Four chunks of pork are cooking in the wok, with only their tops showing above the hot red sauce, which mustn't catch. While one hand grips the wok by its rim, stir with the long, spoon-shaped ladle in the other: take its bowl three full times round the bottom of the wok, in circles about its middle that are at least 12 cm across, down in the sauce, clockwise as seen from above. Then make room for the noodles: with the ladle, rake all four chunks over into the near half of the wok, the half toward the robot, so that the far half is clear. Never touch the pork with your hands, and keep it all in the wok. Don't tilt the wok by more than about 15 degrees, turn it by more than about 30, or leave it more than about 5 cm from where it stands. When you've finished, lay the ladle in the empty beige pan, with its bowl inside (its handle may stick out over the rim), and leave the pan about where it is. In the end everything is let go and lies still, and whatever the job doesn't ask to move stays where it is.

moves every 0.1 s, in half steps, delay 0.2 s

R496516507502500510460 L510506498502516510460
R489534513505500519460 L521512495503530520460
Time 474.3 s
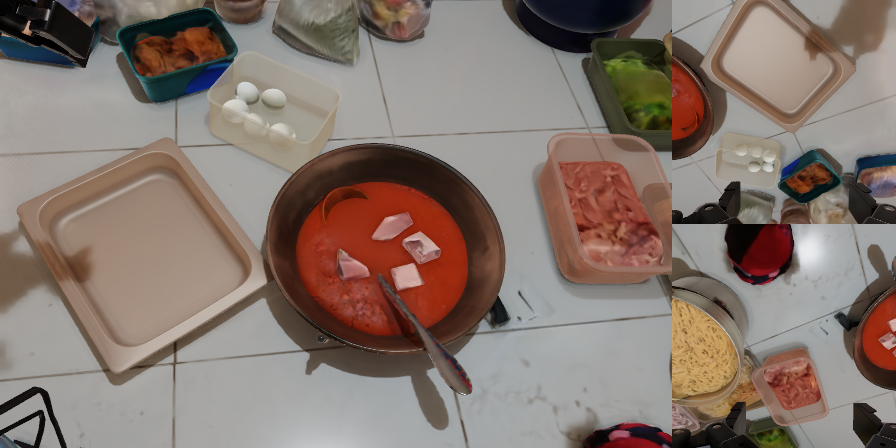C557 R612615315515588545405501530088 L436614370514588545404502527088

R474578531508500535460 L560534486505560540460
R464618547511498549490 L597554475509582555490
R451654563511498557469 L634576467509598564464
R441678573512498561483 L661590460508608570480
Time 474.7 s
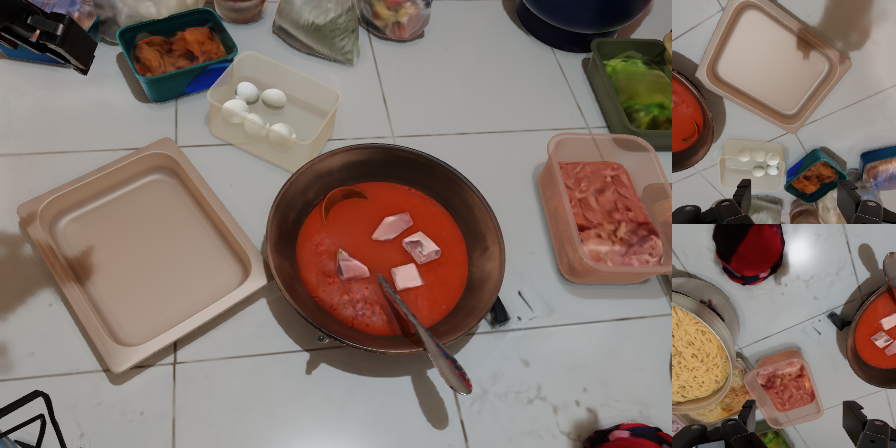C557 R611619317509588547405494530067 L439616370513589544408494538065

R436692579510498561494 L676600455506610568489
R429700584508498562494 L684606453504610569489
R427702585506498560500 L688608452501608567500
R424704588503498559500 L688610452501606566500
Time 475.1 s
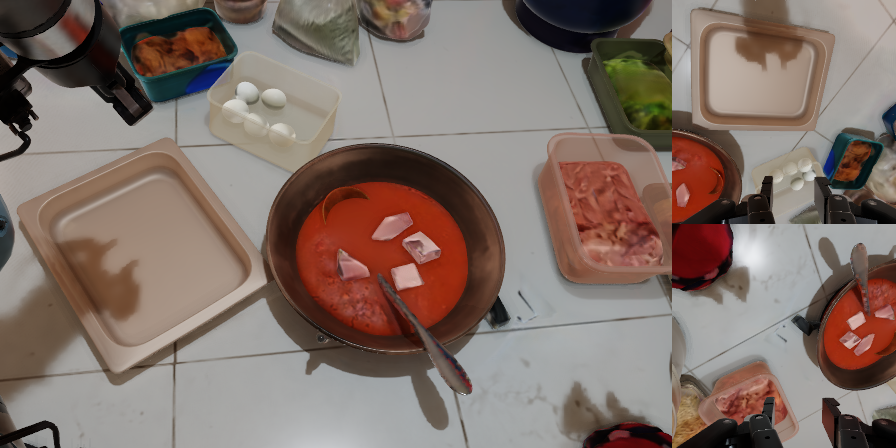C557 R604642326484584551410466528042 L460627365506590543442468575036

R420700588503498559500 L690612450498602564500
R418698589501496557500 L690614450498602562500
R421672582502496551500 L690616450496600561500
R427648573500496545500 L688618452493600559500
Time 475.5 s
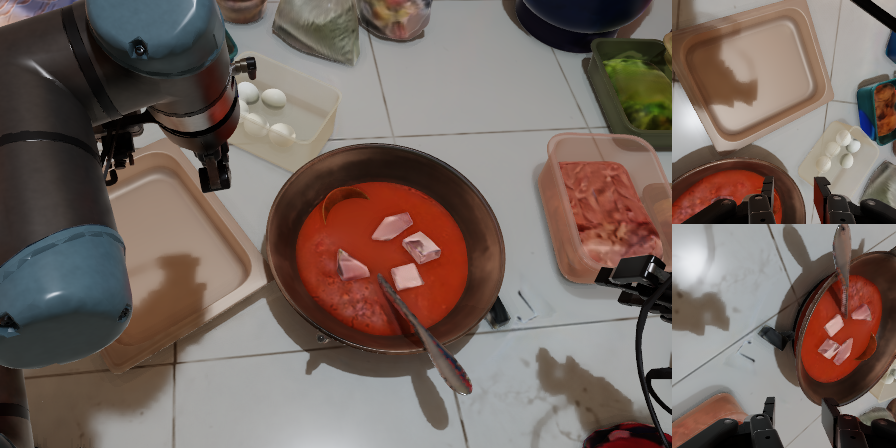C557 R596663336466578553419447526042 L480639360500591541483459590036

R444602552499498531500 L686620453491598558500
R463564533499498521500 L686620453489598558500
R477536518498498511500 L684624453488598556500
R488518509 L682628453486600557500
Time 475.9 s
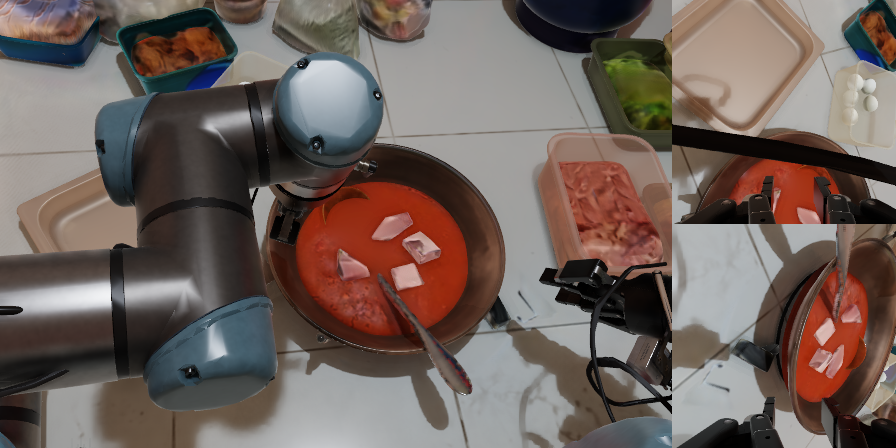C557 R588681345451570552430433525042 L502653355494591540531463588036

R495508503 L676634455484600555500
R496504501 L671638456482600555500
L641632463484586547500
L614624471487570540500
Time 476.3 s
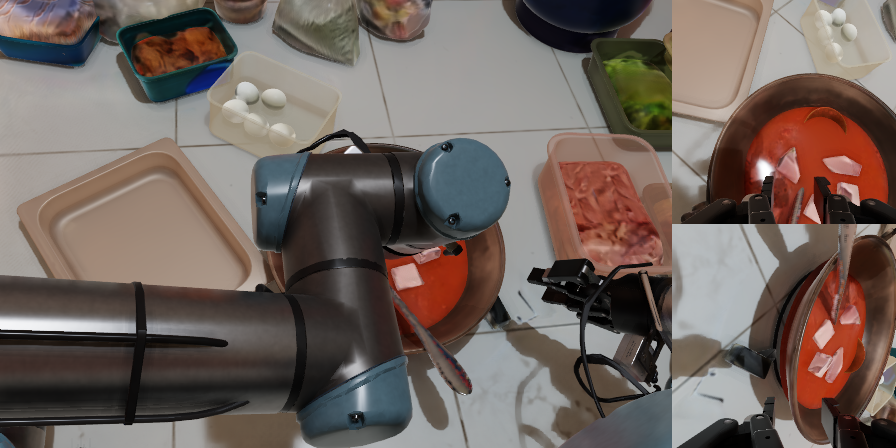C557 R586685347449569551432431525042 L527670349488592538575483564036

L576592480490548527500
L546560487493528516500
L525534492496516509500
L514516497499508504500
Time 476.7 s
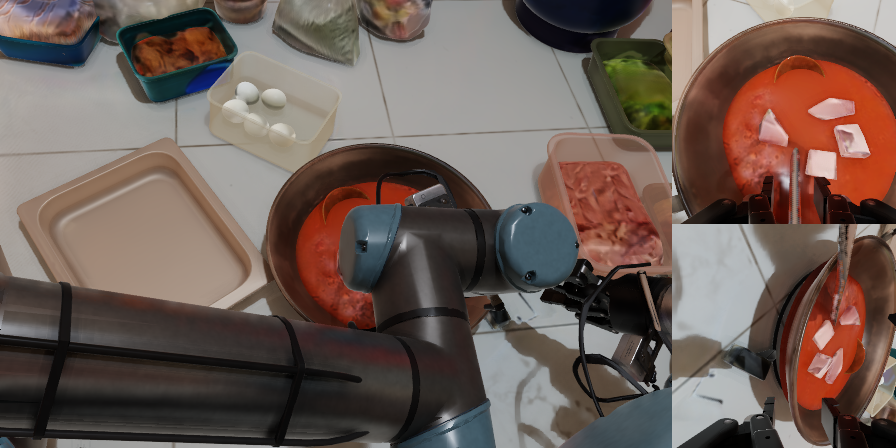C557 R586685347448569551432431525042 L539683346484591537591499542036

L508508498
L504504499
hold
hold
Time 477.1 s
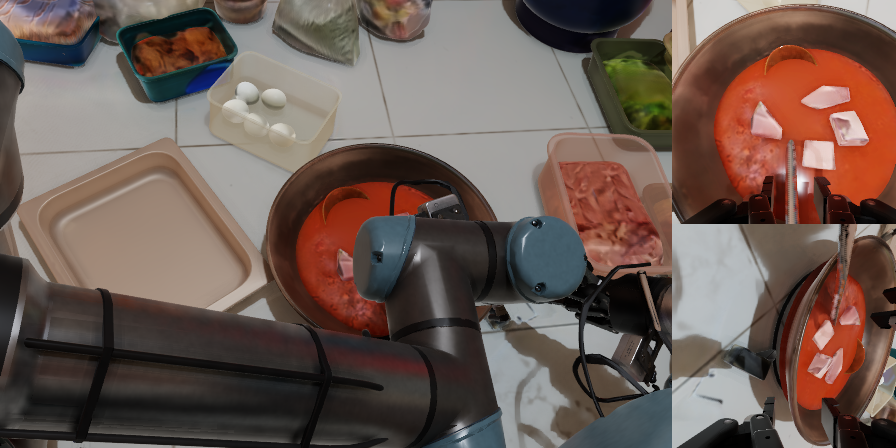C557 R586685347448569551432431525042 L541685345484591537592501539036

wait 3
R494512510 L496516501502500501500
R486526518 L494536499507500503500
R471546533 L492570500511500504500
R455564545 L492598500516500507500
R452566548 L492604500514500505500
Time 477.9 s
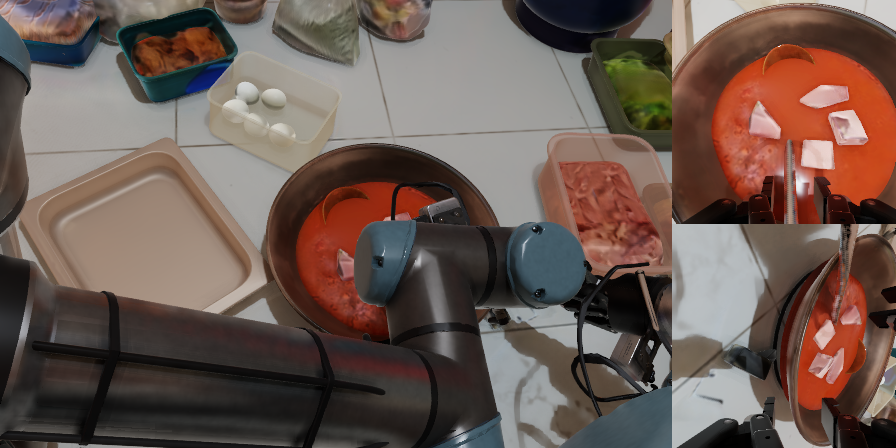C557 R585686348449569551432431525042 L541688345483591539592501538036

R451564546 L494600499509500504500
R458554539 L494584499507500503500
R465544533 L496570501
R476530522 L496548501
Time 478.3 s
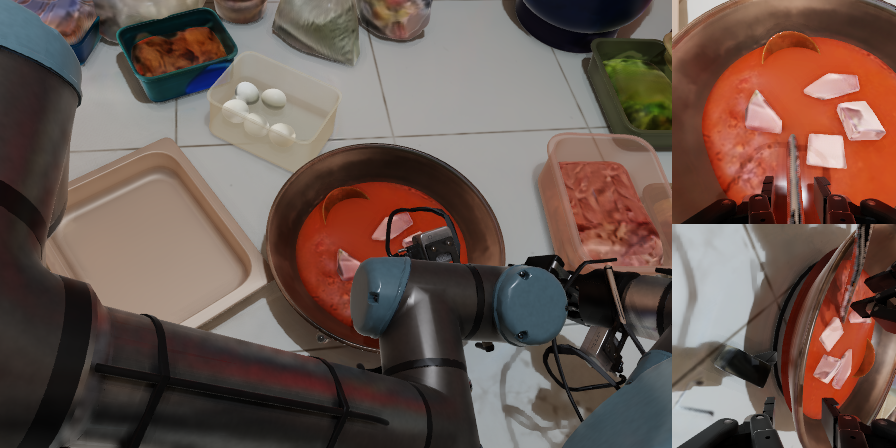C557 R580694353449569551432431525042 L540700345482588544592500538036

R485518514 L498532500
R490510509 L498518500
R495506505 L498510500
R497502503 L498506500
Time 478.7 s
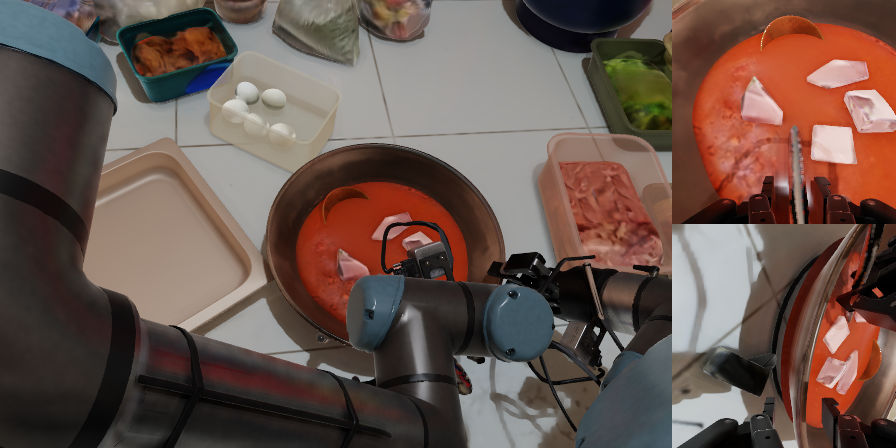C557 R577697356449569551432431525042 L540705345482588545592500538036

hold
hold
hold
hold
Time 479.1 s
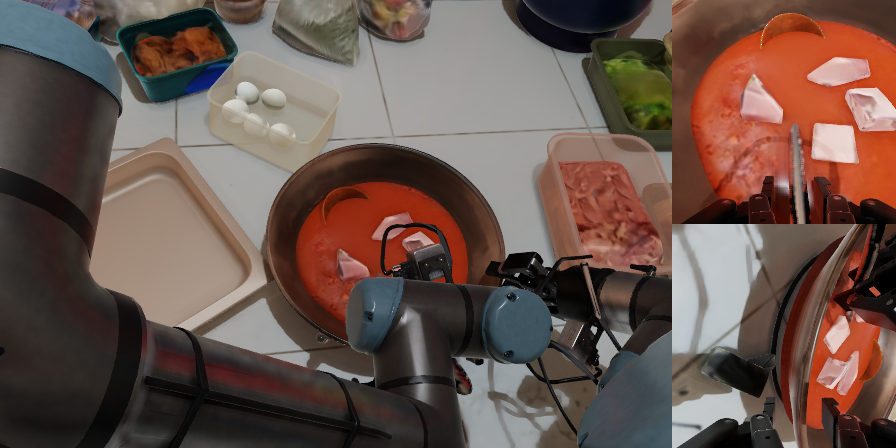C557 R577698356449569551432431525042 L540706345481588545592500538036

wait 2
R500500500500502500460 L500498500500500500464
R500500500500500500460 L500498500500500500464
R500500500500500500460 L500498500500500500464
hold
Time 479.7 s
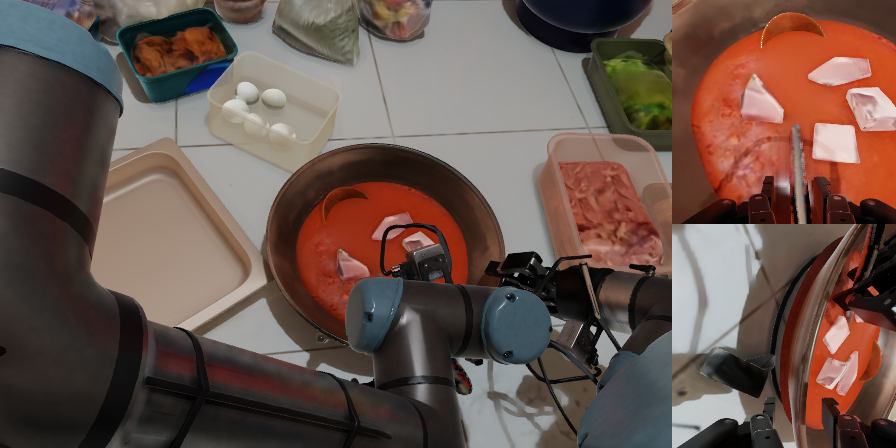C557 R577698356449569551432431525042 L540706345481588545592500538036

R500500500500500500473 L500498500500500500479
R500500500500500500487 L500498500500500500484
R500502498500500500488 L502498500500500500484
R500502498500500500488 L502498500500500500484
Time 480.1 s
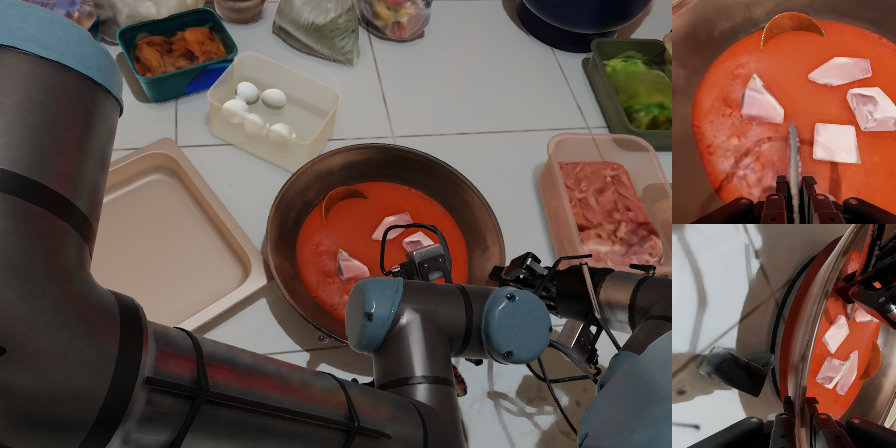C557 R577698356449569552432431525012 L540706345481587545592500538016

R500502498500500500488
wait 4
L496500501498508500490
L495500503496516501490
L493484506482530502490
L492468508470542505490
L501432512446554515490
L510400516425562524490
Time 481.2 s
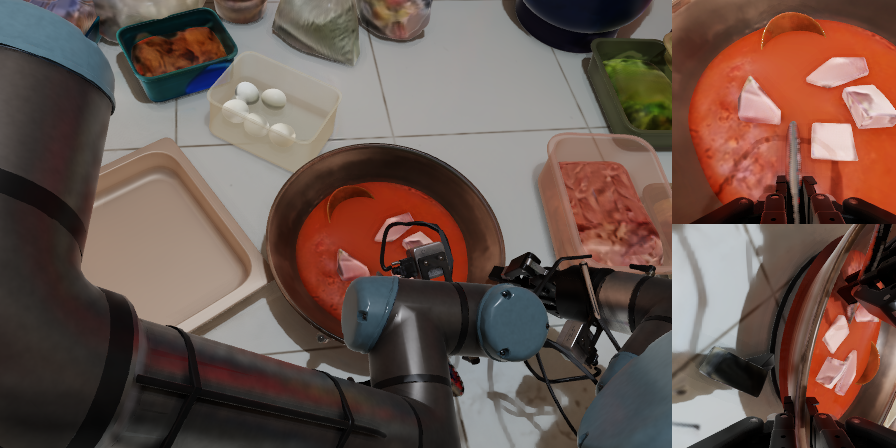C557 R577698356449568552432431525012 L540705346483589543595502532016

L511410504438570523490
L508430492455576517490
L501468467479578499490
L494500446498576484490
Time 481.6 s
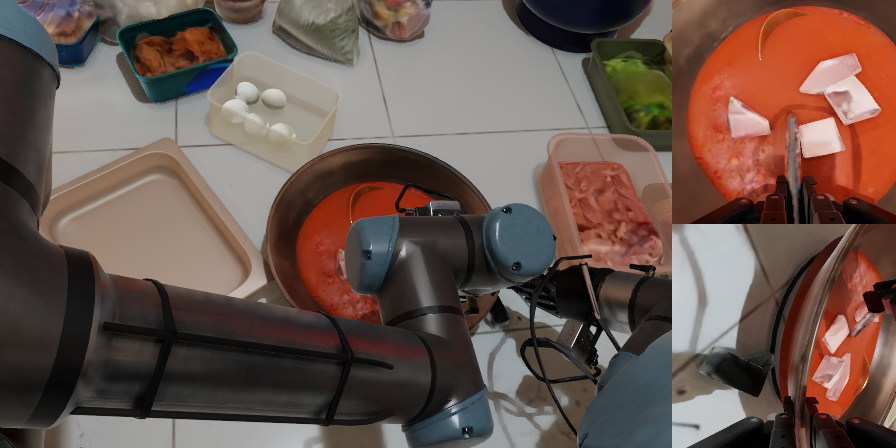C557 R577698356449568552432431525012 L540696347484596524599515507016

L488508421499566469490
L485506401491554461490
L461498384481544453490
L437492369470536451490
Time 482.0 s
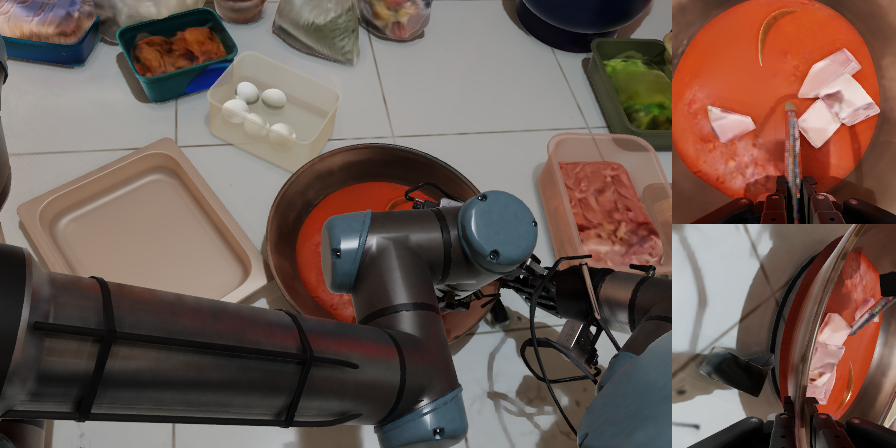C557 R577698356449568552432431525012 L540694340498598522596508472016

L390468390450536462490
L351444416434540474490
L319426470429544494490
L300416516428548509490
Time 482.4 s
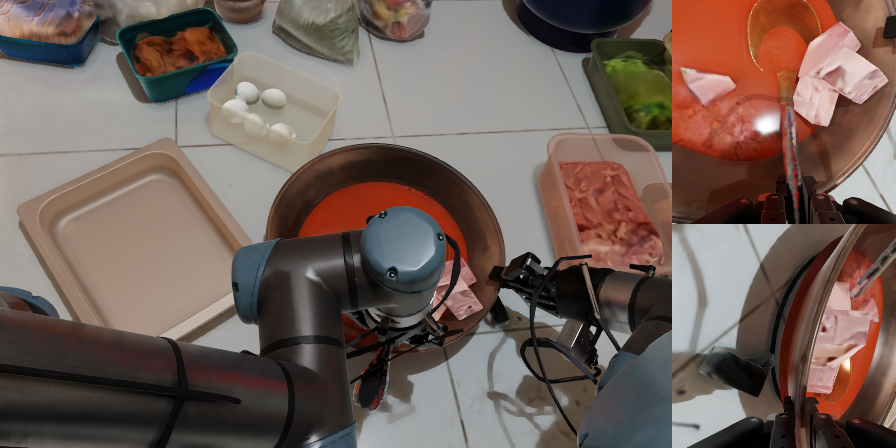C557 R577698356449568552432431525012 L531692326518598505590486458016

L307420563443544521490
L323426597456538531490
L359442625480534536490
L388458645497532540490
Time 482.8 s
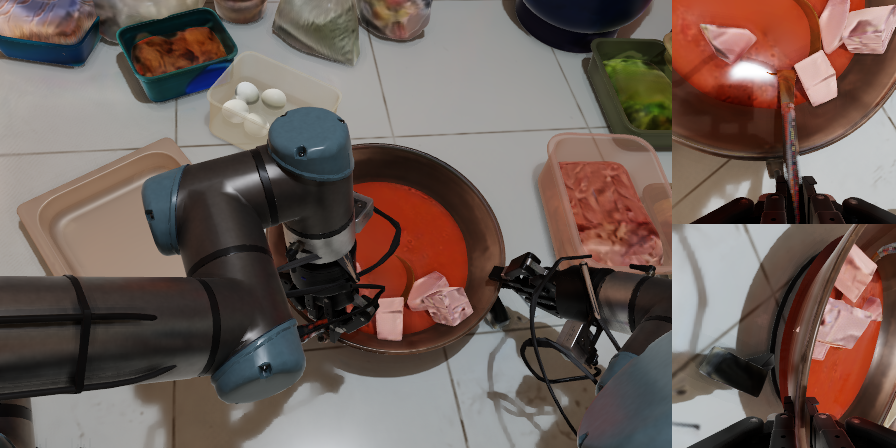C557 R577698356449568552432431525012 L511684328512597479582478448016

L431478664519540539490
L465492677533548537490
L508508677544562529490
L542518671551572523490
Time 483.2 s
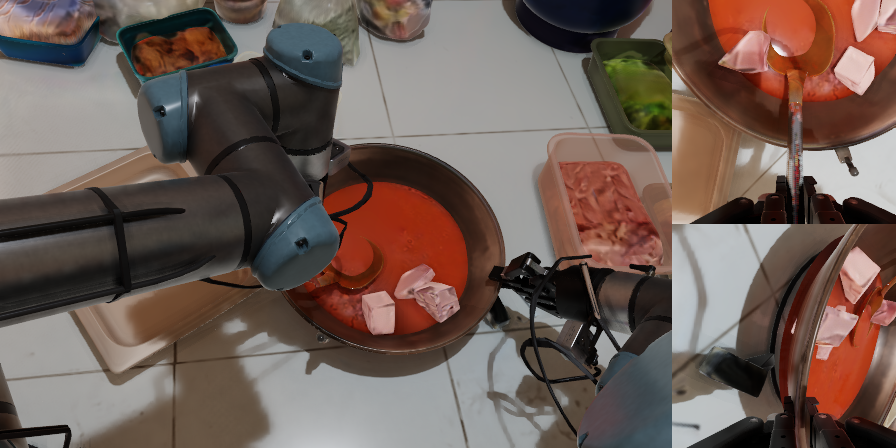C557 R577698356449568552432431524012 L497678344494597475576488437016

L577526644552582512490
L602532620554590502490
L608538586547596491490
L610542557541602482490
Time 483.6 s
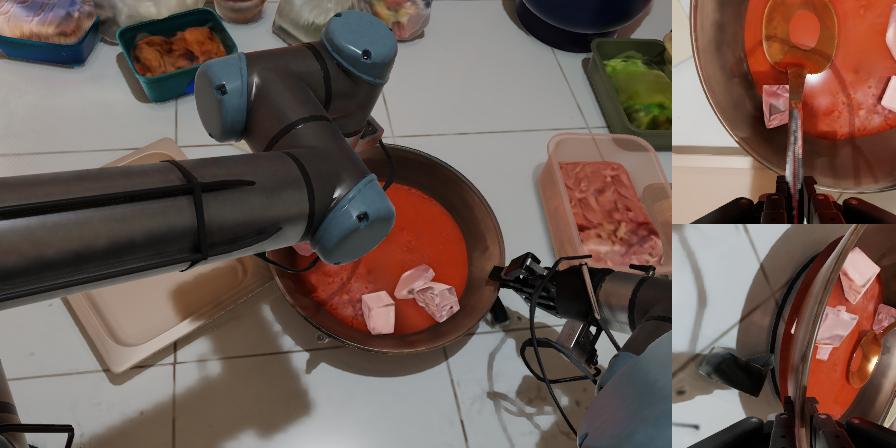C557 R577698356449568552432431524012 L500680364481598499556510417016

L588548525528606471490
L570552502517608465490
L533556484499606459490
L504558472486604458490
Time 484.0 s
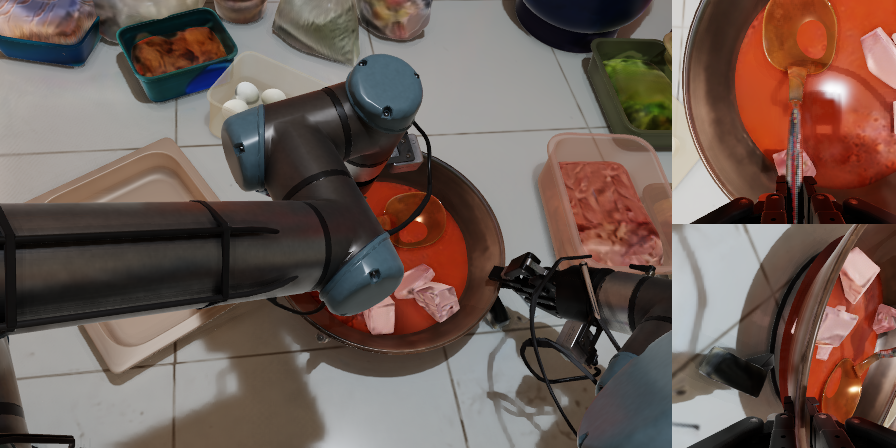C557 R577698356449568552432431524012 L514686373495597523514523404016

L461560474469594462490
L429560476457586467490
L401532490451568491490
L382508505450554514490
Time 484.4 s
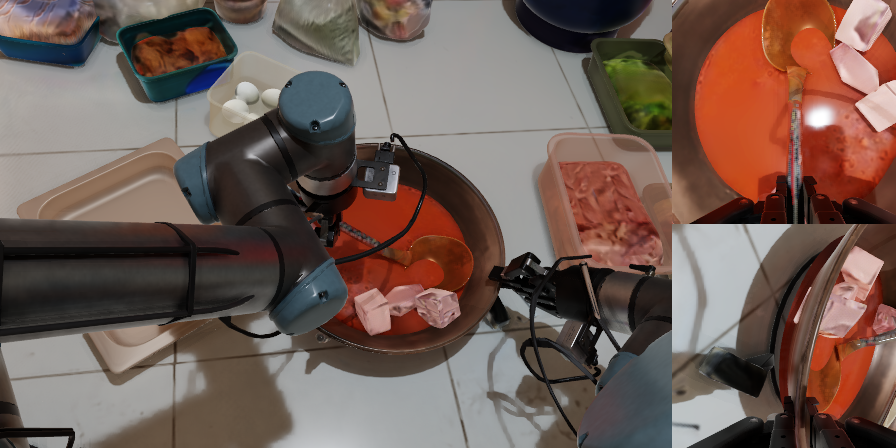C557 R577698356449568552432431524012 L515692370517598514480517404016

L369488537452538532490
L364476567454526541490
L391450603468518559490
L418426632482514572490
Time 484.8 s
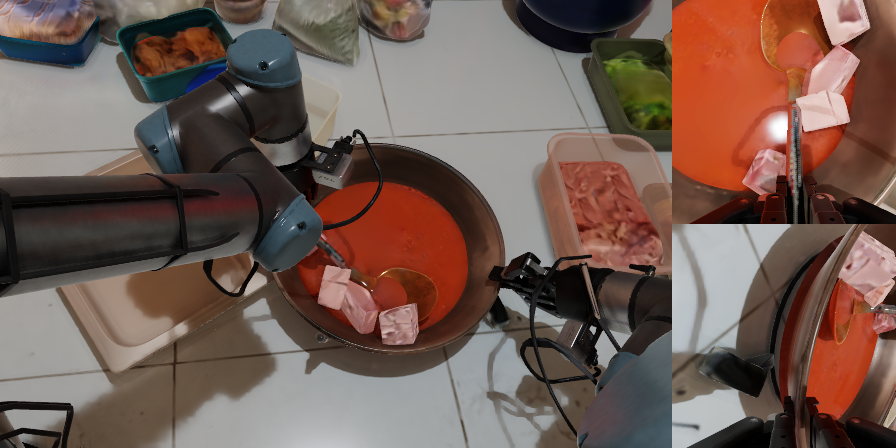C557 R577698356449568552432431524012 L500694372513598488456495410016

L470416653502512571490
L509412664516512570490
L556426651530510550490
L589440637538510532490
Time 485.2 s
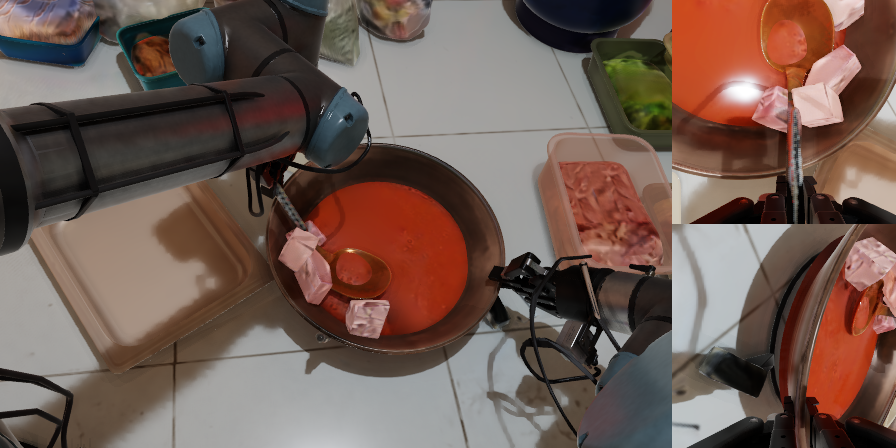C557 R577698356449568552432431524012 L492685388484597482455477414016

L618462600545512506490
L637480567548514485490
L649498523546524467490
L653512487543532455490
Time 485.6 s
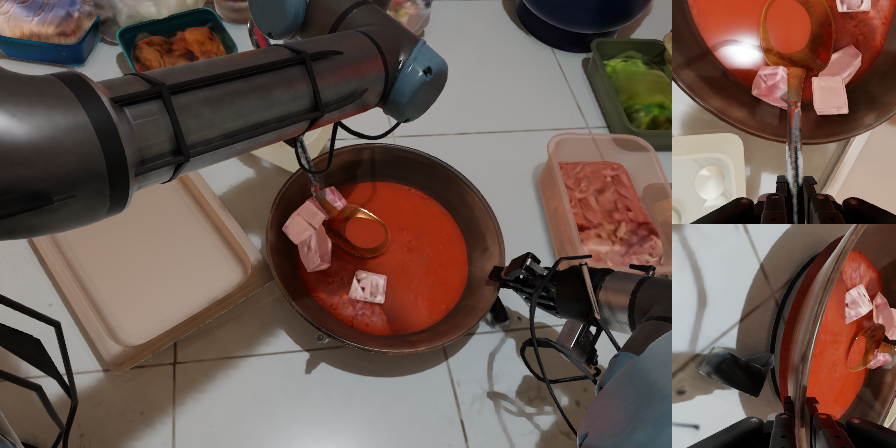C557 R577698356449568552432431524012 L503678404473596499453486413016

L640524449535546447490
L628532423526556445490
L598540407512568446490
L571544399500576449490
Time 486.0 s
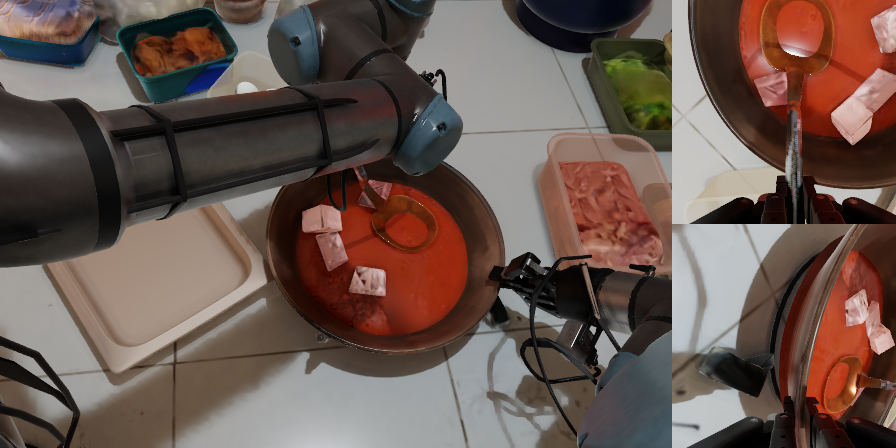C557 R577698356449568552432431524012 L519680403490598516443508418016

L532552408482580457490
L500558420470580466490
L460564450455574482490
L431570475445566494490
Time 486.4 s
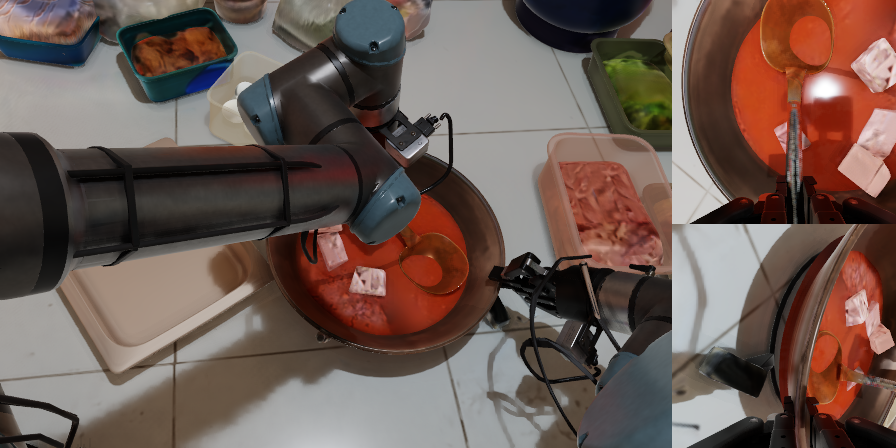C557 R577698356449568552432431524012 L528685391516597516424522439016

L400566511444548513490
L379554543443532530490
L376522576462510550490
L378492600480496564490
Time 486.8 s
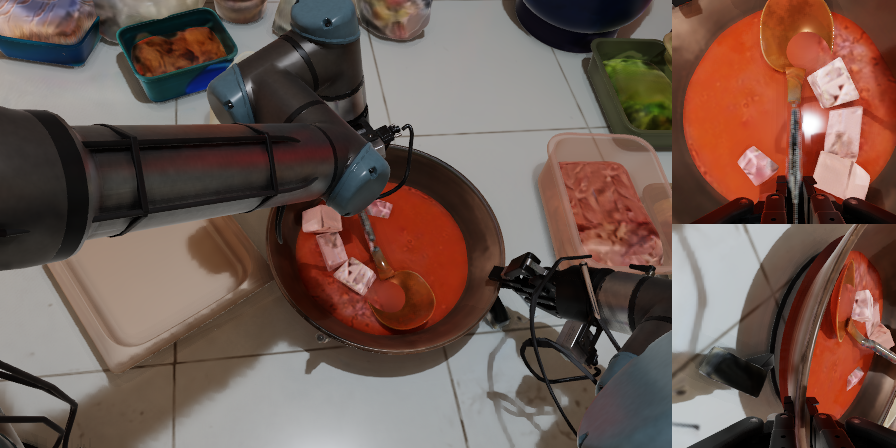C557 R577698356449568552432431524012 L520694388519597488409512459016

L415452618507484574490
L450422631531478581490
L504408622547474571490
L549402612557472561490
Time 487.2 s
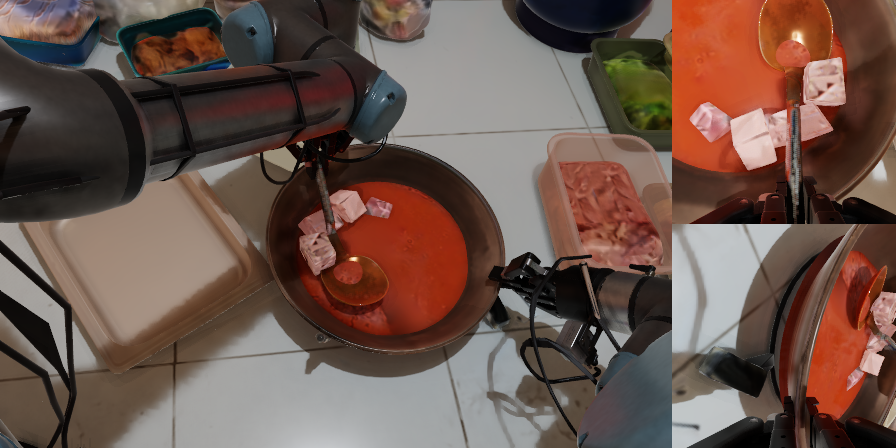C557 R577698356449568552432431524012 L507692401492598482411485457016

L580418580557472532490
L600436549555470506490
L601462509545476481490
L596482482537482467490
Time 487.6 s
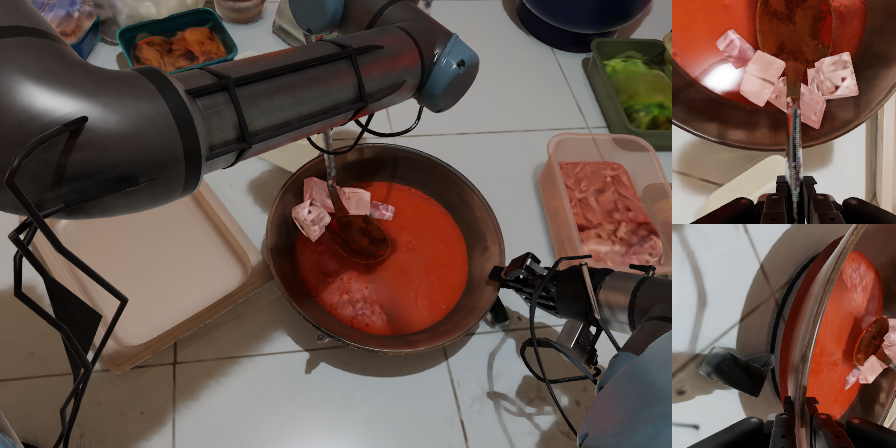C557 R577698356449568552432431524012 L511682412472596499420477445016

L578494463528490463490
L561502455520498462490
L540506462512500473490
L525506474506502482490
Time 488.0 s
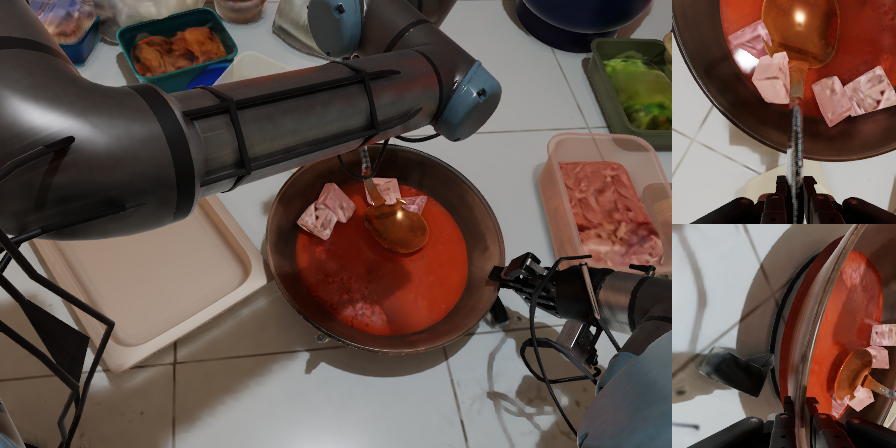C557 R577698356449568552432431524012 L523679412482597514424495436016

L513504485504502489490
L506502492
L503502495
hold
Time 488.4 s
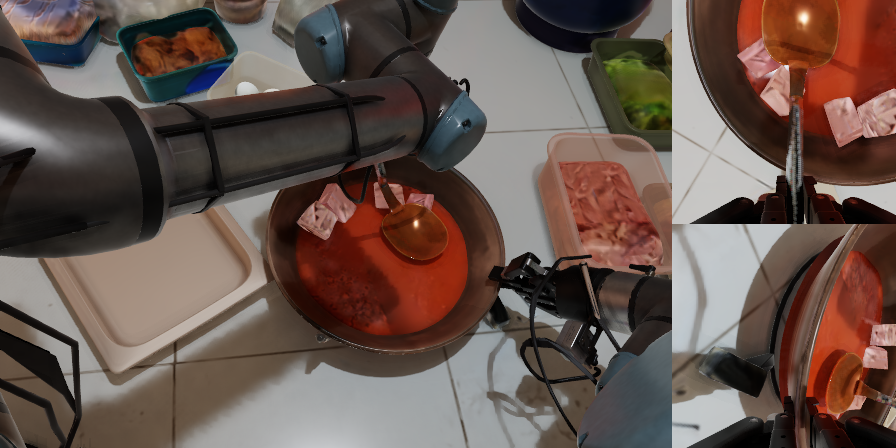C557 R577698356449568552432431524012 L527679408491598518423504436016

hold
hold
hold
hold
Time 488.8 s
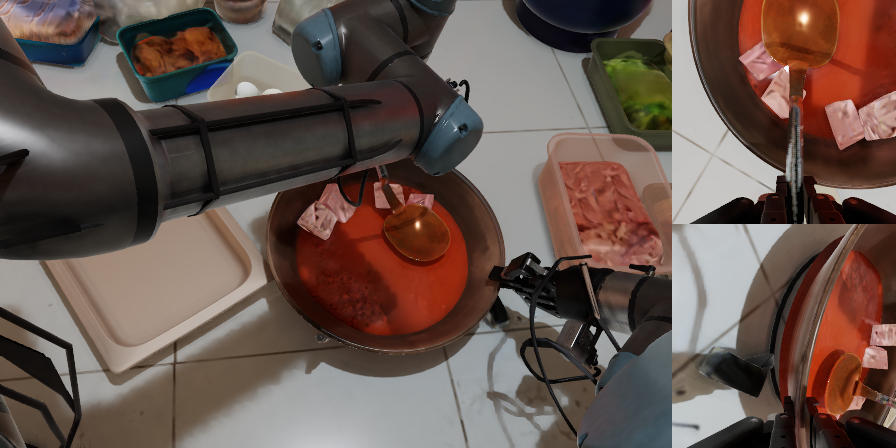C557 R577698356449568552432431524012 L527679408492598518423506436016

hold
L500480500
L500462500
L479436478498476500490
L457416457495454497490
L430424412492418494490
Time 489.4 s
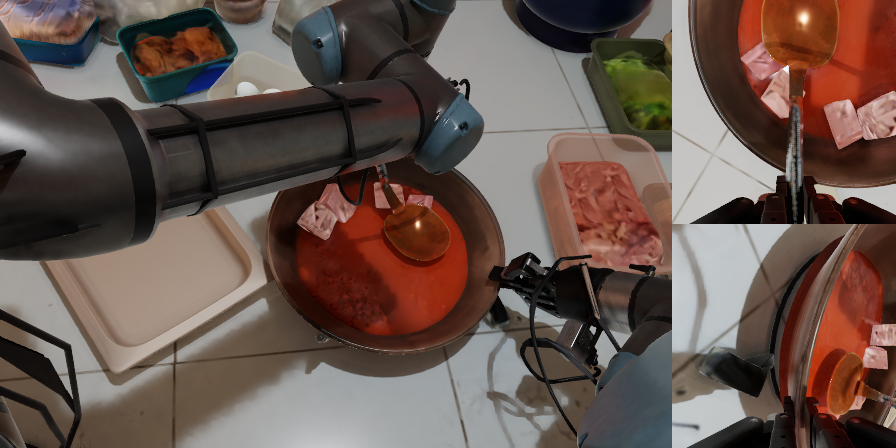C557 R577698356449568552432431524012 L527678407492598518423505436016

L409436373489390490490
L411460336491372488490
L417480312491362486490
L442496294494358485490
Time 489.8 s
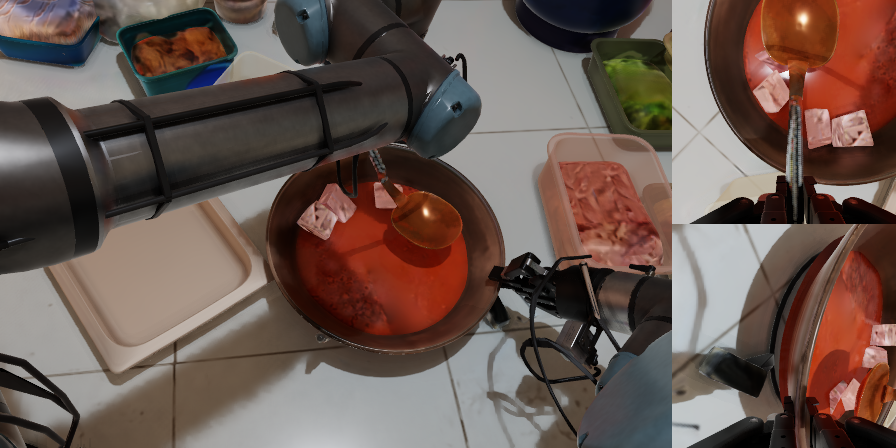C557 R577698356449568552432431524012 L520669399490599513445505417016

L464510285496358484490
L497522283498362484490
L521530283500364484490
L548544292502368483490
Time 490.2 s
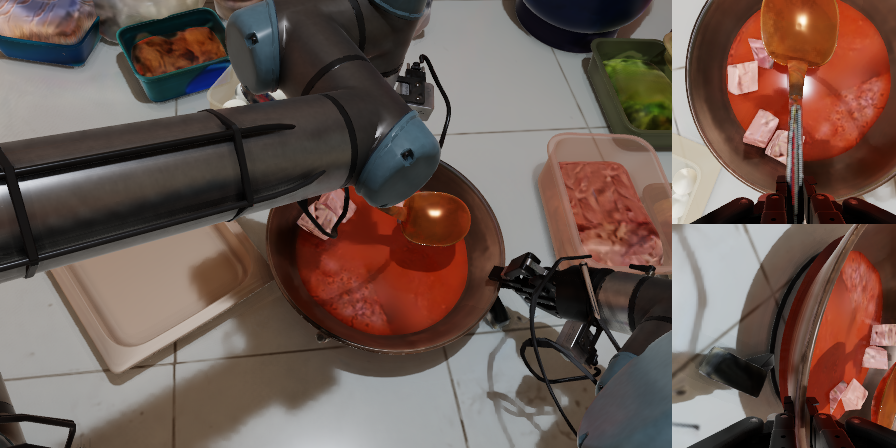C557 R577698356449568552432431524012 L512667375492600504500504400016

L570556297505370485490
L565590339503396487490
L555618376504420491490
L539626419503448493490
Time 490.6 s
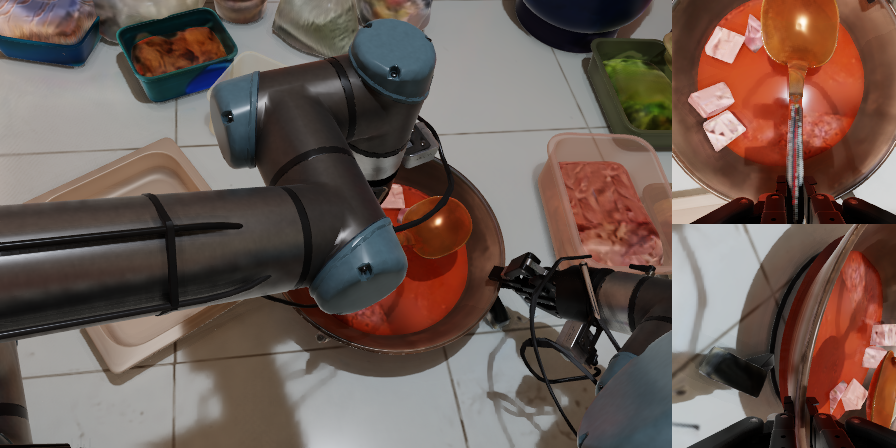C557 R577698356449568552432431524012 L518673348497600502557503418016

L522624454501470498490
L511608477500484498490
L504592489500492500490
L501564496
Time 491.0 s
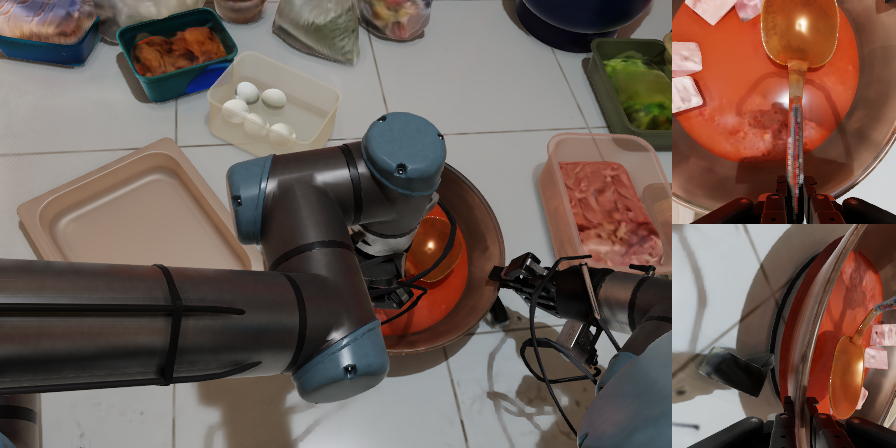C557 R577698356449568552432431524012 L522685339499600503572502431016

L500542498
L500524498
L500512500
L500506500
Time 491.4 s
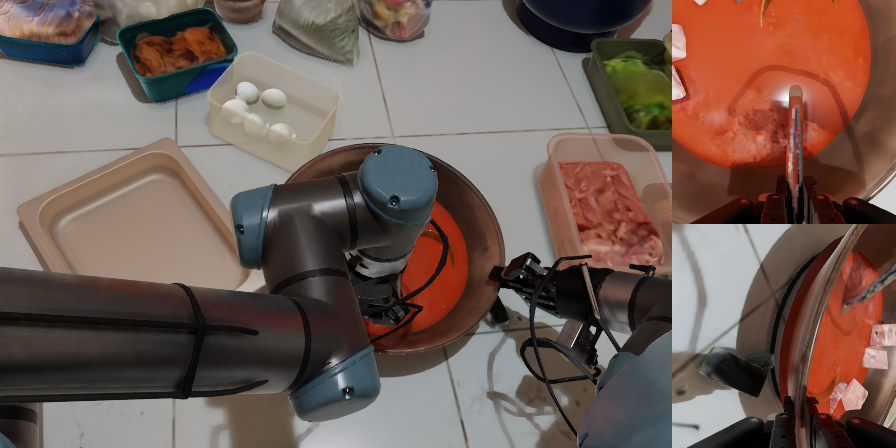C557 R577698356449568552432431524012 L523694338499600503574502432016

hold
hold
hold
hold
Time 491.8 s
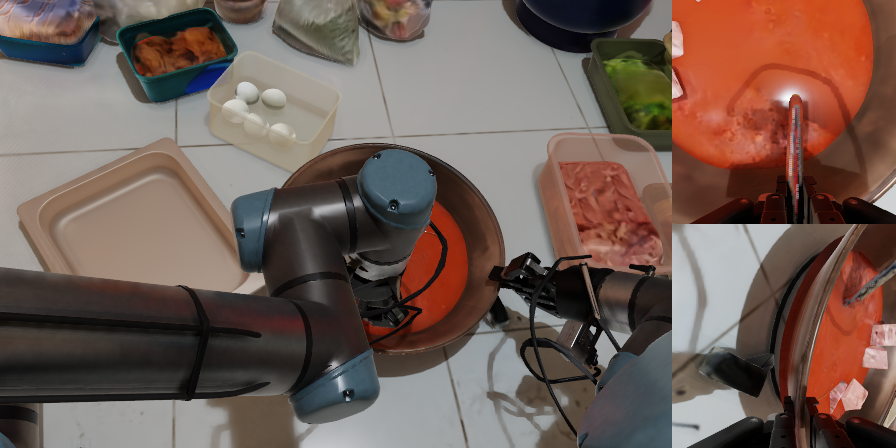C557 R577698356449568552432431524012 L523695338499600503574502433016

hold
L498500492
L496498484
L491498469500502498490
L484494457498502499490
L466490450484504491490
L451488448472504484490
L429472461454506486490
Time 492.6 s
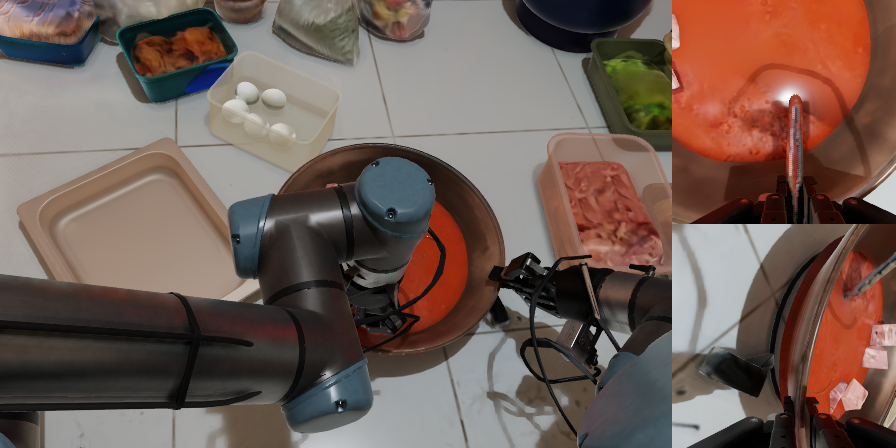C557 R577698356449568552432431524012 L522695335499600502574502432016

L412456475439508492490
L393442500435510505490
L384428521436514515490
L383420554442516526490
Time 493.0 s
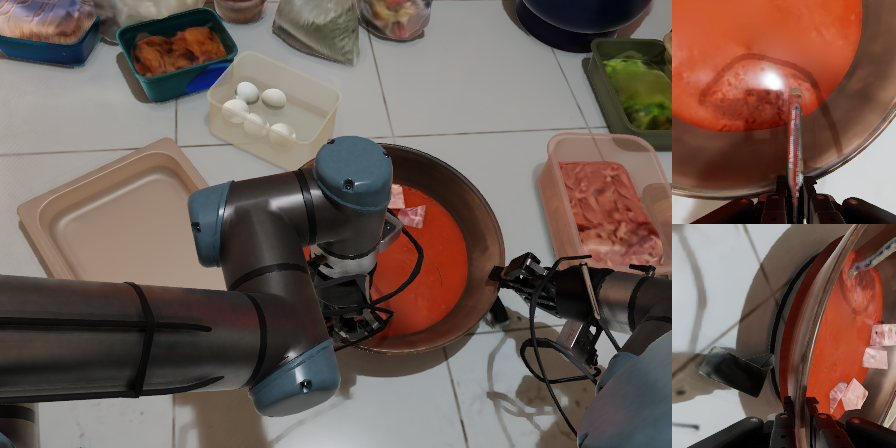C557 R577698356449568552432431524012 L514693330503599486572488431016

L383418579450516534490
L395426606468516540490
L408434626486514544490
L449456627512506542490
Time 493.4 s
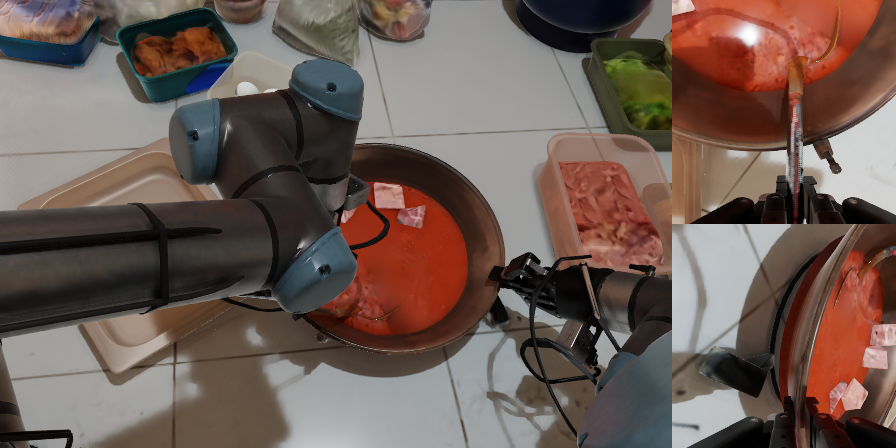C557 R577698356449568552432431524012 L500684335492592463569478431016

L487474622532498542490
L543498605551492535490
L588516588565490532490
L623530568566500520490
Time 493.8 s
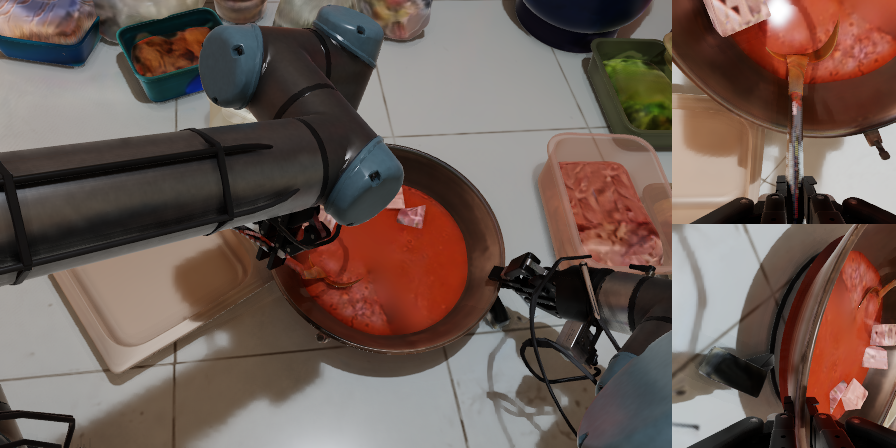C557 R577698356449568552432431524012 L493679350474590464570492429016

L641540551566510511490
L634548528558530493490
L619556509551546480490
L590564479537556463490
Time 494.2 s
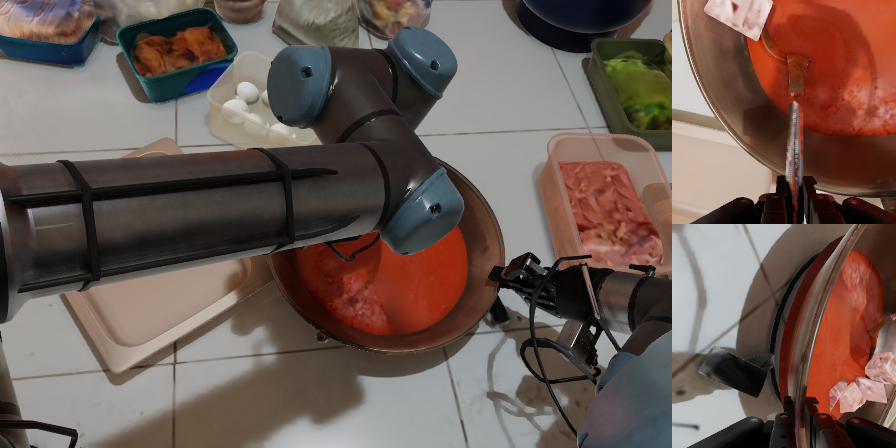C557 R577698356449568552432431524012 L505682359465593488570518430016

L561570455524560451490
L525568422505552441490
L494566397489542435490
L459536378465522447490
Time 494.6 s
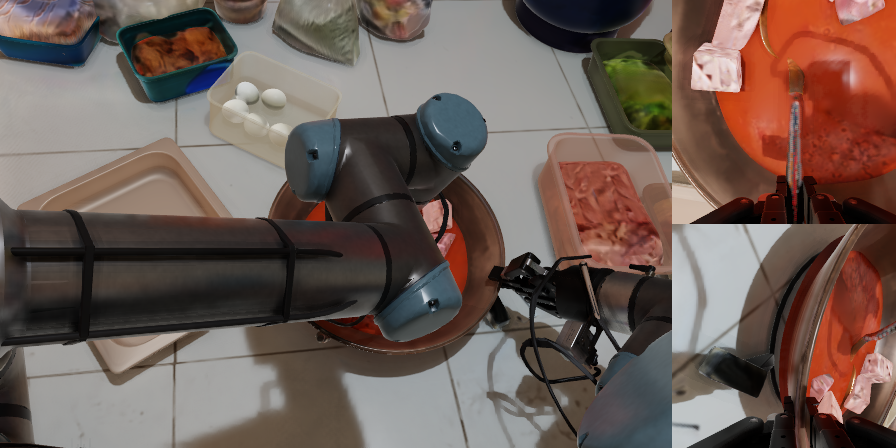C557 R577698356449568552432431524012 L517691357480597512555521419016

L435508369446508461490
L406472388431492485490
L385446412423484504490
L378420463424478526490
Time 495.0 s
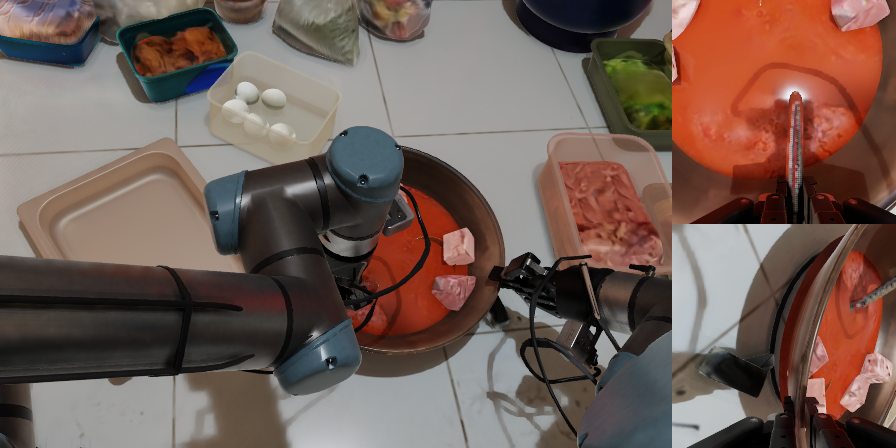C557 R577698356449568552432431524012 L512695342500600497549497413016

L379398508426476542490
L399398550446472550490
L416406581463470554490
L453430599493472551490
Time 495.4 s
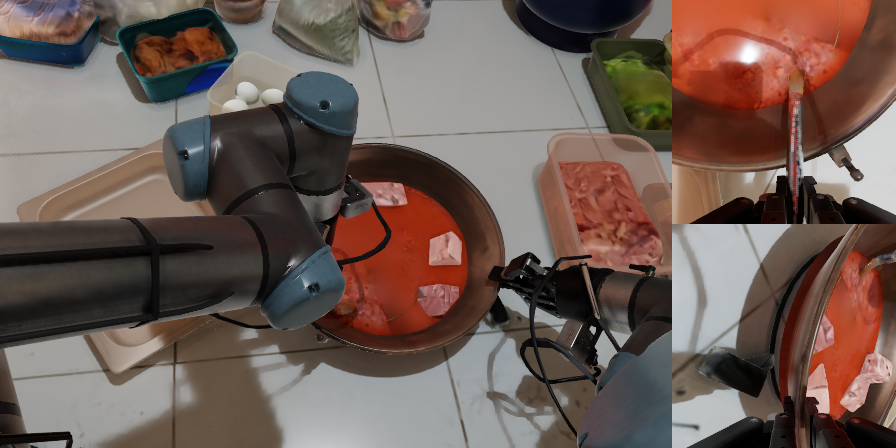C557 R577698356449568552432431524012 L498686338490594466559478422016

L486452608519476547490
L528480611542488539490
L562502609557498534490
L594520595565516524490
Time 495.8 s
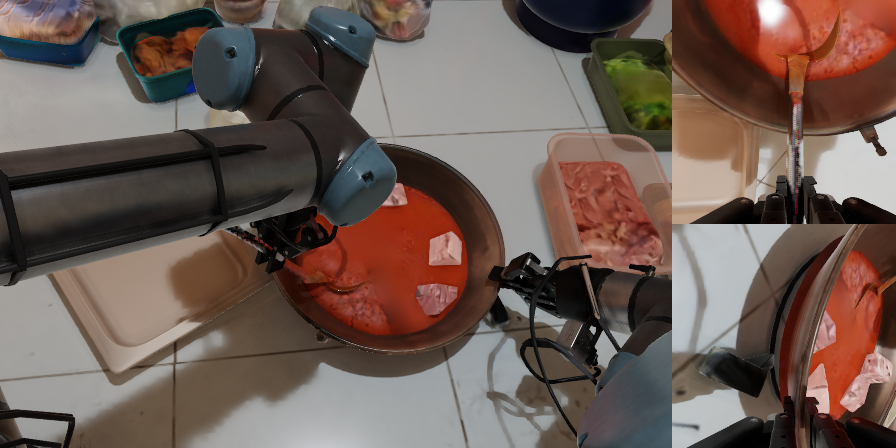C557 R577698356449568552432431524012 L492679349476589461569488429016

L616532584567530515490
L622542558562544500490
L621548535555556487490
L601558501540562470490
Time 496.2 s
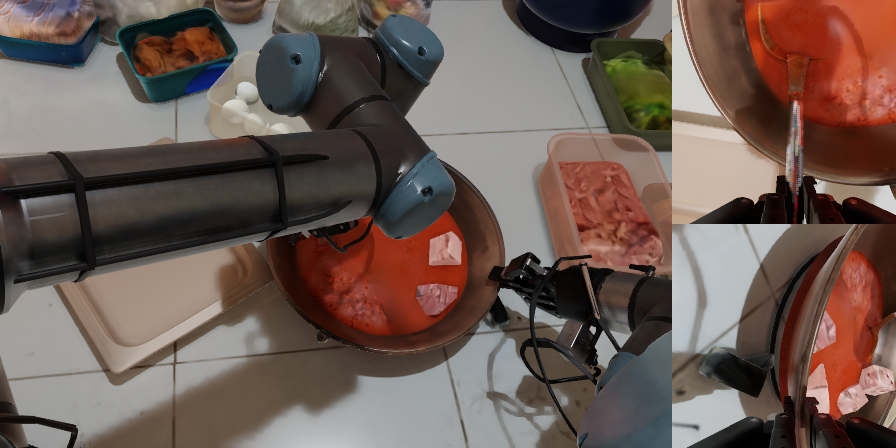C557 R577698356449568552432431524012 L501681360464592486566514426016

L580564473529566458490
L544568441512560446490
L512570417496554439490
L472554396475536444490
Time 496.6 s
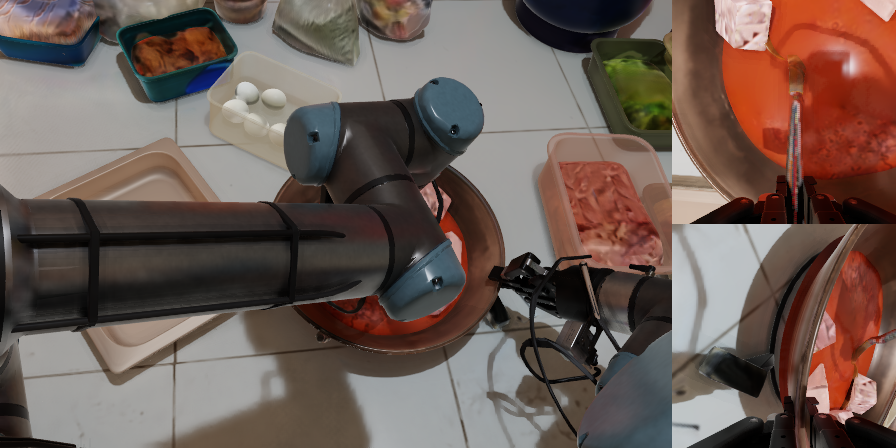C557 R577698356449568552432431524012 L515689361476596513546523414016

L443536380457522455490
L410504387441504475490
L386476399430492492490
L376440443426482517490
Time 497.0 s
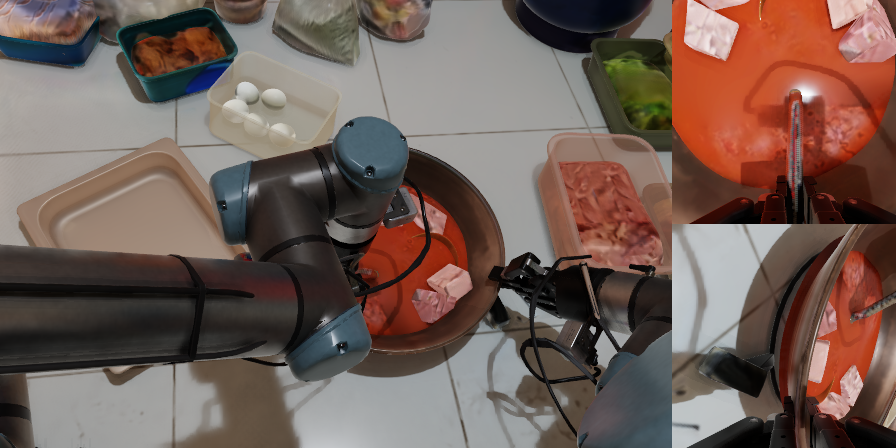C557 R577698356449568552432431524012 L512695350497600506537507407016

L371412483425478540490
L389398534438474551490
L403394570452472560490
L438412595480472556490
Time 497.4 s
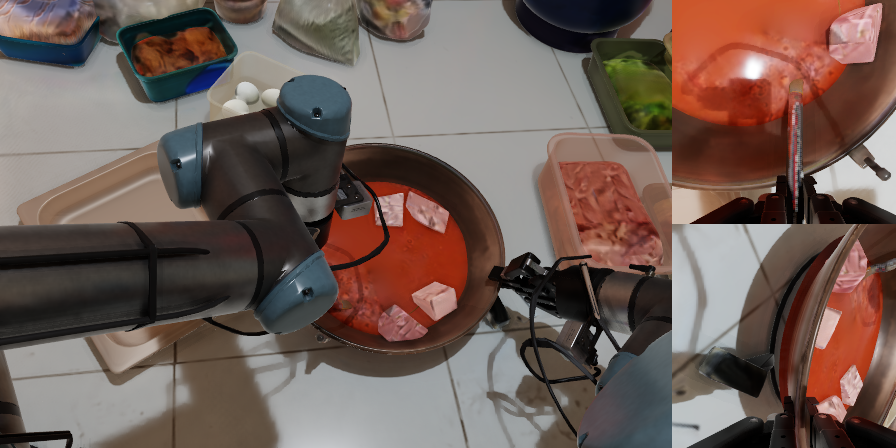C557 R577698356449568552432431524012 L498690342493597476542482411016

L467430606504472551490
L511460608530478542490
L547484604549486534490
L583506594563502522490
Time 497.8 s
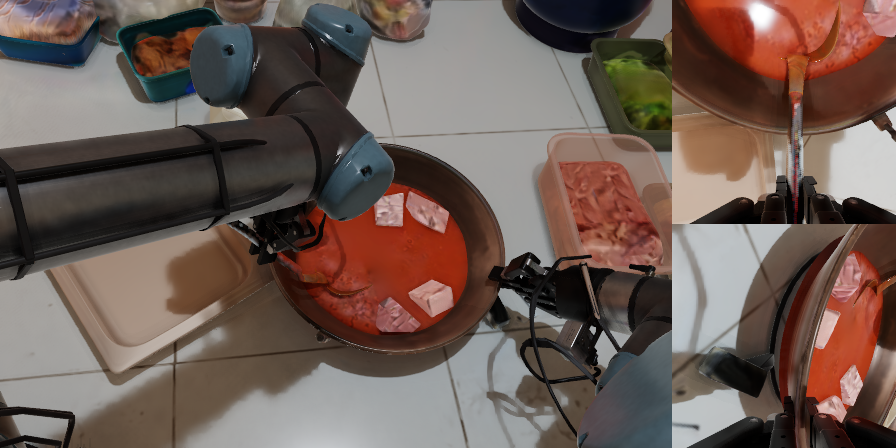C557 R577698356449568552432431524012 L489679354472589464558485420016

L611522581569516515490
L627534559566534501490
L633542541562546492490
L618550512548558477490
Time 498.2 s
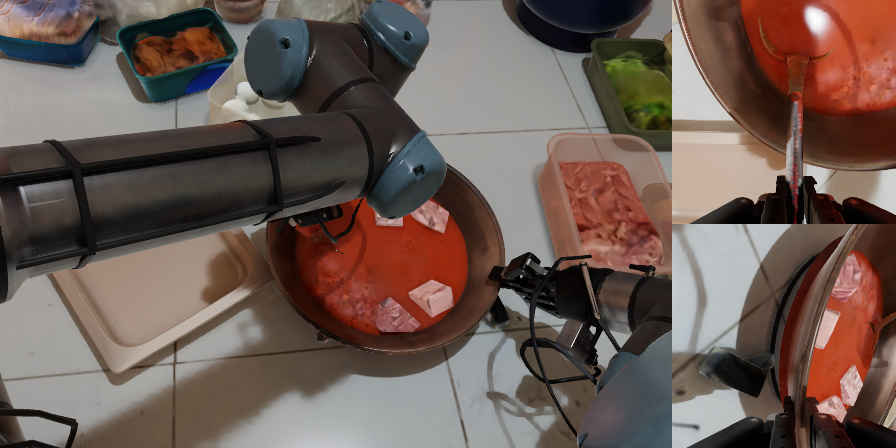C557 R577698356449568552432431524012 L497680364464592484558509419016

L600558487537564467490
L562564459518566453490
L533568437503564444490
L487562417481550445490
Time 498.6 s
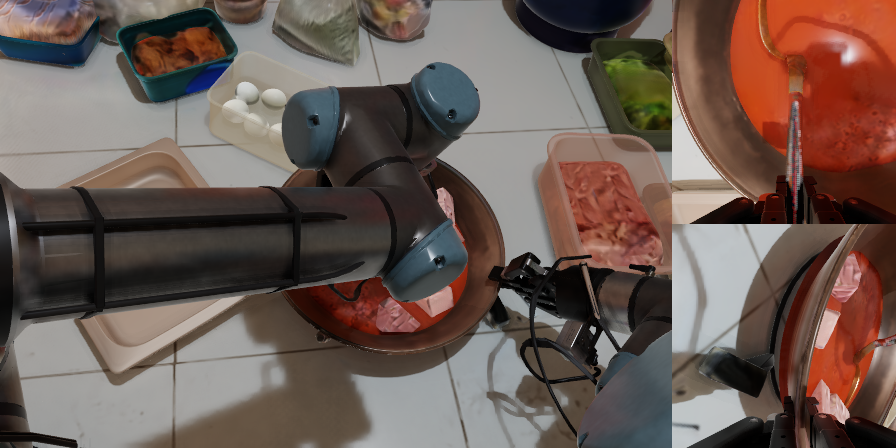C557 R577698356449568552432431524012 L512686366470595512540524412016

L452556400465536448490
L426530404455518465490
L410508412448504479490
L415490434452496495490
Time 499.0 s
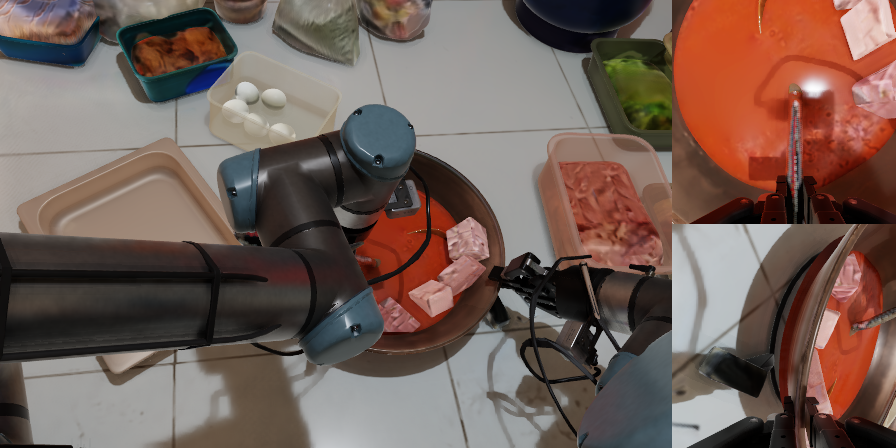C557 R577698356449568552432431524012 L512694357494599511524512404016

L421478451456490506490
L444478470469492507490
L465482483481494506490
L482486492490496502490
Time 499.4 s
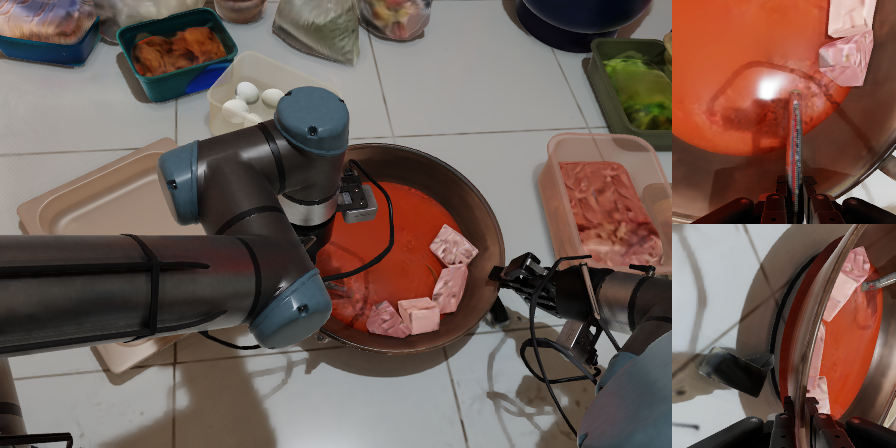C557 R577698356449568552432431524012 L502694348498600491524491403016

L493492497
L498494499
L500496500
hold
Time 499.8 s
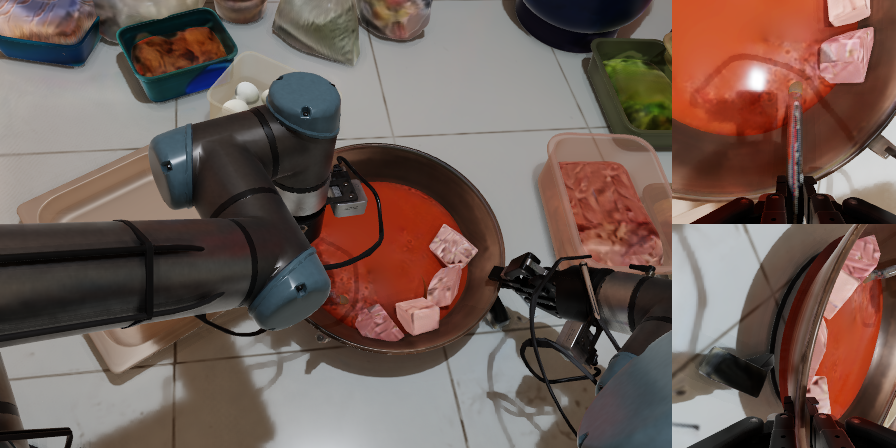C557 R577698356449568552432431524012 L498693347497599485526486405016

hold
hold
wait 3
R502502500500500500522 L489498515
R502502500500500500522 L478494530
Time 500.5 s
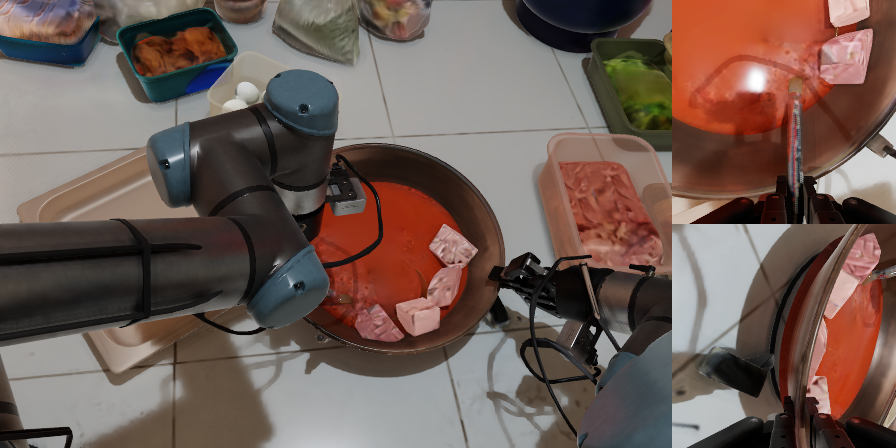C557 R577698356449568552432431524012 L498692347497599484526486405016

R512486489500500500522 L468468567500514508490
R524472478500500500522 L463444599500526516490
R548430466500502498513 L480414626502544528490
R572394458499502494500 L499390644506560536490
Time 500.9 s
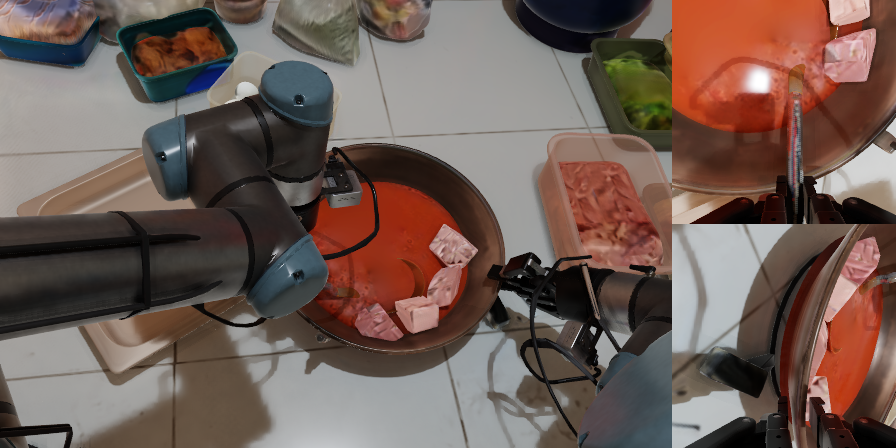C557 R577697355448568552432430525034 L496690352496599485524486404016

R591354475499502488500 L525376652510570543490
R601326493498500484500 L548368655513578546490
R605310517497500480500 L572368652517582547490
R604300533499500478500 L594370647522584548490
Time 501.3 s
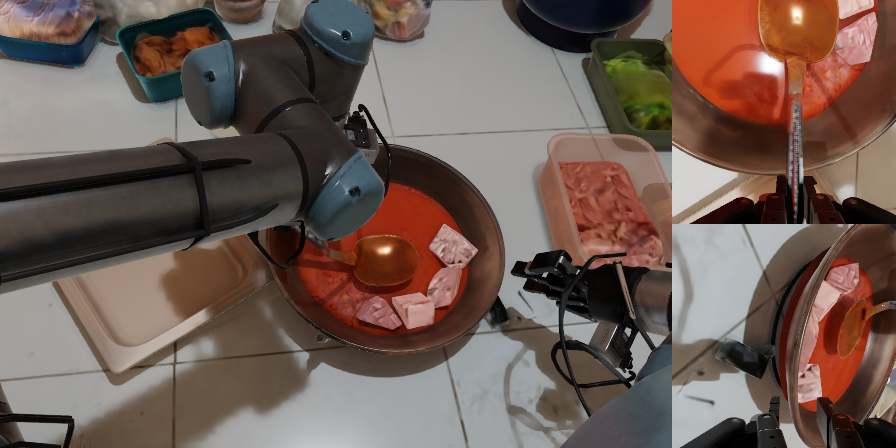C557 R584687352450570552431432525034 L496679367481598490505491401016

R591320538499500480500 L614376638527588547490
R577342540497500480500 L633380631534590548490
R554388529499500486500 L652388615541596546490
R533428519500500490500 L670394602548602546490
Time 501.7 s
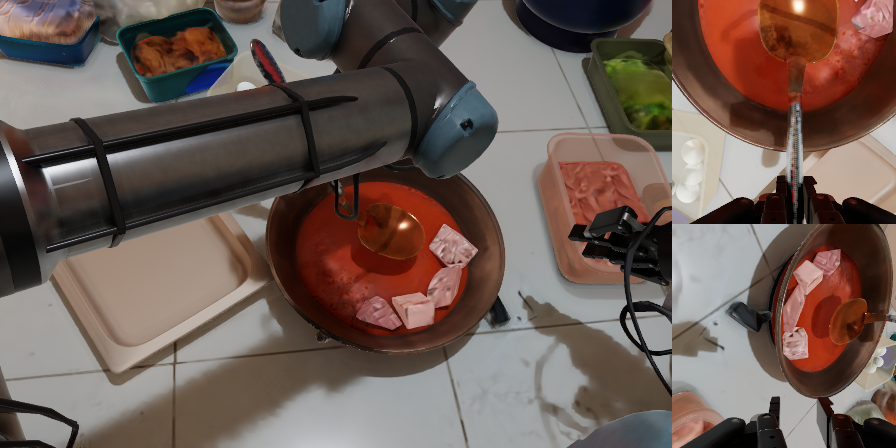C557 R598662356457574551425439526034 L508661387460591512467498406016

R517458510499500494500 L684402576559610542490
R508478506 L694404556566616538490
R503488503 L685414527575616530490
R502494501 L669424502577616521490
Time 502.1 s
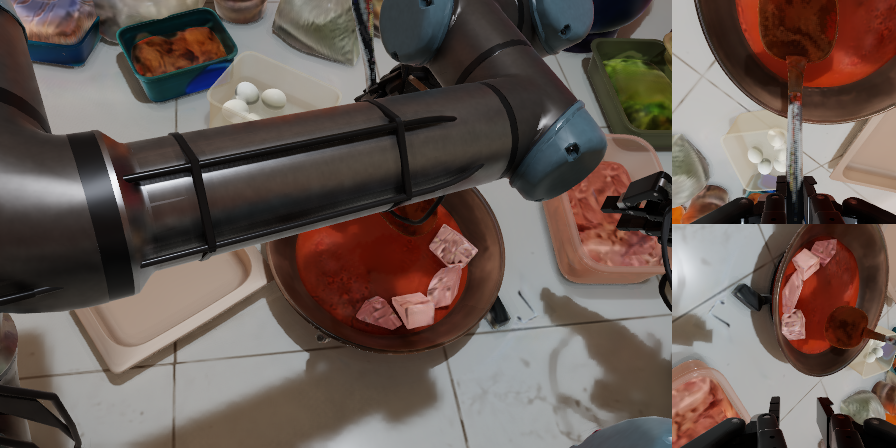C557 R602654358460576551423442526034 L529649399459577549429507430016

L636434485575604511490
L591450477559580505490
L565462472553570500490
L539472474543554498490
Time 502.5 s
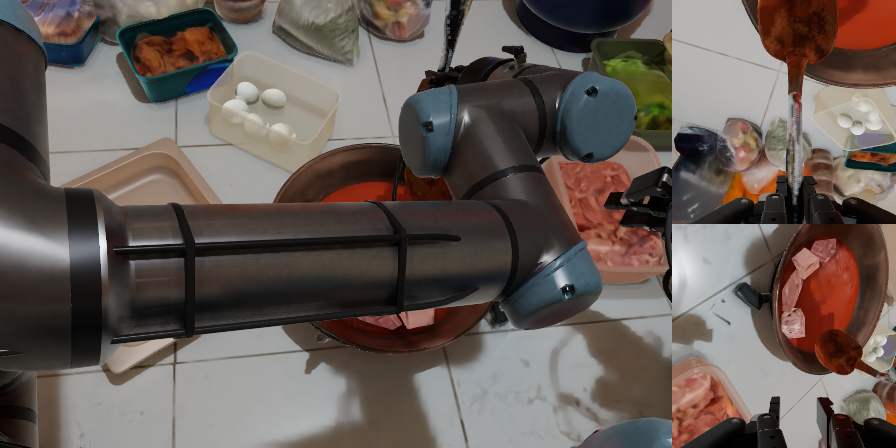C557 R602653358460577550423442526034 L547642401482557580406515468016

L528494479538550495490
L523514484536548494490
L516542488525536494490
L508562492518526496490
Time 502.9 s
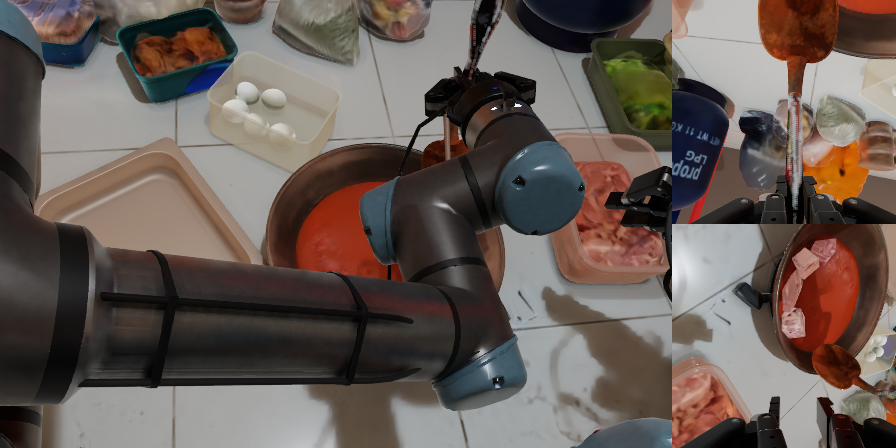C557 R602653358460577550422443526034 L554638398507539592402520499016

L506572480510526498490
L503576469506530501490
L507576451503540503490
L511574440503548505490
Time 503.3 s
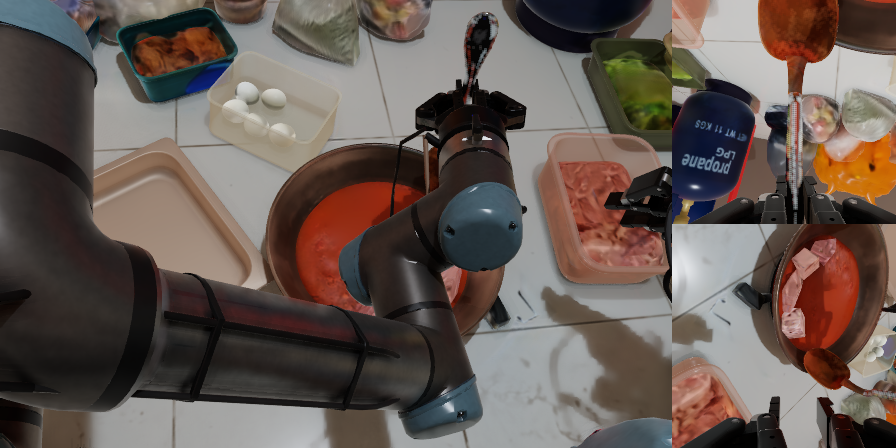C557 R602653358460577550423442526034 L556644397518533593403522511016

L513566423504560509490
L512560411505570511490
L505548398507578513490
L499536389509584514490
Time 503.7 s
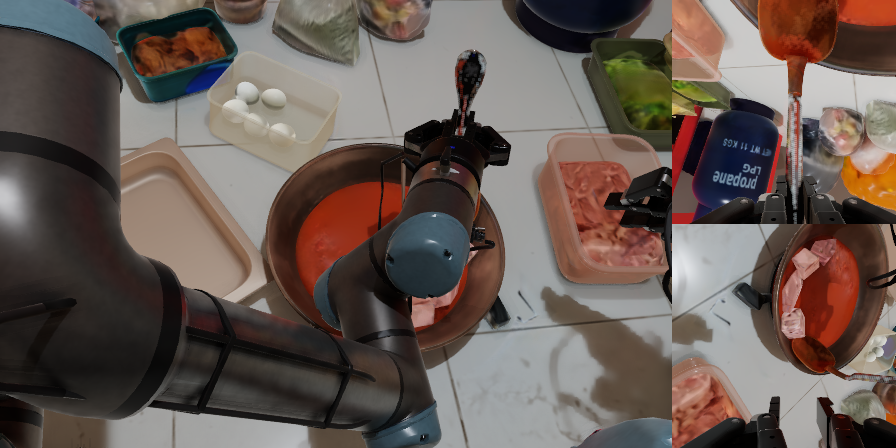C557 R602653358460577550423442526034 L557652391535532588407520530016

L484522387511584512490
L471516386511582512490
L457510395511564510490
L447508406508546508490
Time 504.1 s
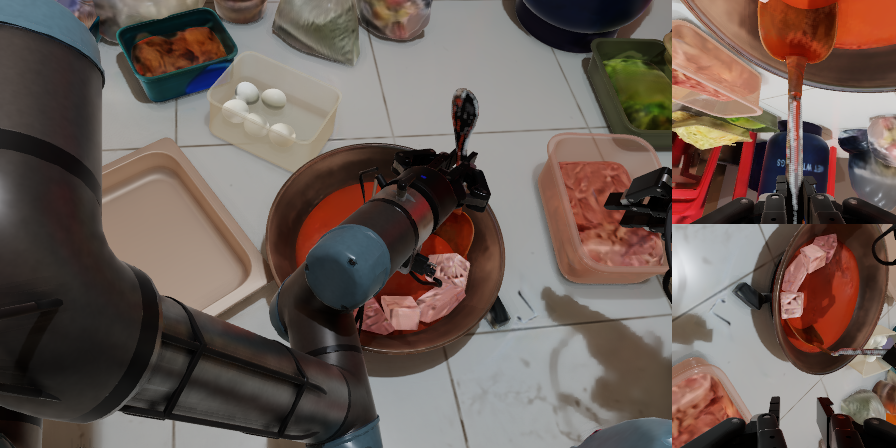C557 R602653358460577550423442526034 L557657378560532573421514560016

L462474443505528505490
L482442475503516503490
L498430535483488514490
L507432585463466525490
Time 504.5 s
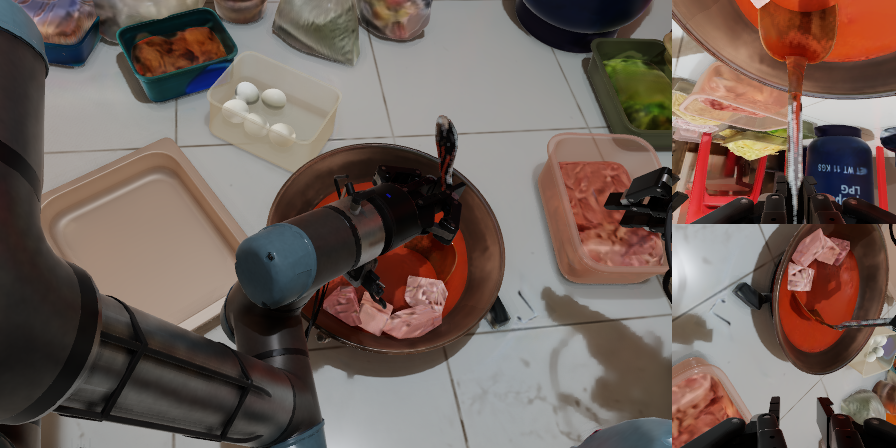C557 R602653358460577550423442526034 L552656367574532559436509576016

L508448586463462525490
L496478616447446535490
L486504635436434544490
L469534651425422550490
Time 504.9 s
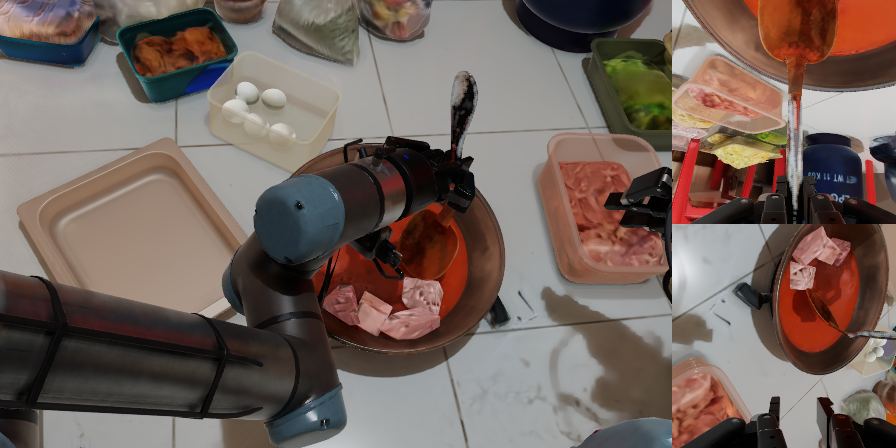C557 R602653358460577550423442526034 L553650374566544561429511569016

L453556661417412556490
L440568647419414556490
L430574633422418553490
L439558598440436541490
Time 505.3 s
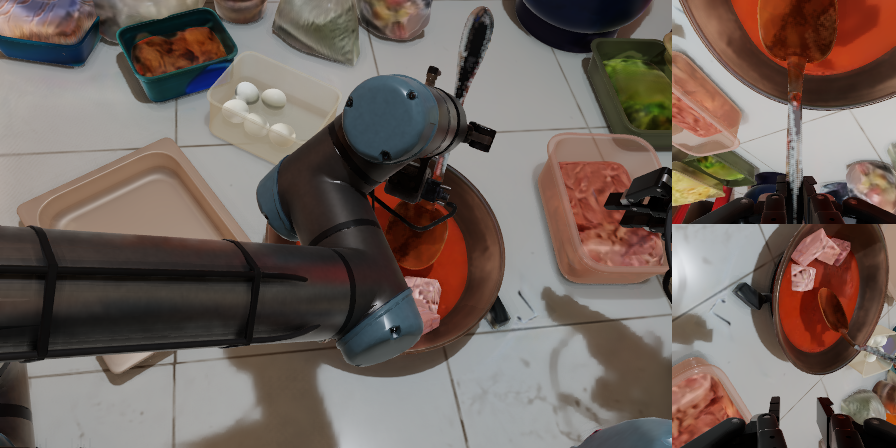C557 R602653358460577550423442526034 L552652390539570560411512544016

L451540565459456528490
L469524534477474516490
L483514516488486509490
L491508506495494505490
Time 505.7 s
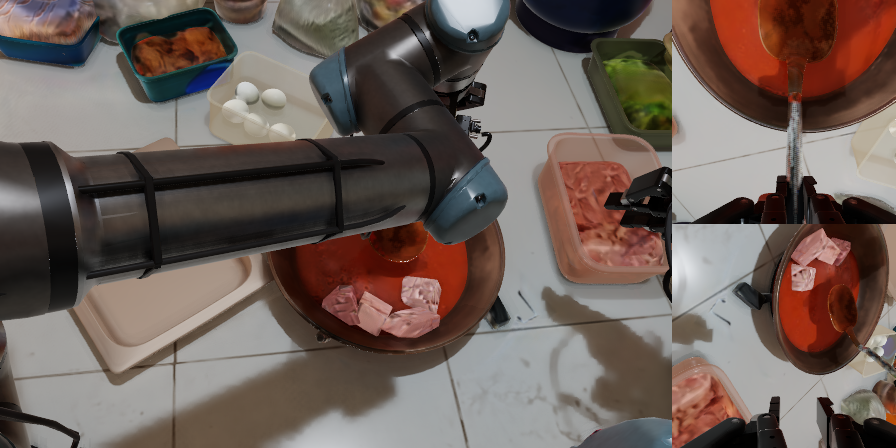C557 R602653358460577550423442526034 L545659403510589545401503515016

L495506503
L498504500
hold
hold
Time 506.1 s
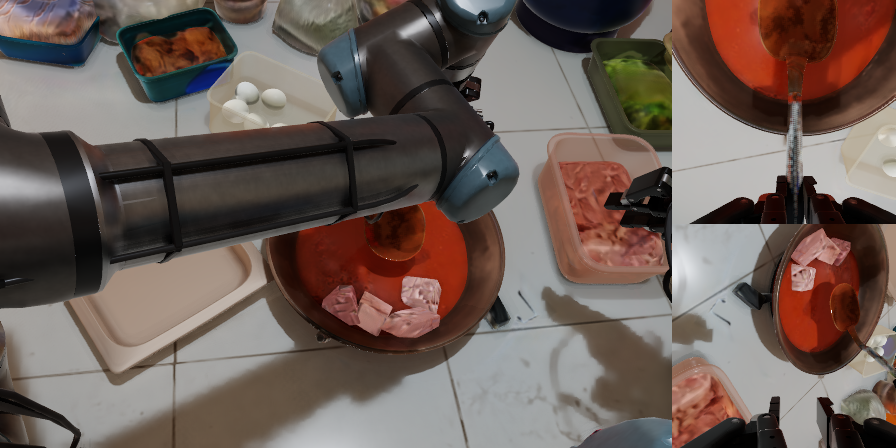C557 R602653358460577550423442526034 L544660405505591542401501511016

hold
hold
hold
hold
hold
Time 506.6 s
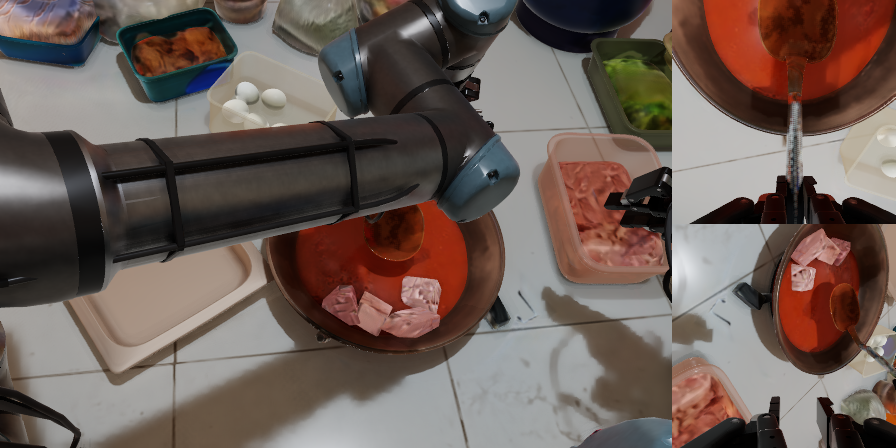C557 R602653358460577550423442526034 L544660405505590542401501511016

hold
hold
hold
hold
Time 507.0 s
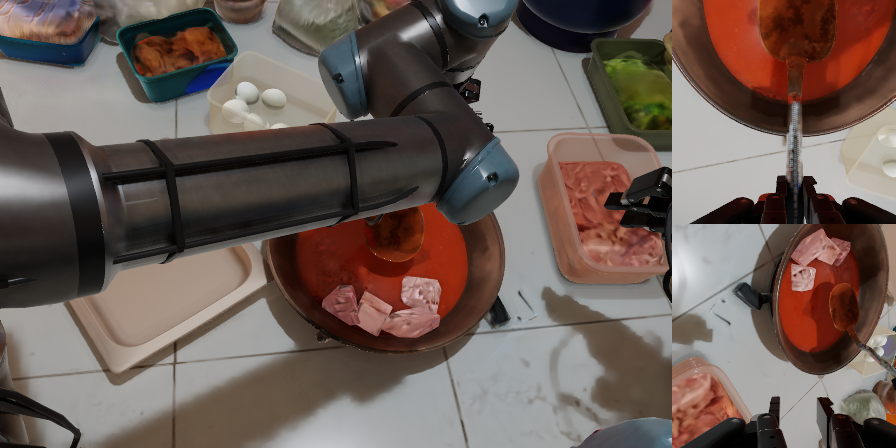C557 R602653358460577550423442526034 L544660405506590543401501511016

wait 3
L481498498491492496490
L462496496483486490490
L414500493474476484490
L372506489466468479490
L330518482460464478490
L302526478458460479490
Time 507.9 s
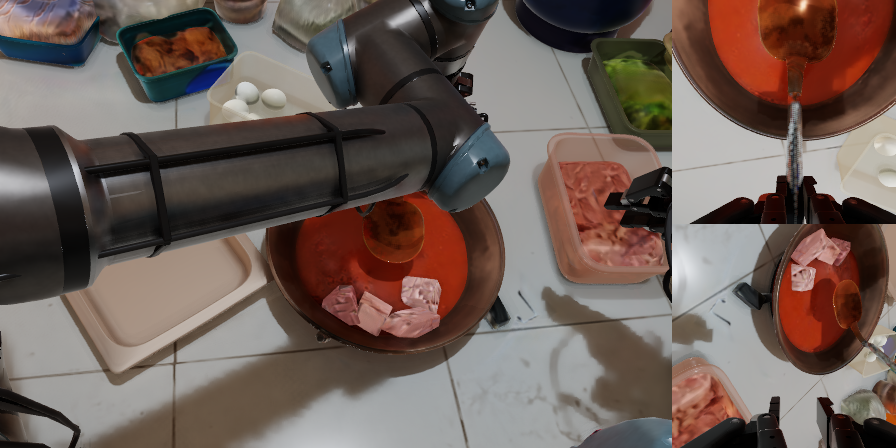C557 R602653358460577550423442526034 L540660404507592537400505506016

L285532476457460481490
L277536476457460481490
L272538475457460483490
L272538473458460485490
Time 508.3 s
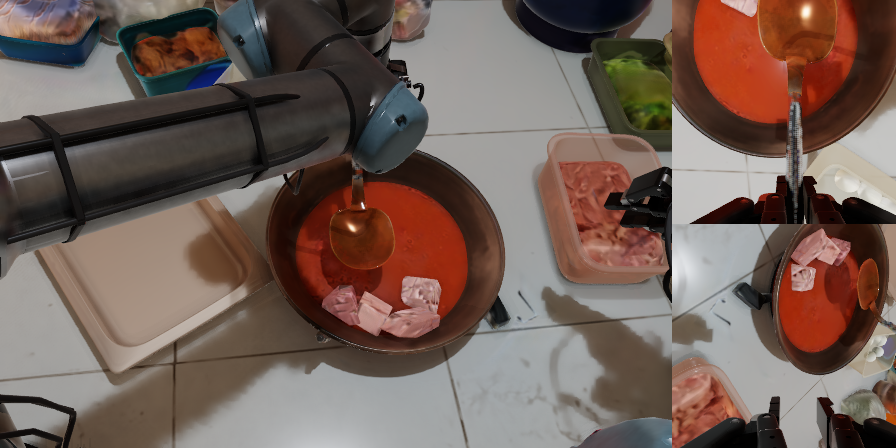C557 R602653358460577550423442526034 L514663402511597521402514487016

L272540473458460487490
L272540473458462489490
L274546473459462491490
L274550473459464493490
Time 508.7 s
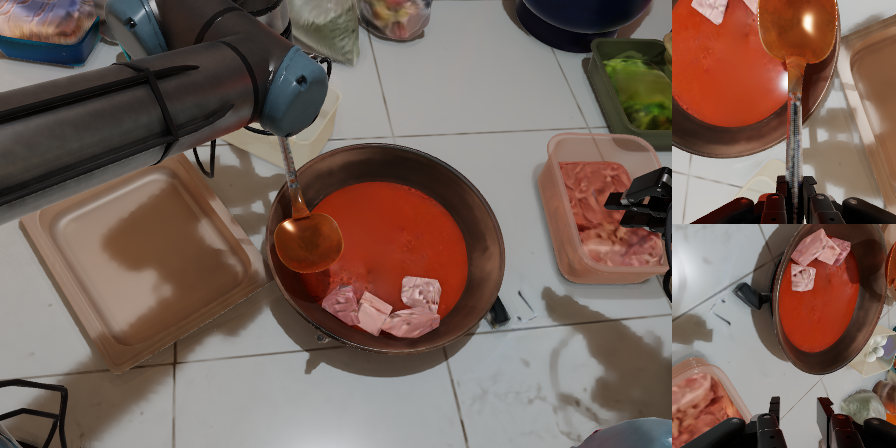C557 R602653358460577550423442526034 L486667399514599505407515468016

L278562474460464495490
L280572473460464495490
L286584474460464497490
L291594475459464499490
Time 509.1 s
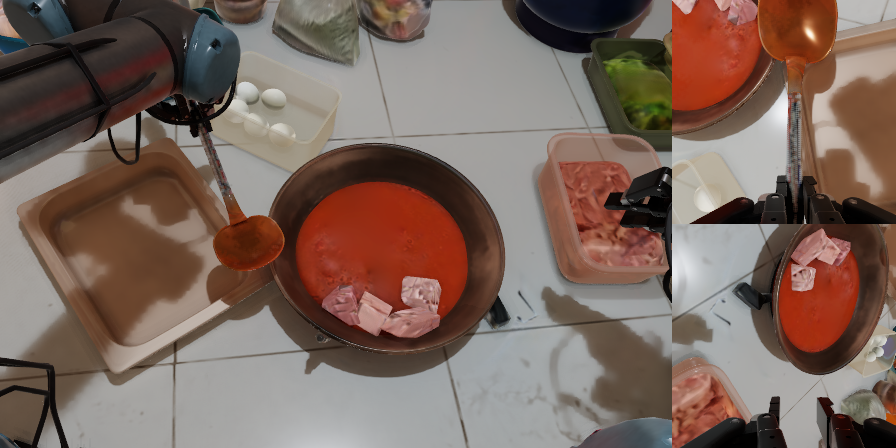C557 R602653358460577550423442526034 L463672397517598493412512454016

L322596478465472500490
L352596481473478500490
L400572486482486500490
L438550490490492500490
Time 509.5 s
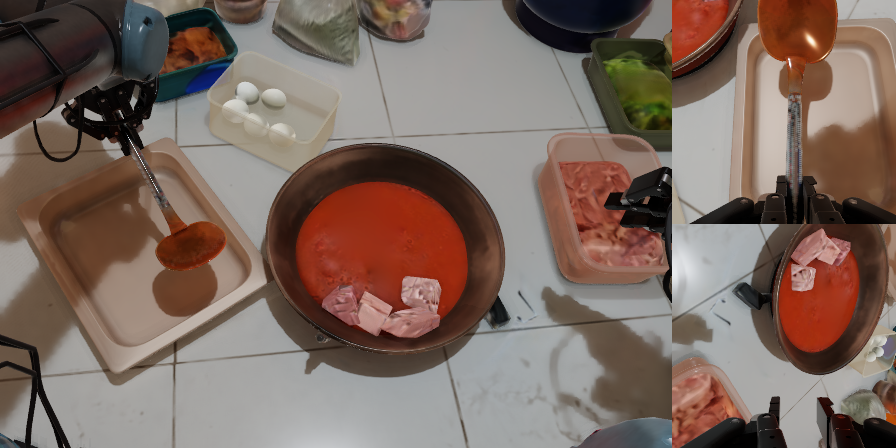C557 R602653358460577550423442526034 L438683394519596480420504440016

L466530494494496499490
L483516496
L491510498
L496506499
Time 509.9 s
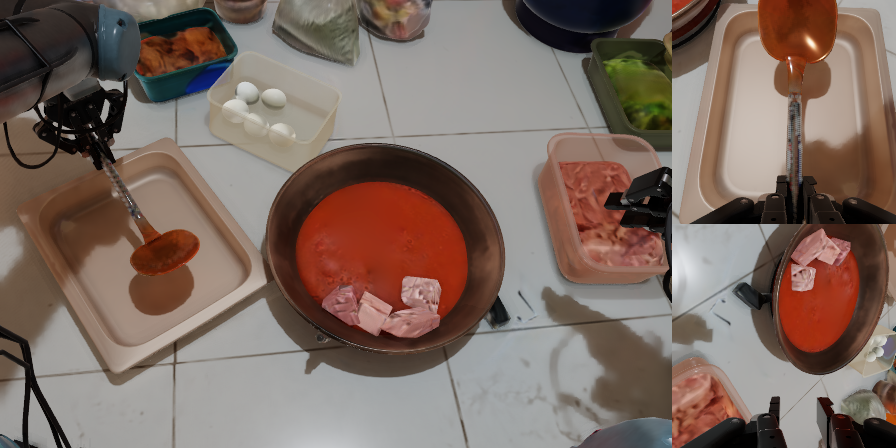C557 R602653358460577550423442526034 L429689393520595475422500437016

L498506499
hold
hold
hold
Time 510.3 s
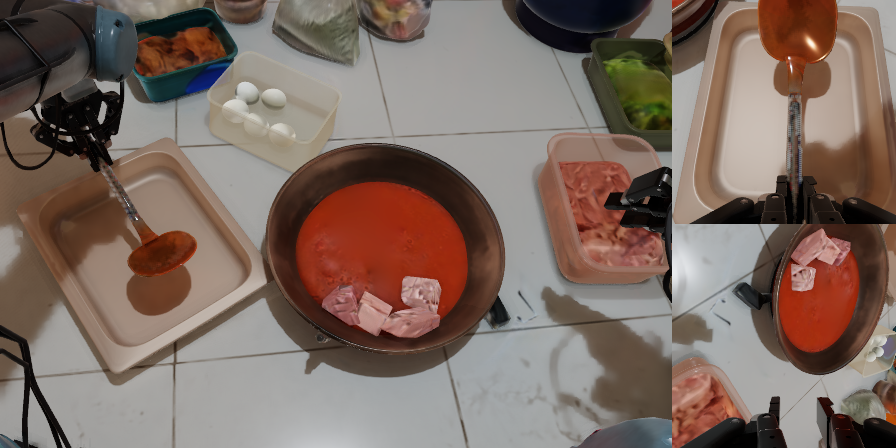C557 R602653358460577550423442526034 L428690393521595475423500437016

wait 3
L499516502503498495490
L493534504506498490490
L493566504507498488490
L491592504507498488490
L492596502506500490490
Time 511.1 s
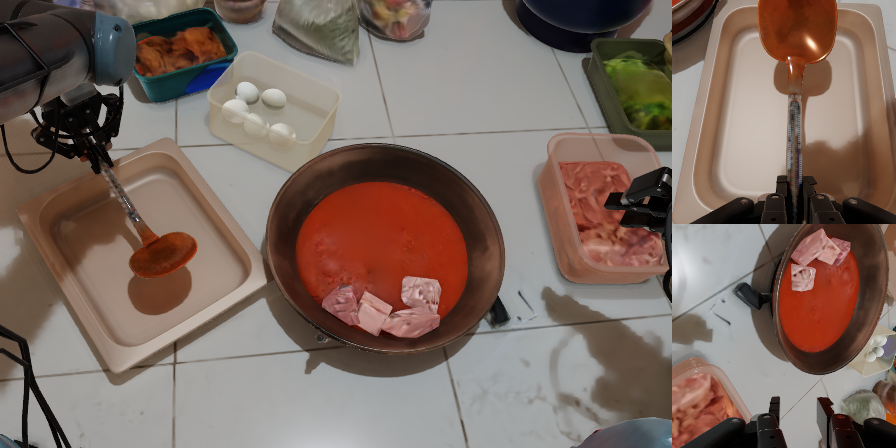C557 R602653358460577550423442526034 L428692393522594476423502436016

L494590501503500493490
L496572501
L498556500
L498536500
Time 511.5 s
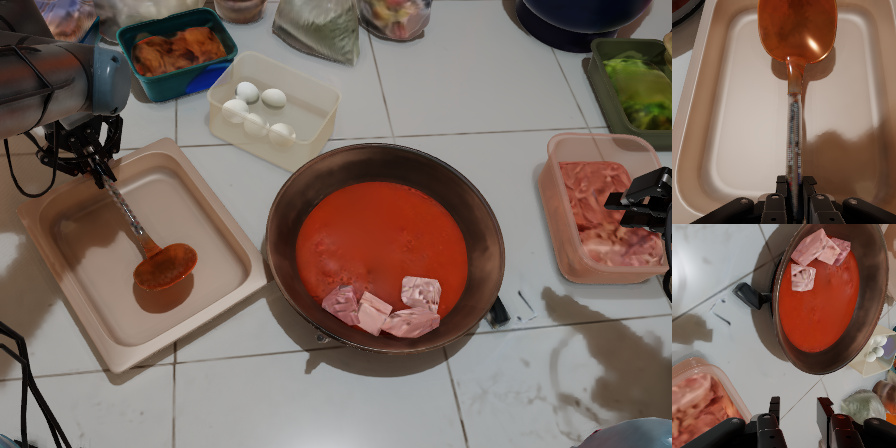C557 R602653358460577550423442526034 L427703393526594478423507436016

L498522499
L498512499
L498506499
hold
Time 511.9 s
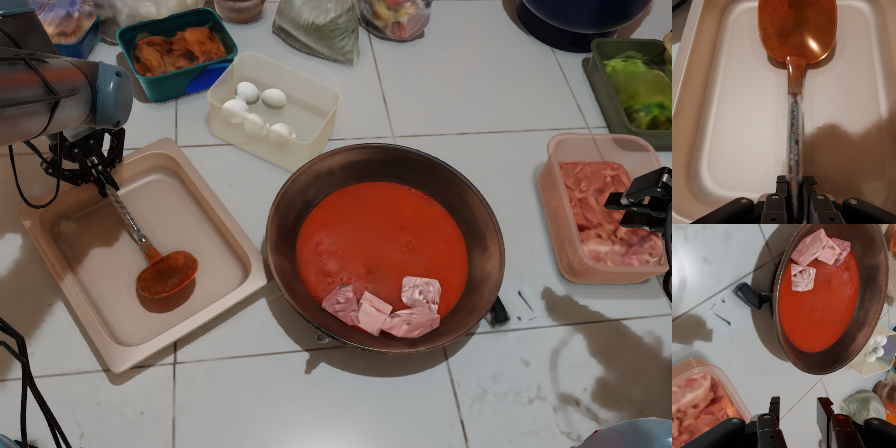C557 R602653358460577550423442526034 L427708393527594478423507436016

hold
hold
hold
L500500500500500500521
L500500500500500500521
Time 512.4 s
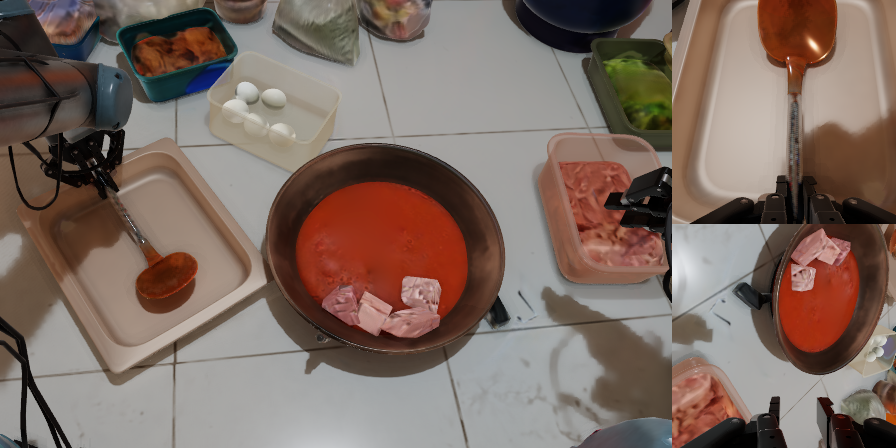C557 R602653358460577550423442526034 L426709393527594478423507436016

L502500500500500500521
L502500501500500500521
L499484502500500500512
L497468505
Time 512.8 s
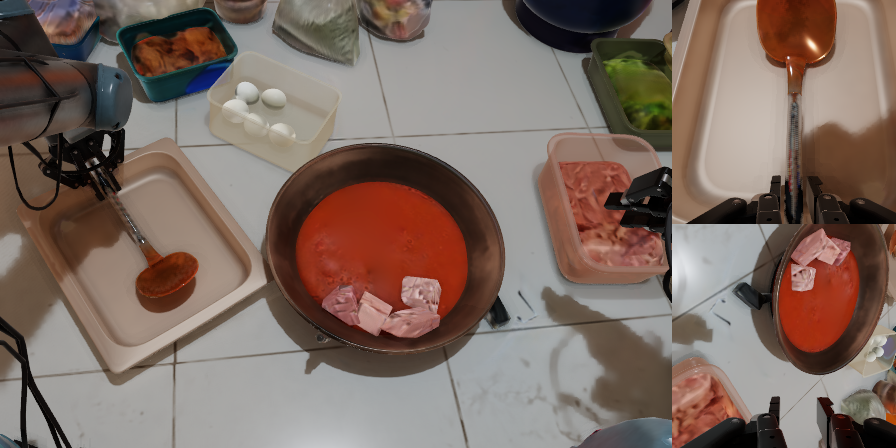C557 R602653358460577550423442526034 L426709393527594478423507436031

L492426508
L488388511
L485354514
L484332512
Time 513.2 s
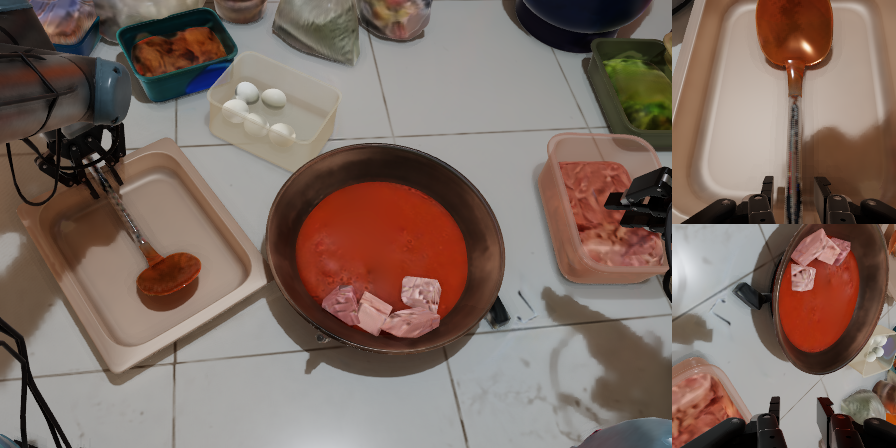C557 R602653358460577550423442526034 L426705393527594478423507436037

L484340512
L488356509
L491396506
L493432504
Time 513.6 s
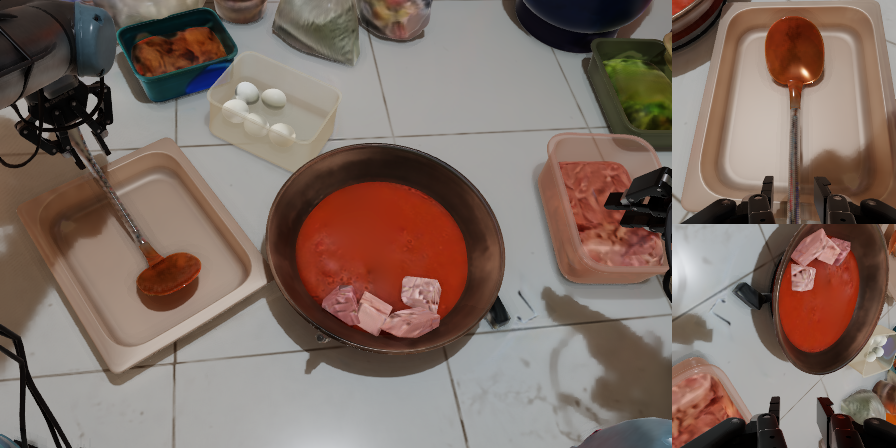C557 R602653358460577550423442526034 L425688395527594478423507436037

L496460501
L496478501
L498488500
L498494500
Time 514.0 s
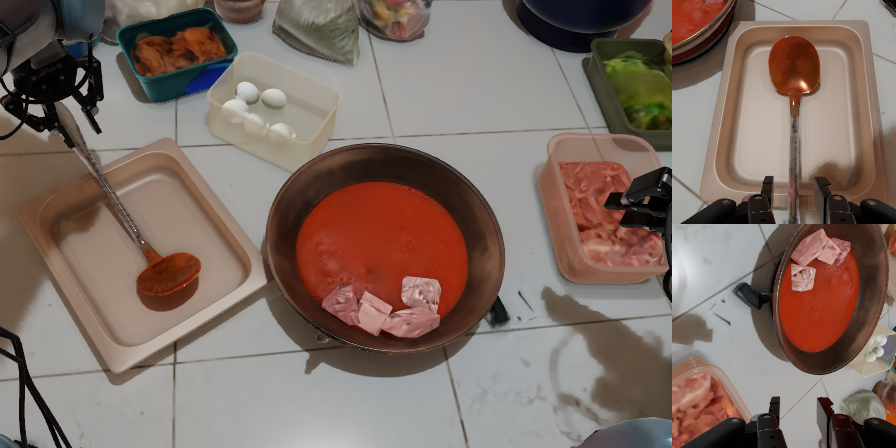C557 R602653358460577550423442526034 L424678396527594478423507436037

L498496500
hold
hold
hold
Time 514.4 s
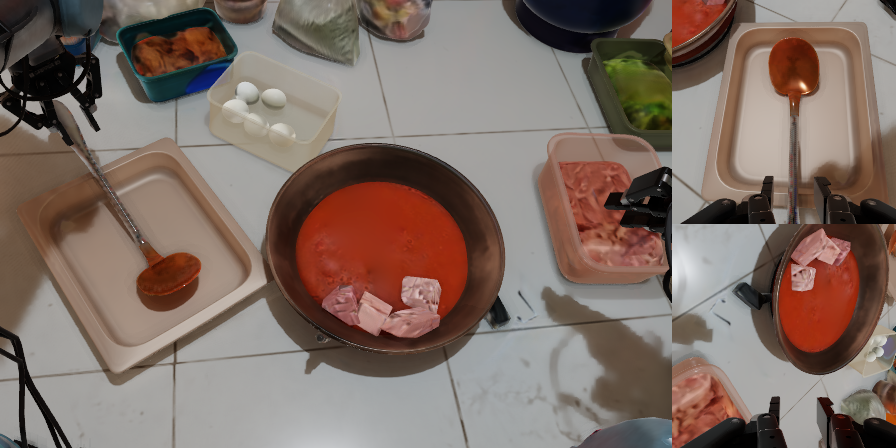C557 R602653358460577550423442526034 L424677396527594478423507436037

hold
hold
hold
hold
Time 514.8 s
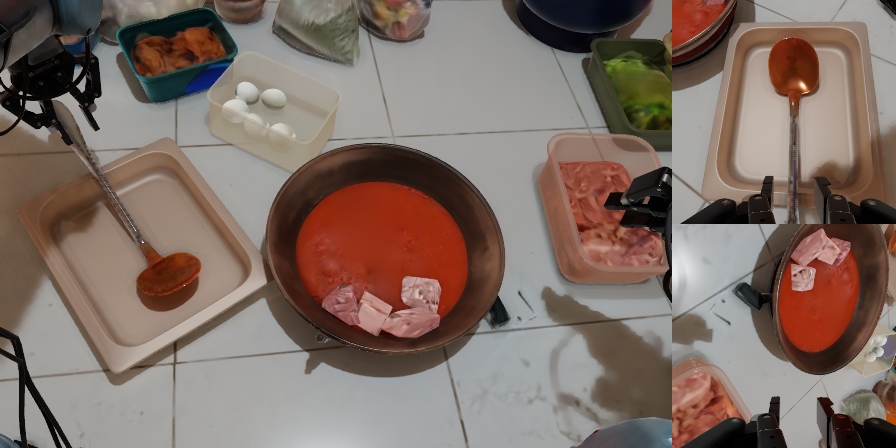C557 R602653358460577550423442526034 L423677396527594478423507436037

hold
hold
hold
hold
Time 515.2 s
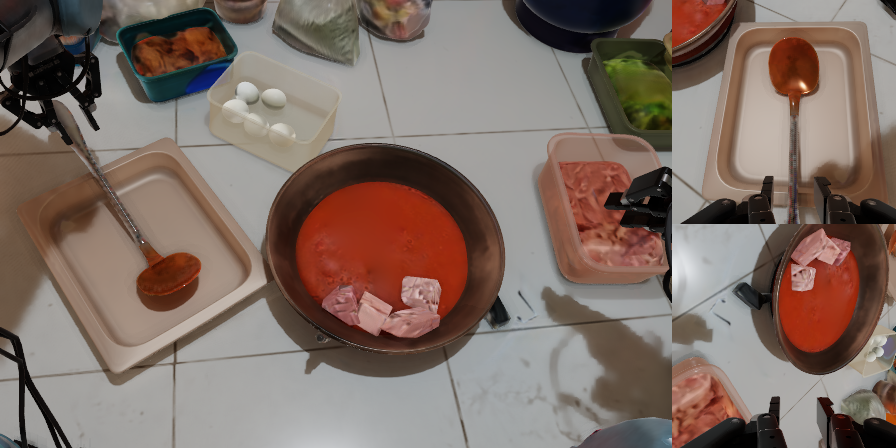C557 R602653358460577550423442526034 L423677396527594478423507436037

hold
hold
hold
hold
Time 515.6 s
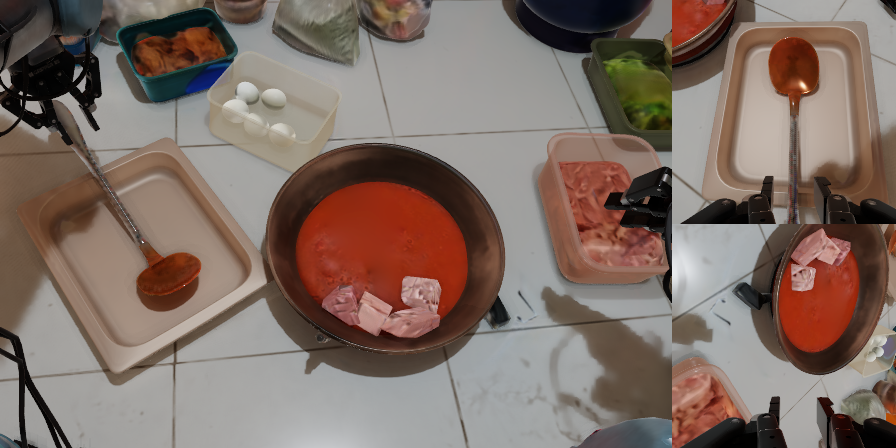C557 R602653358460577550423442526034 L423677396527594478423507436037

done
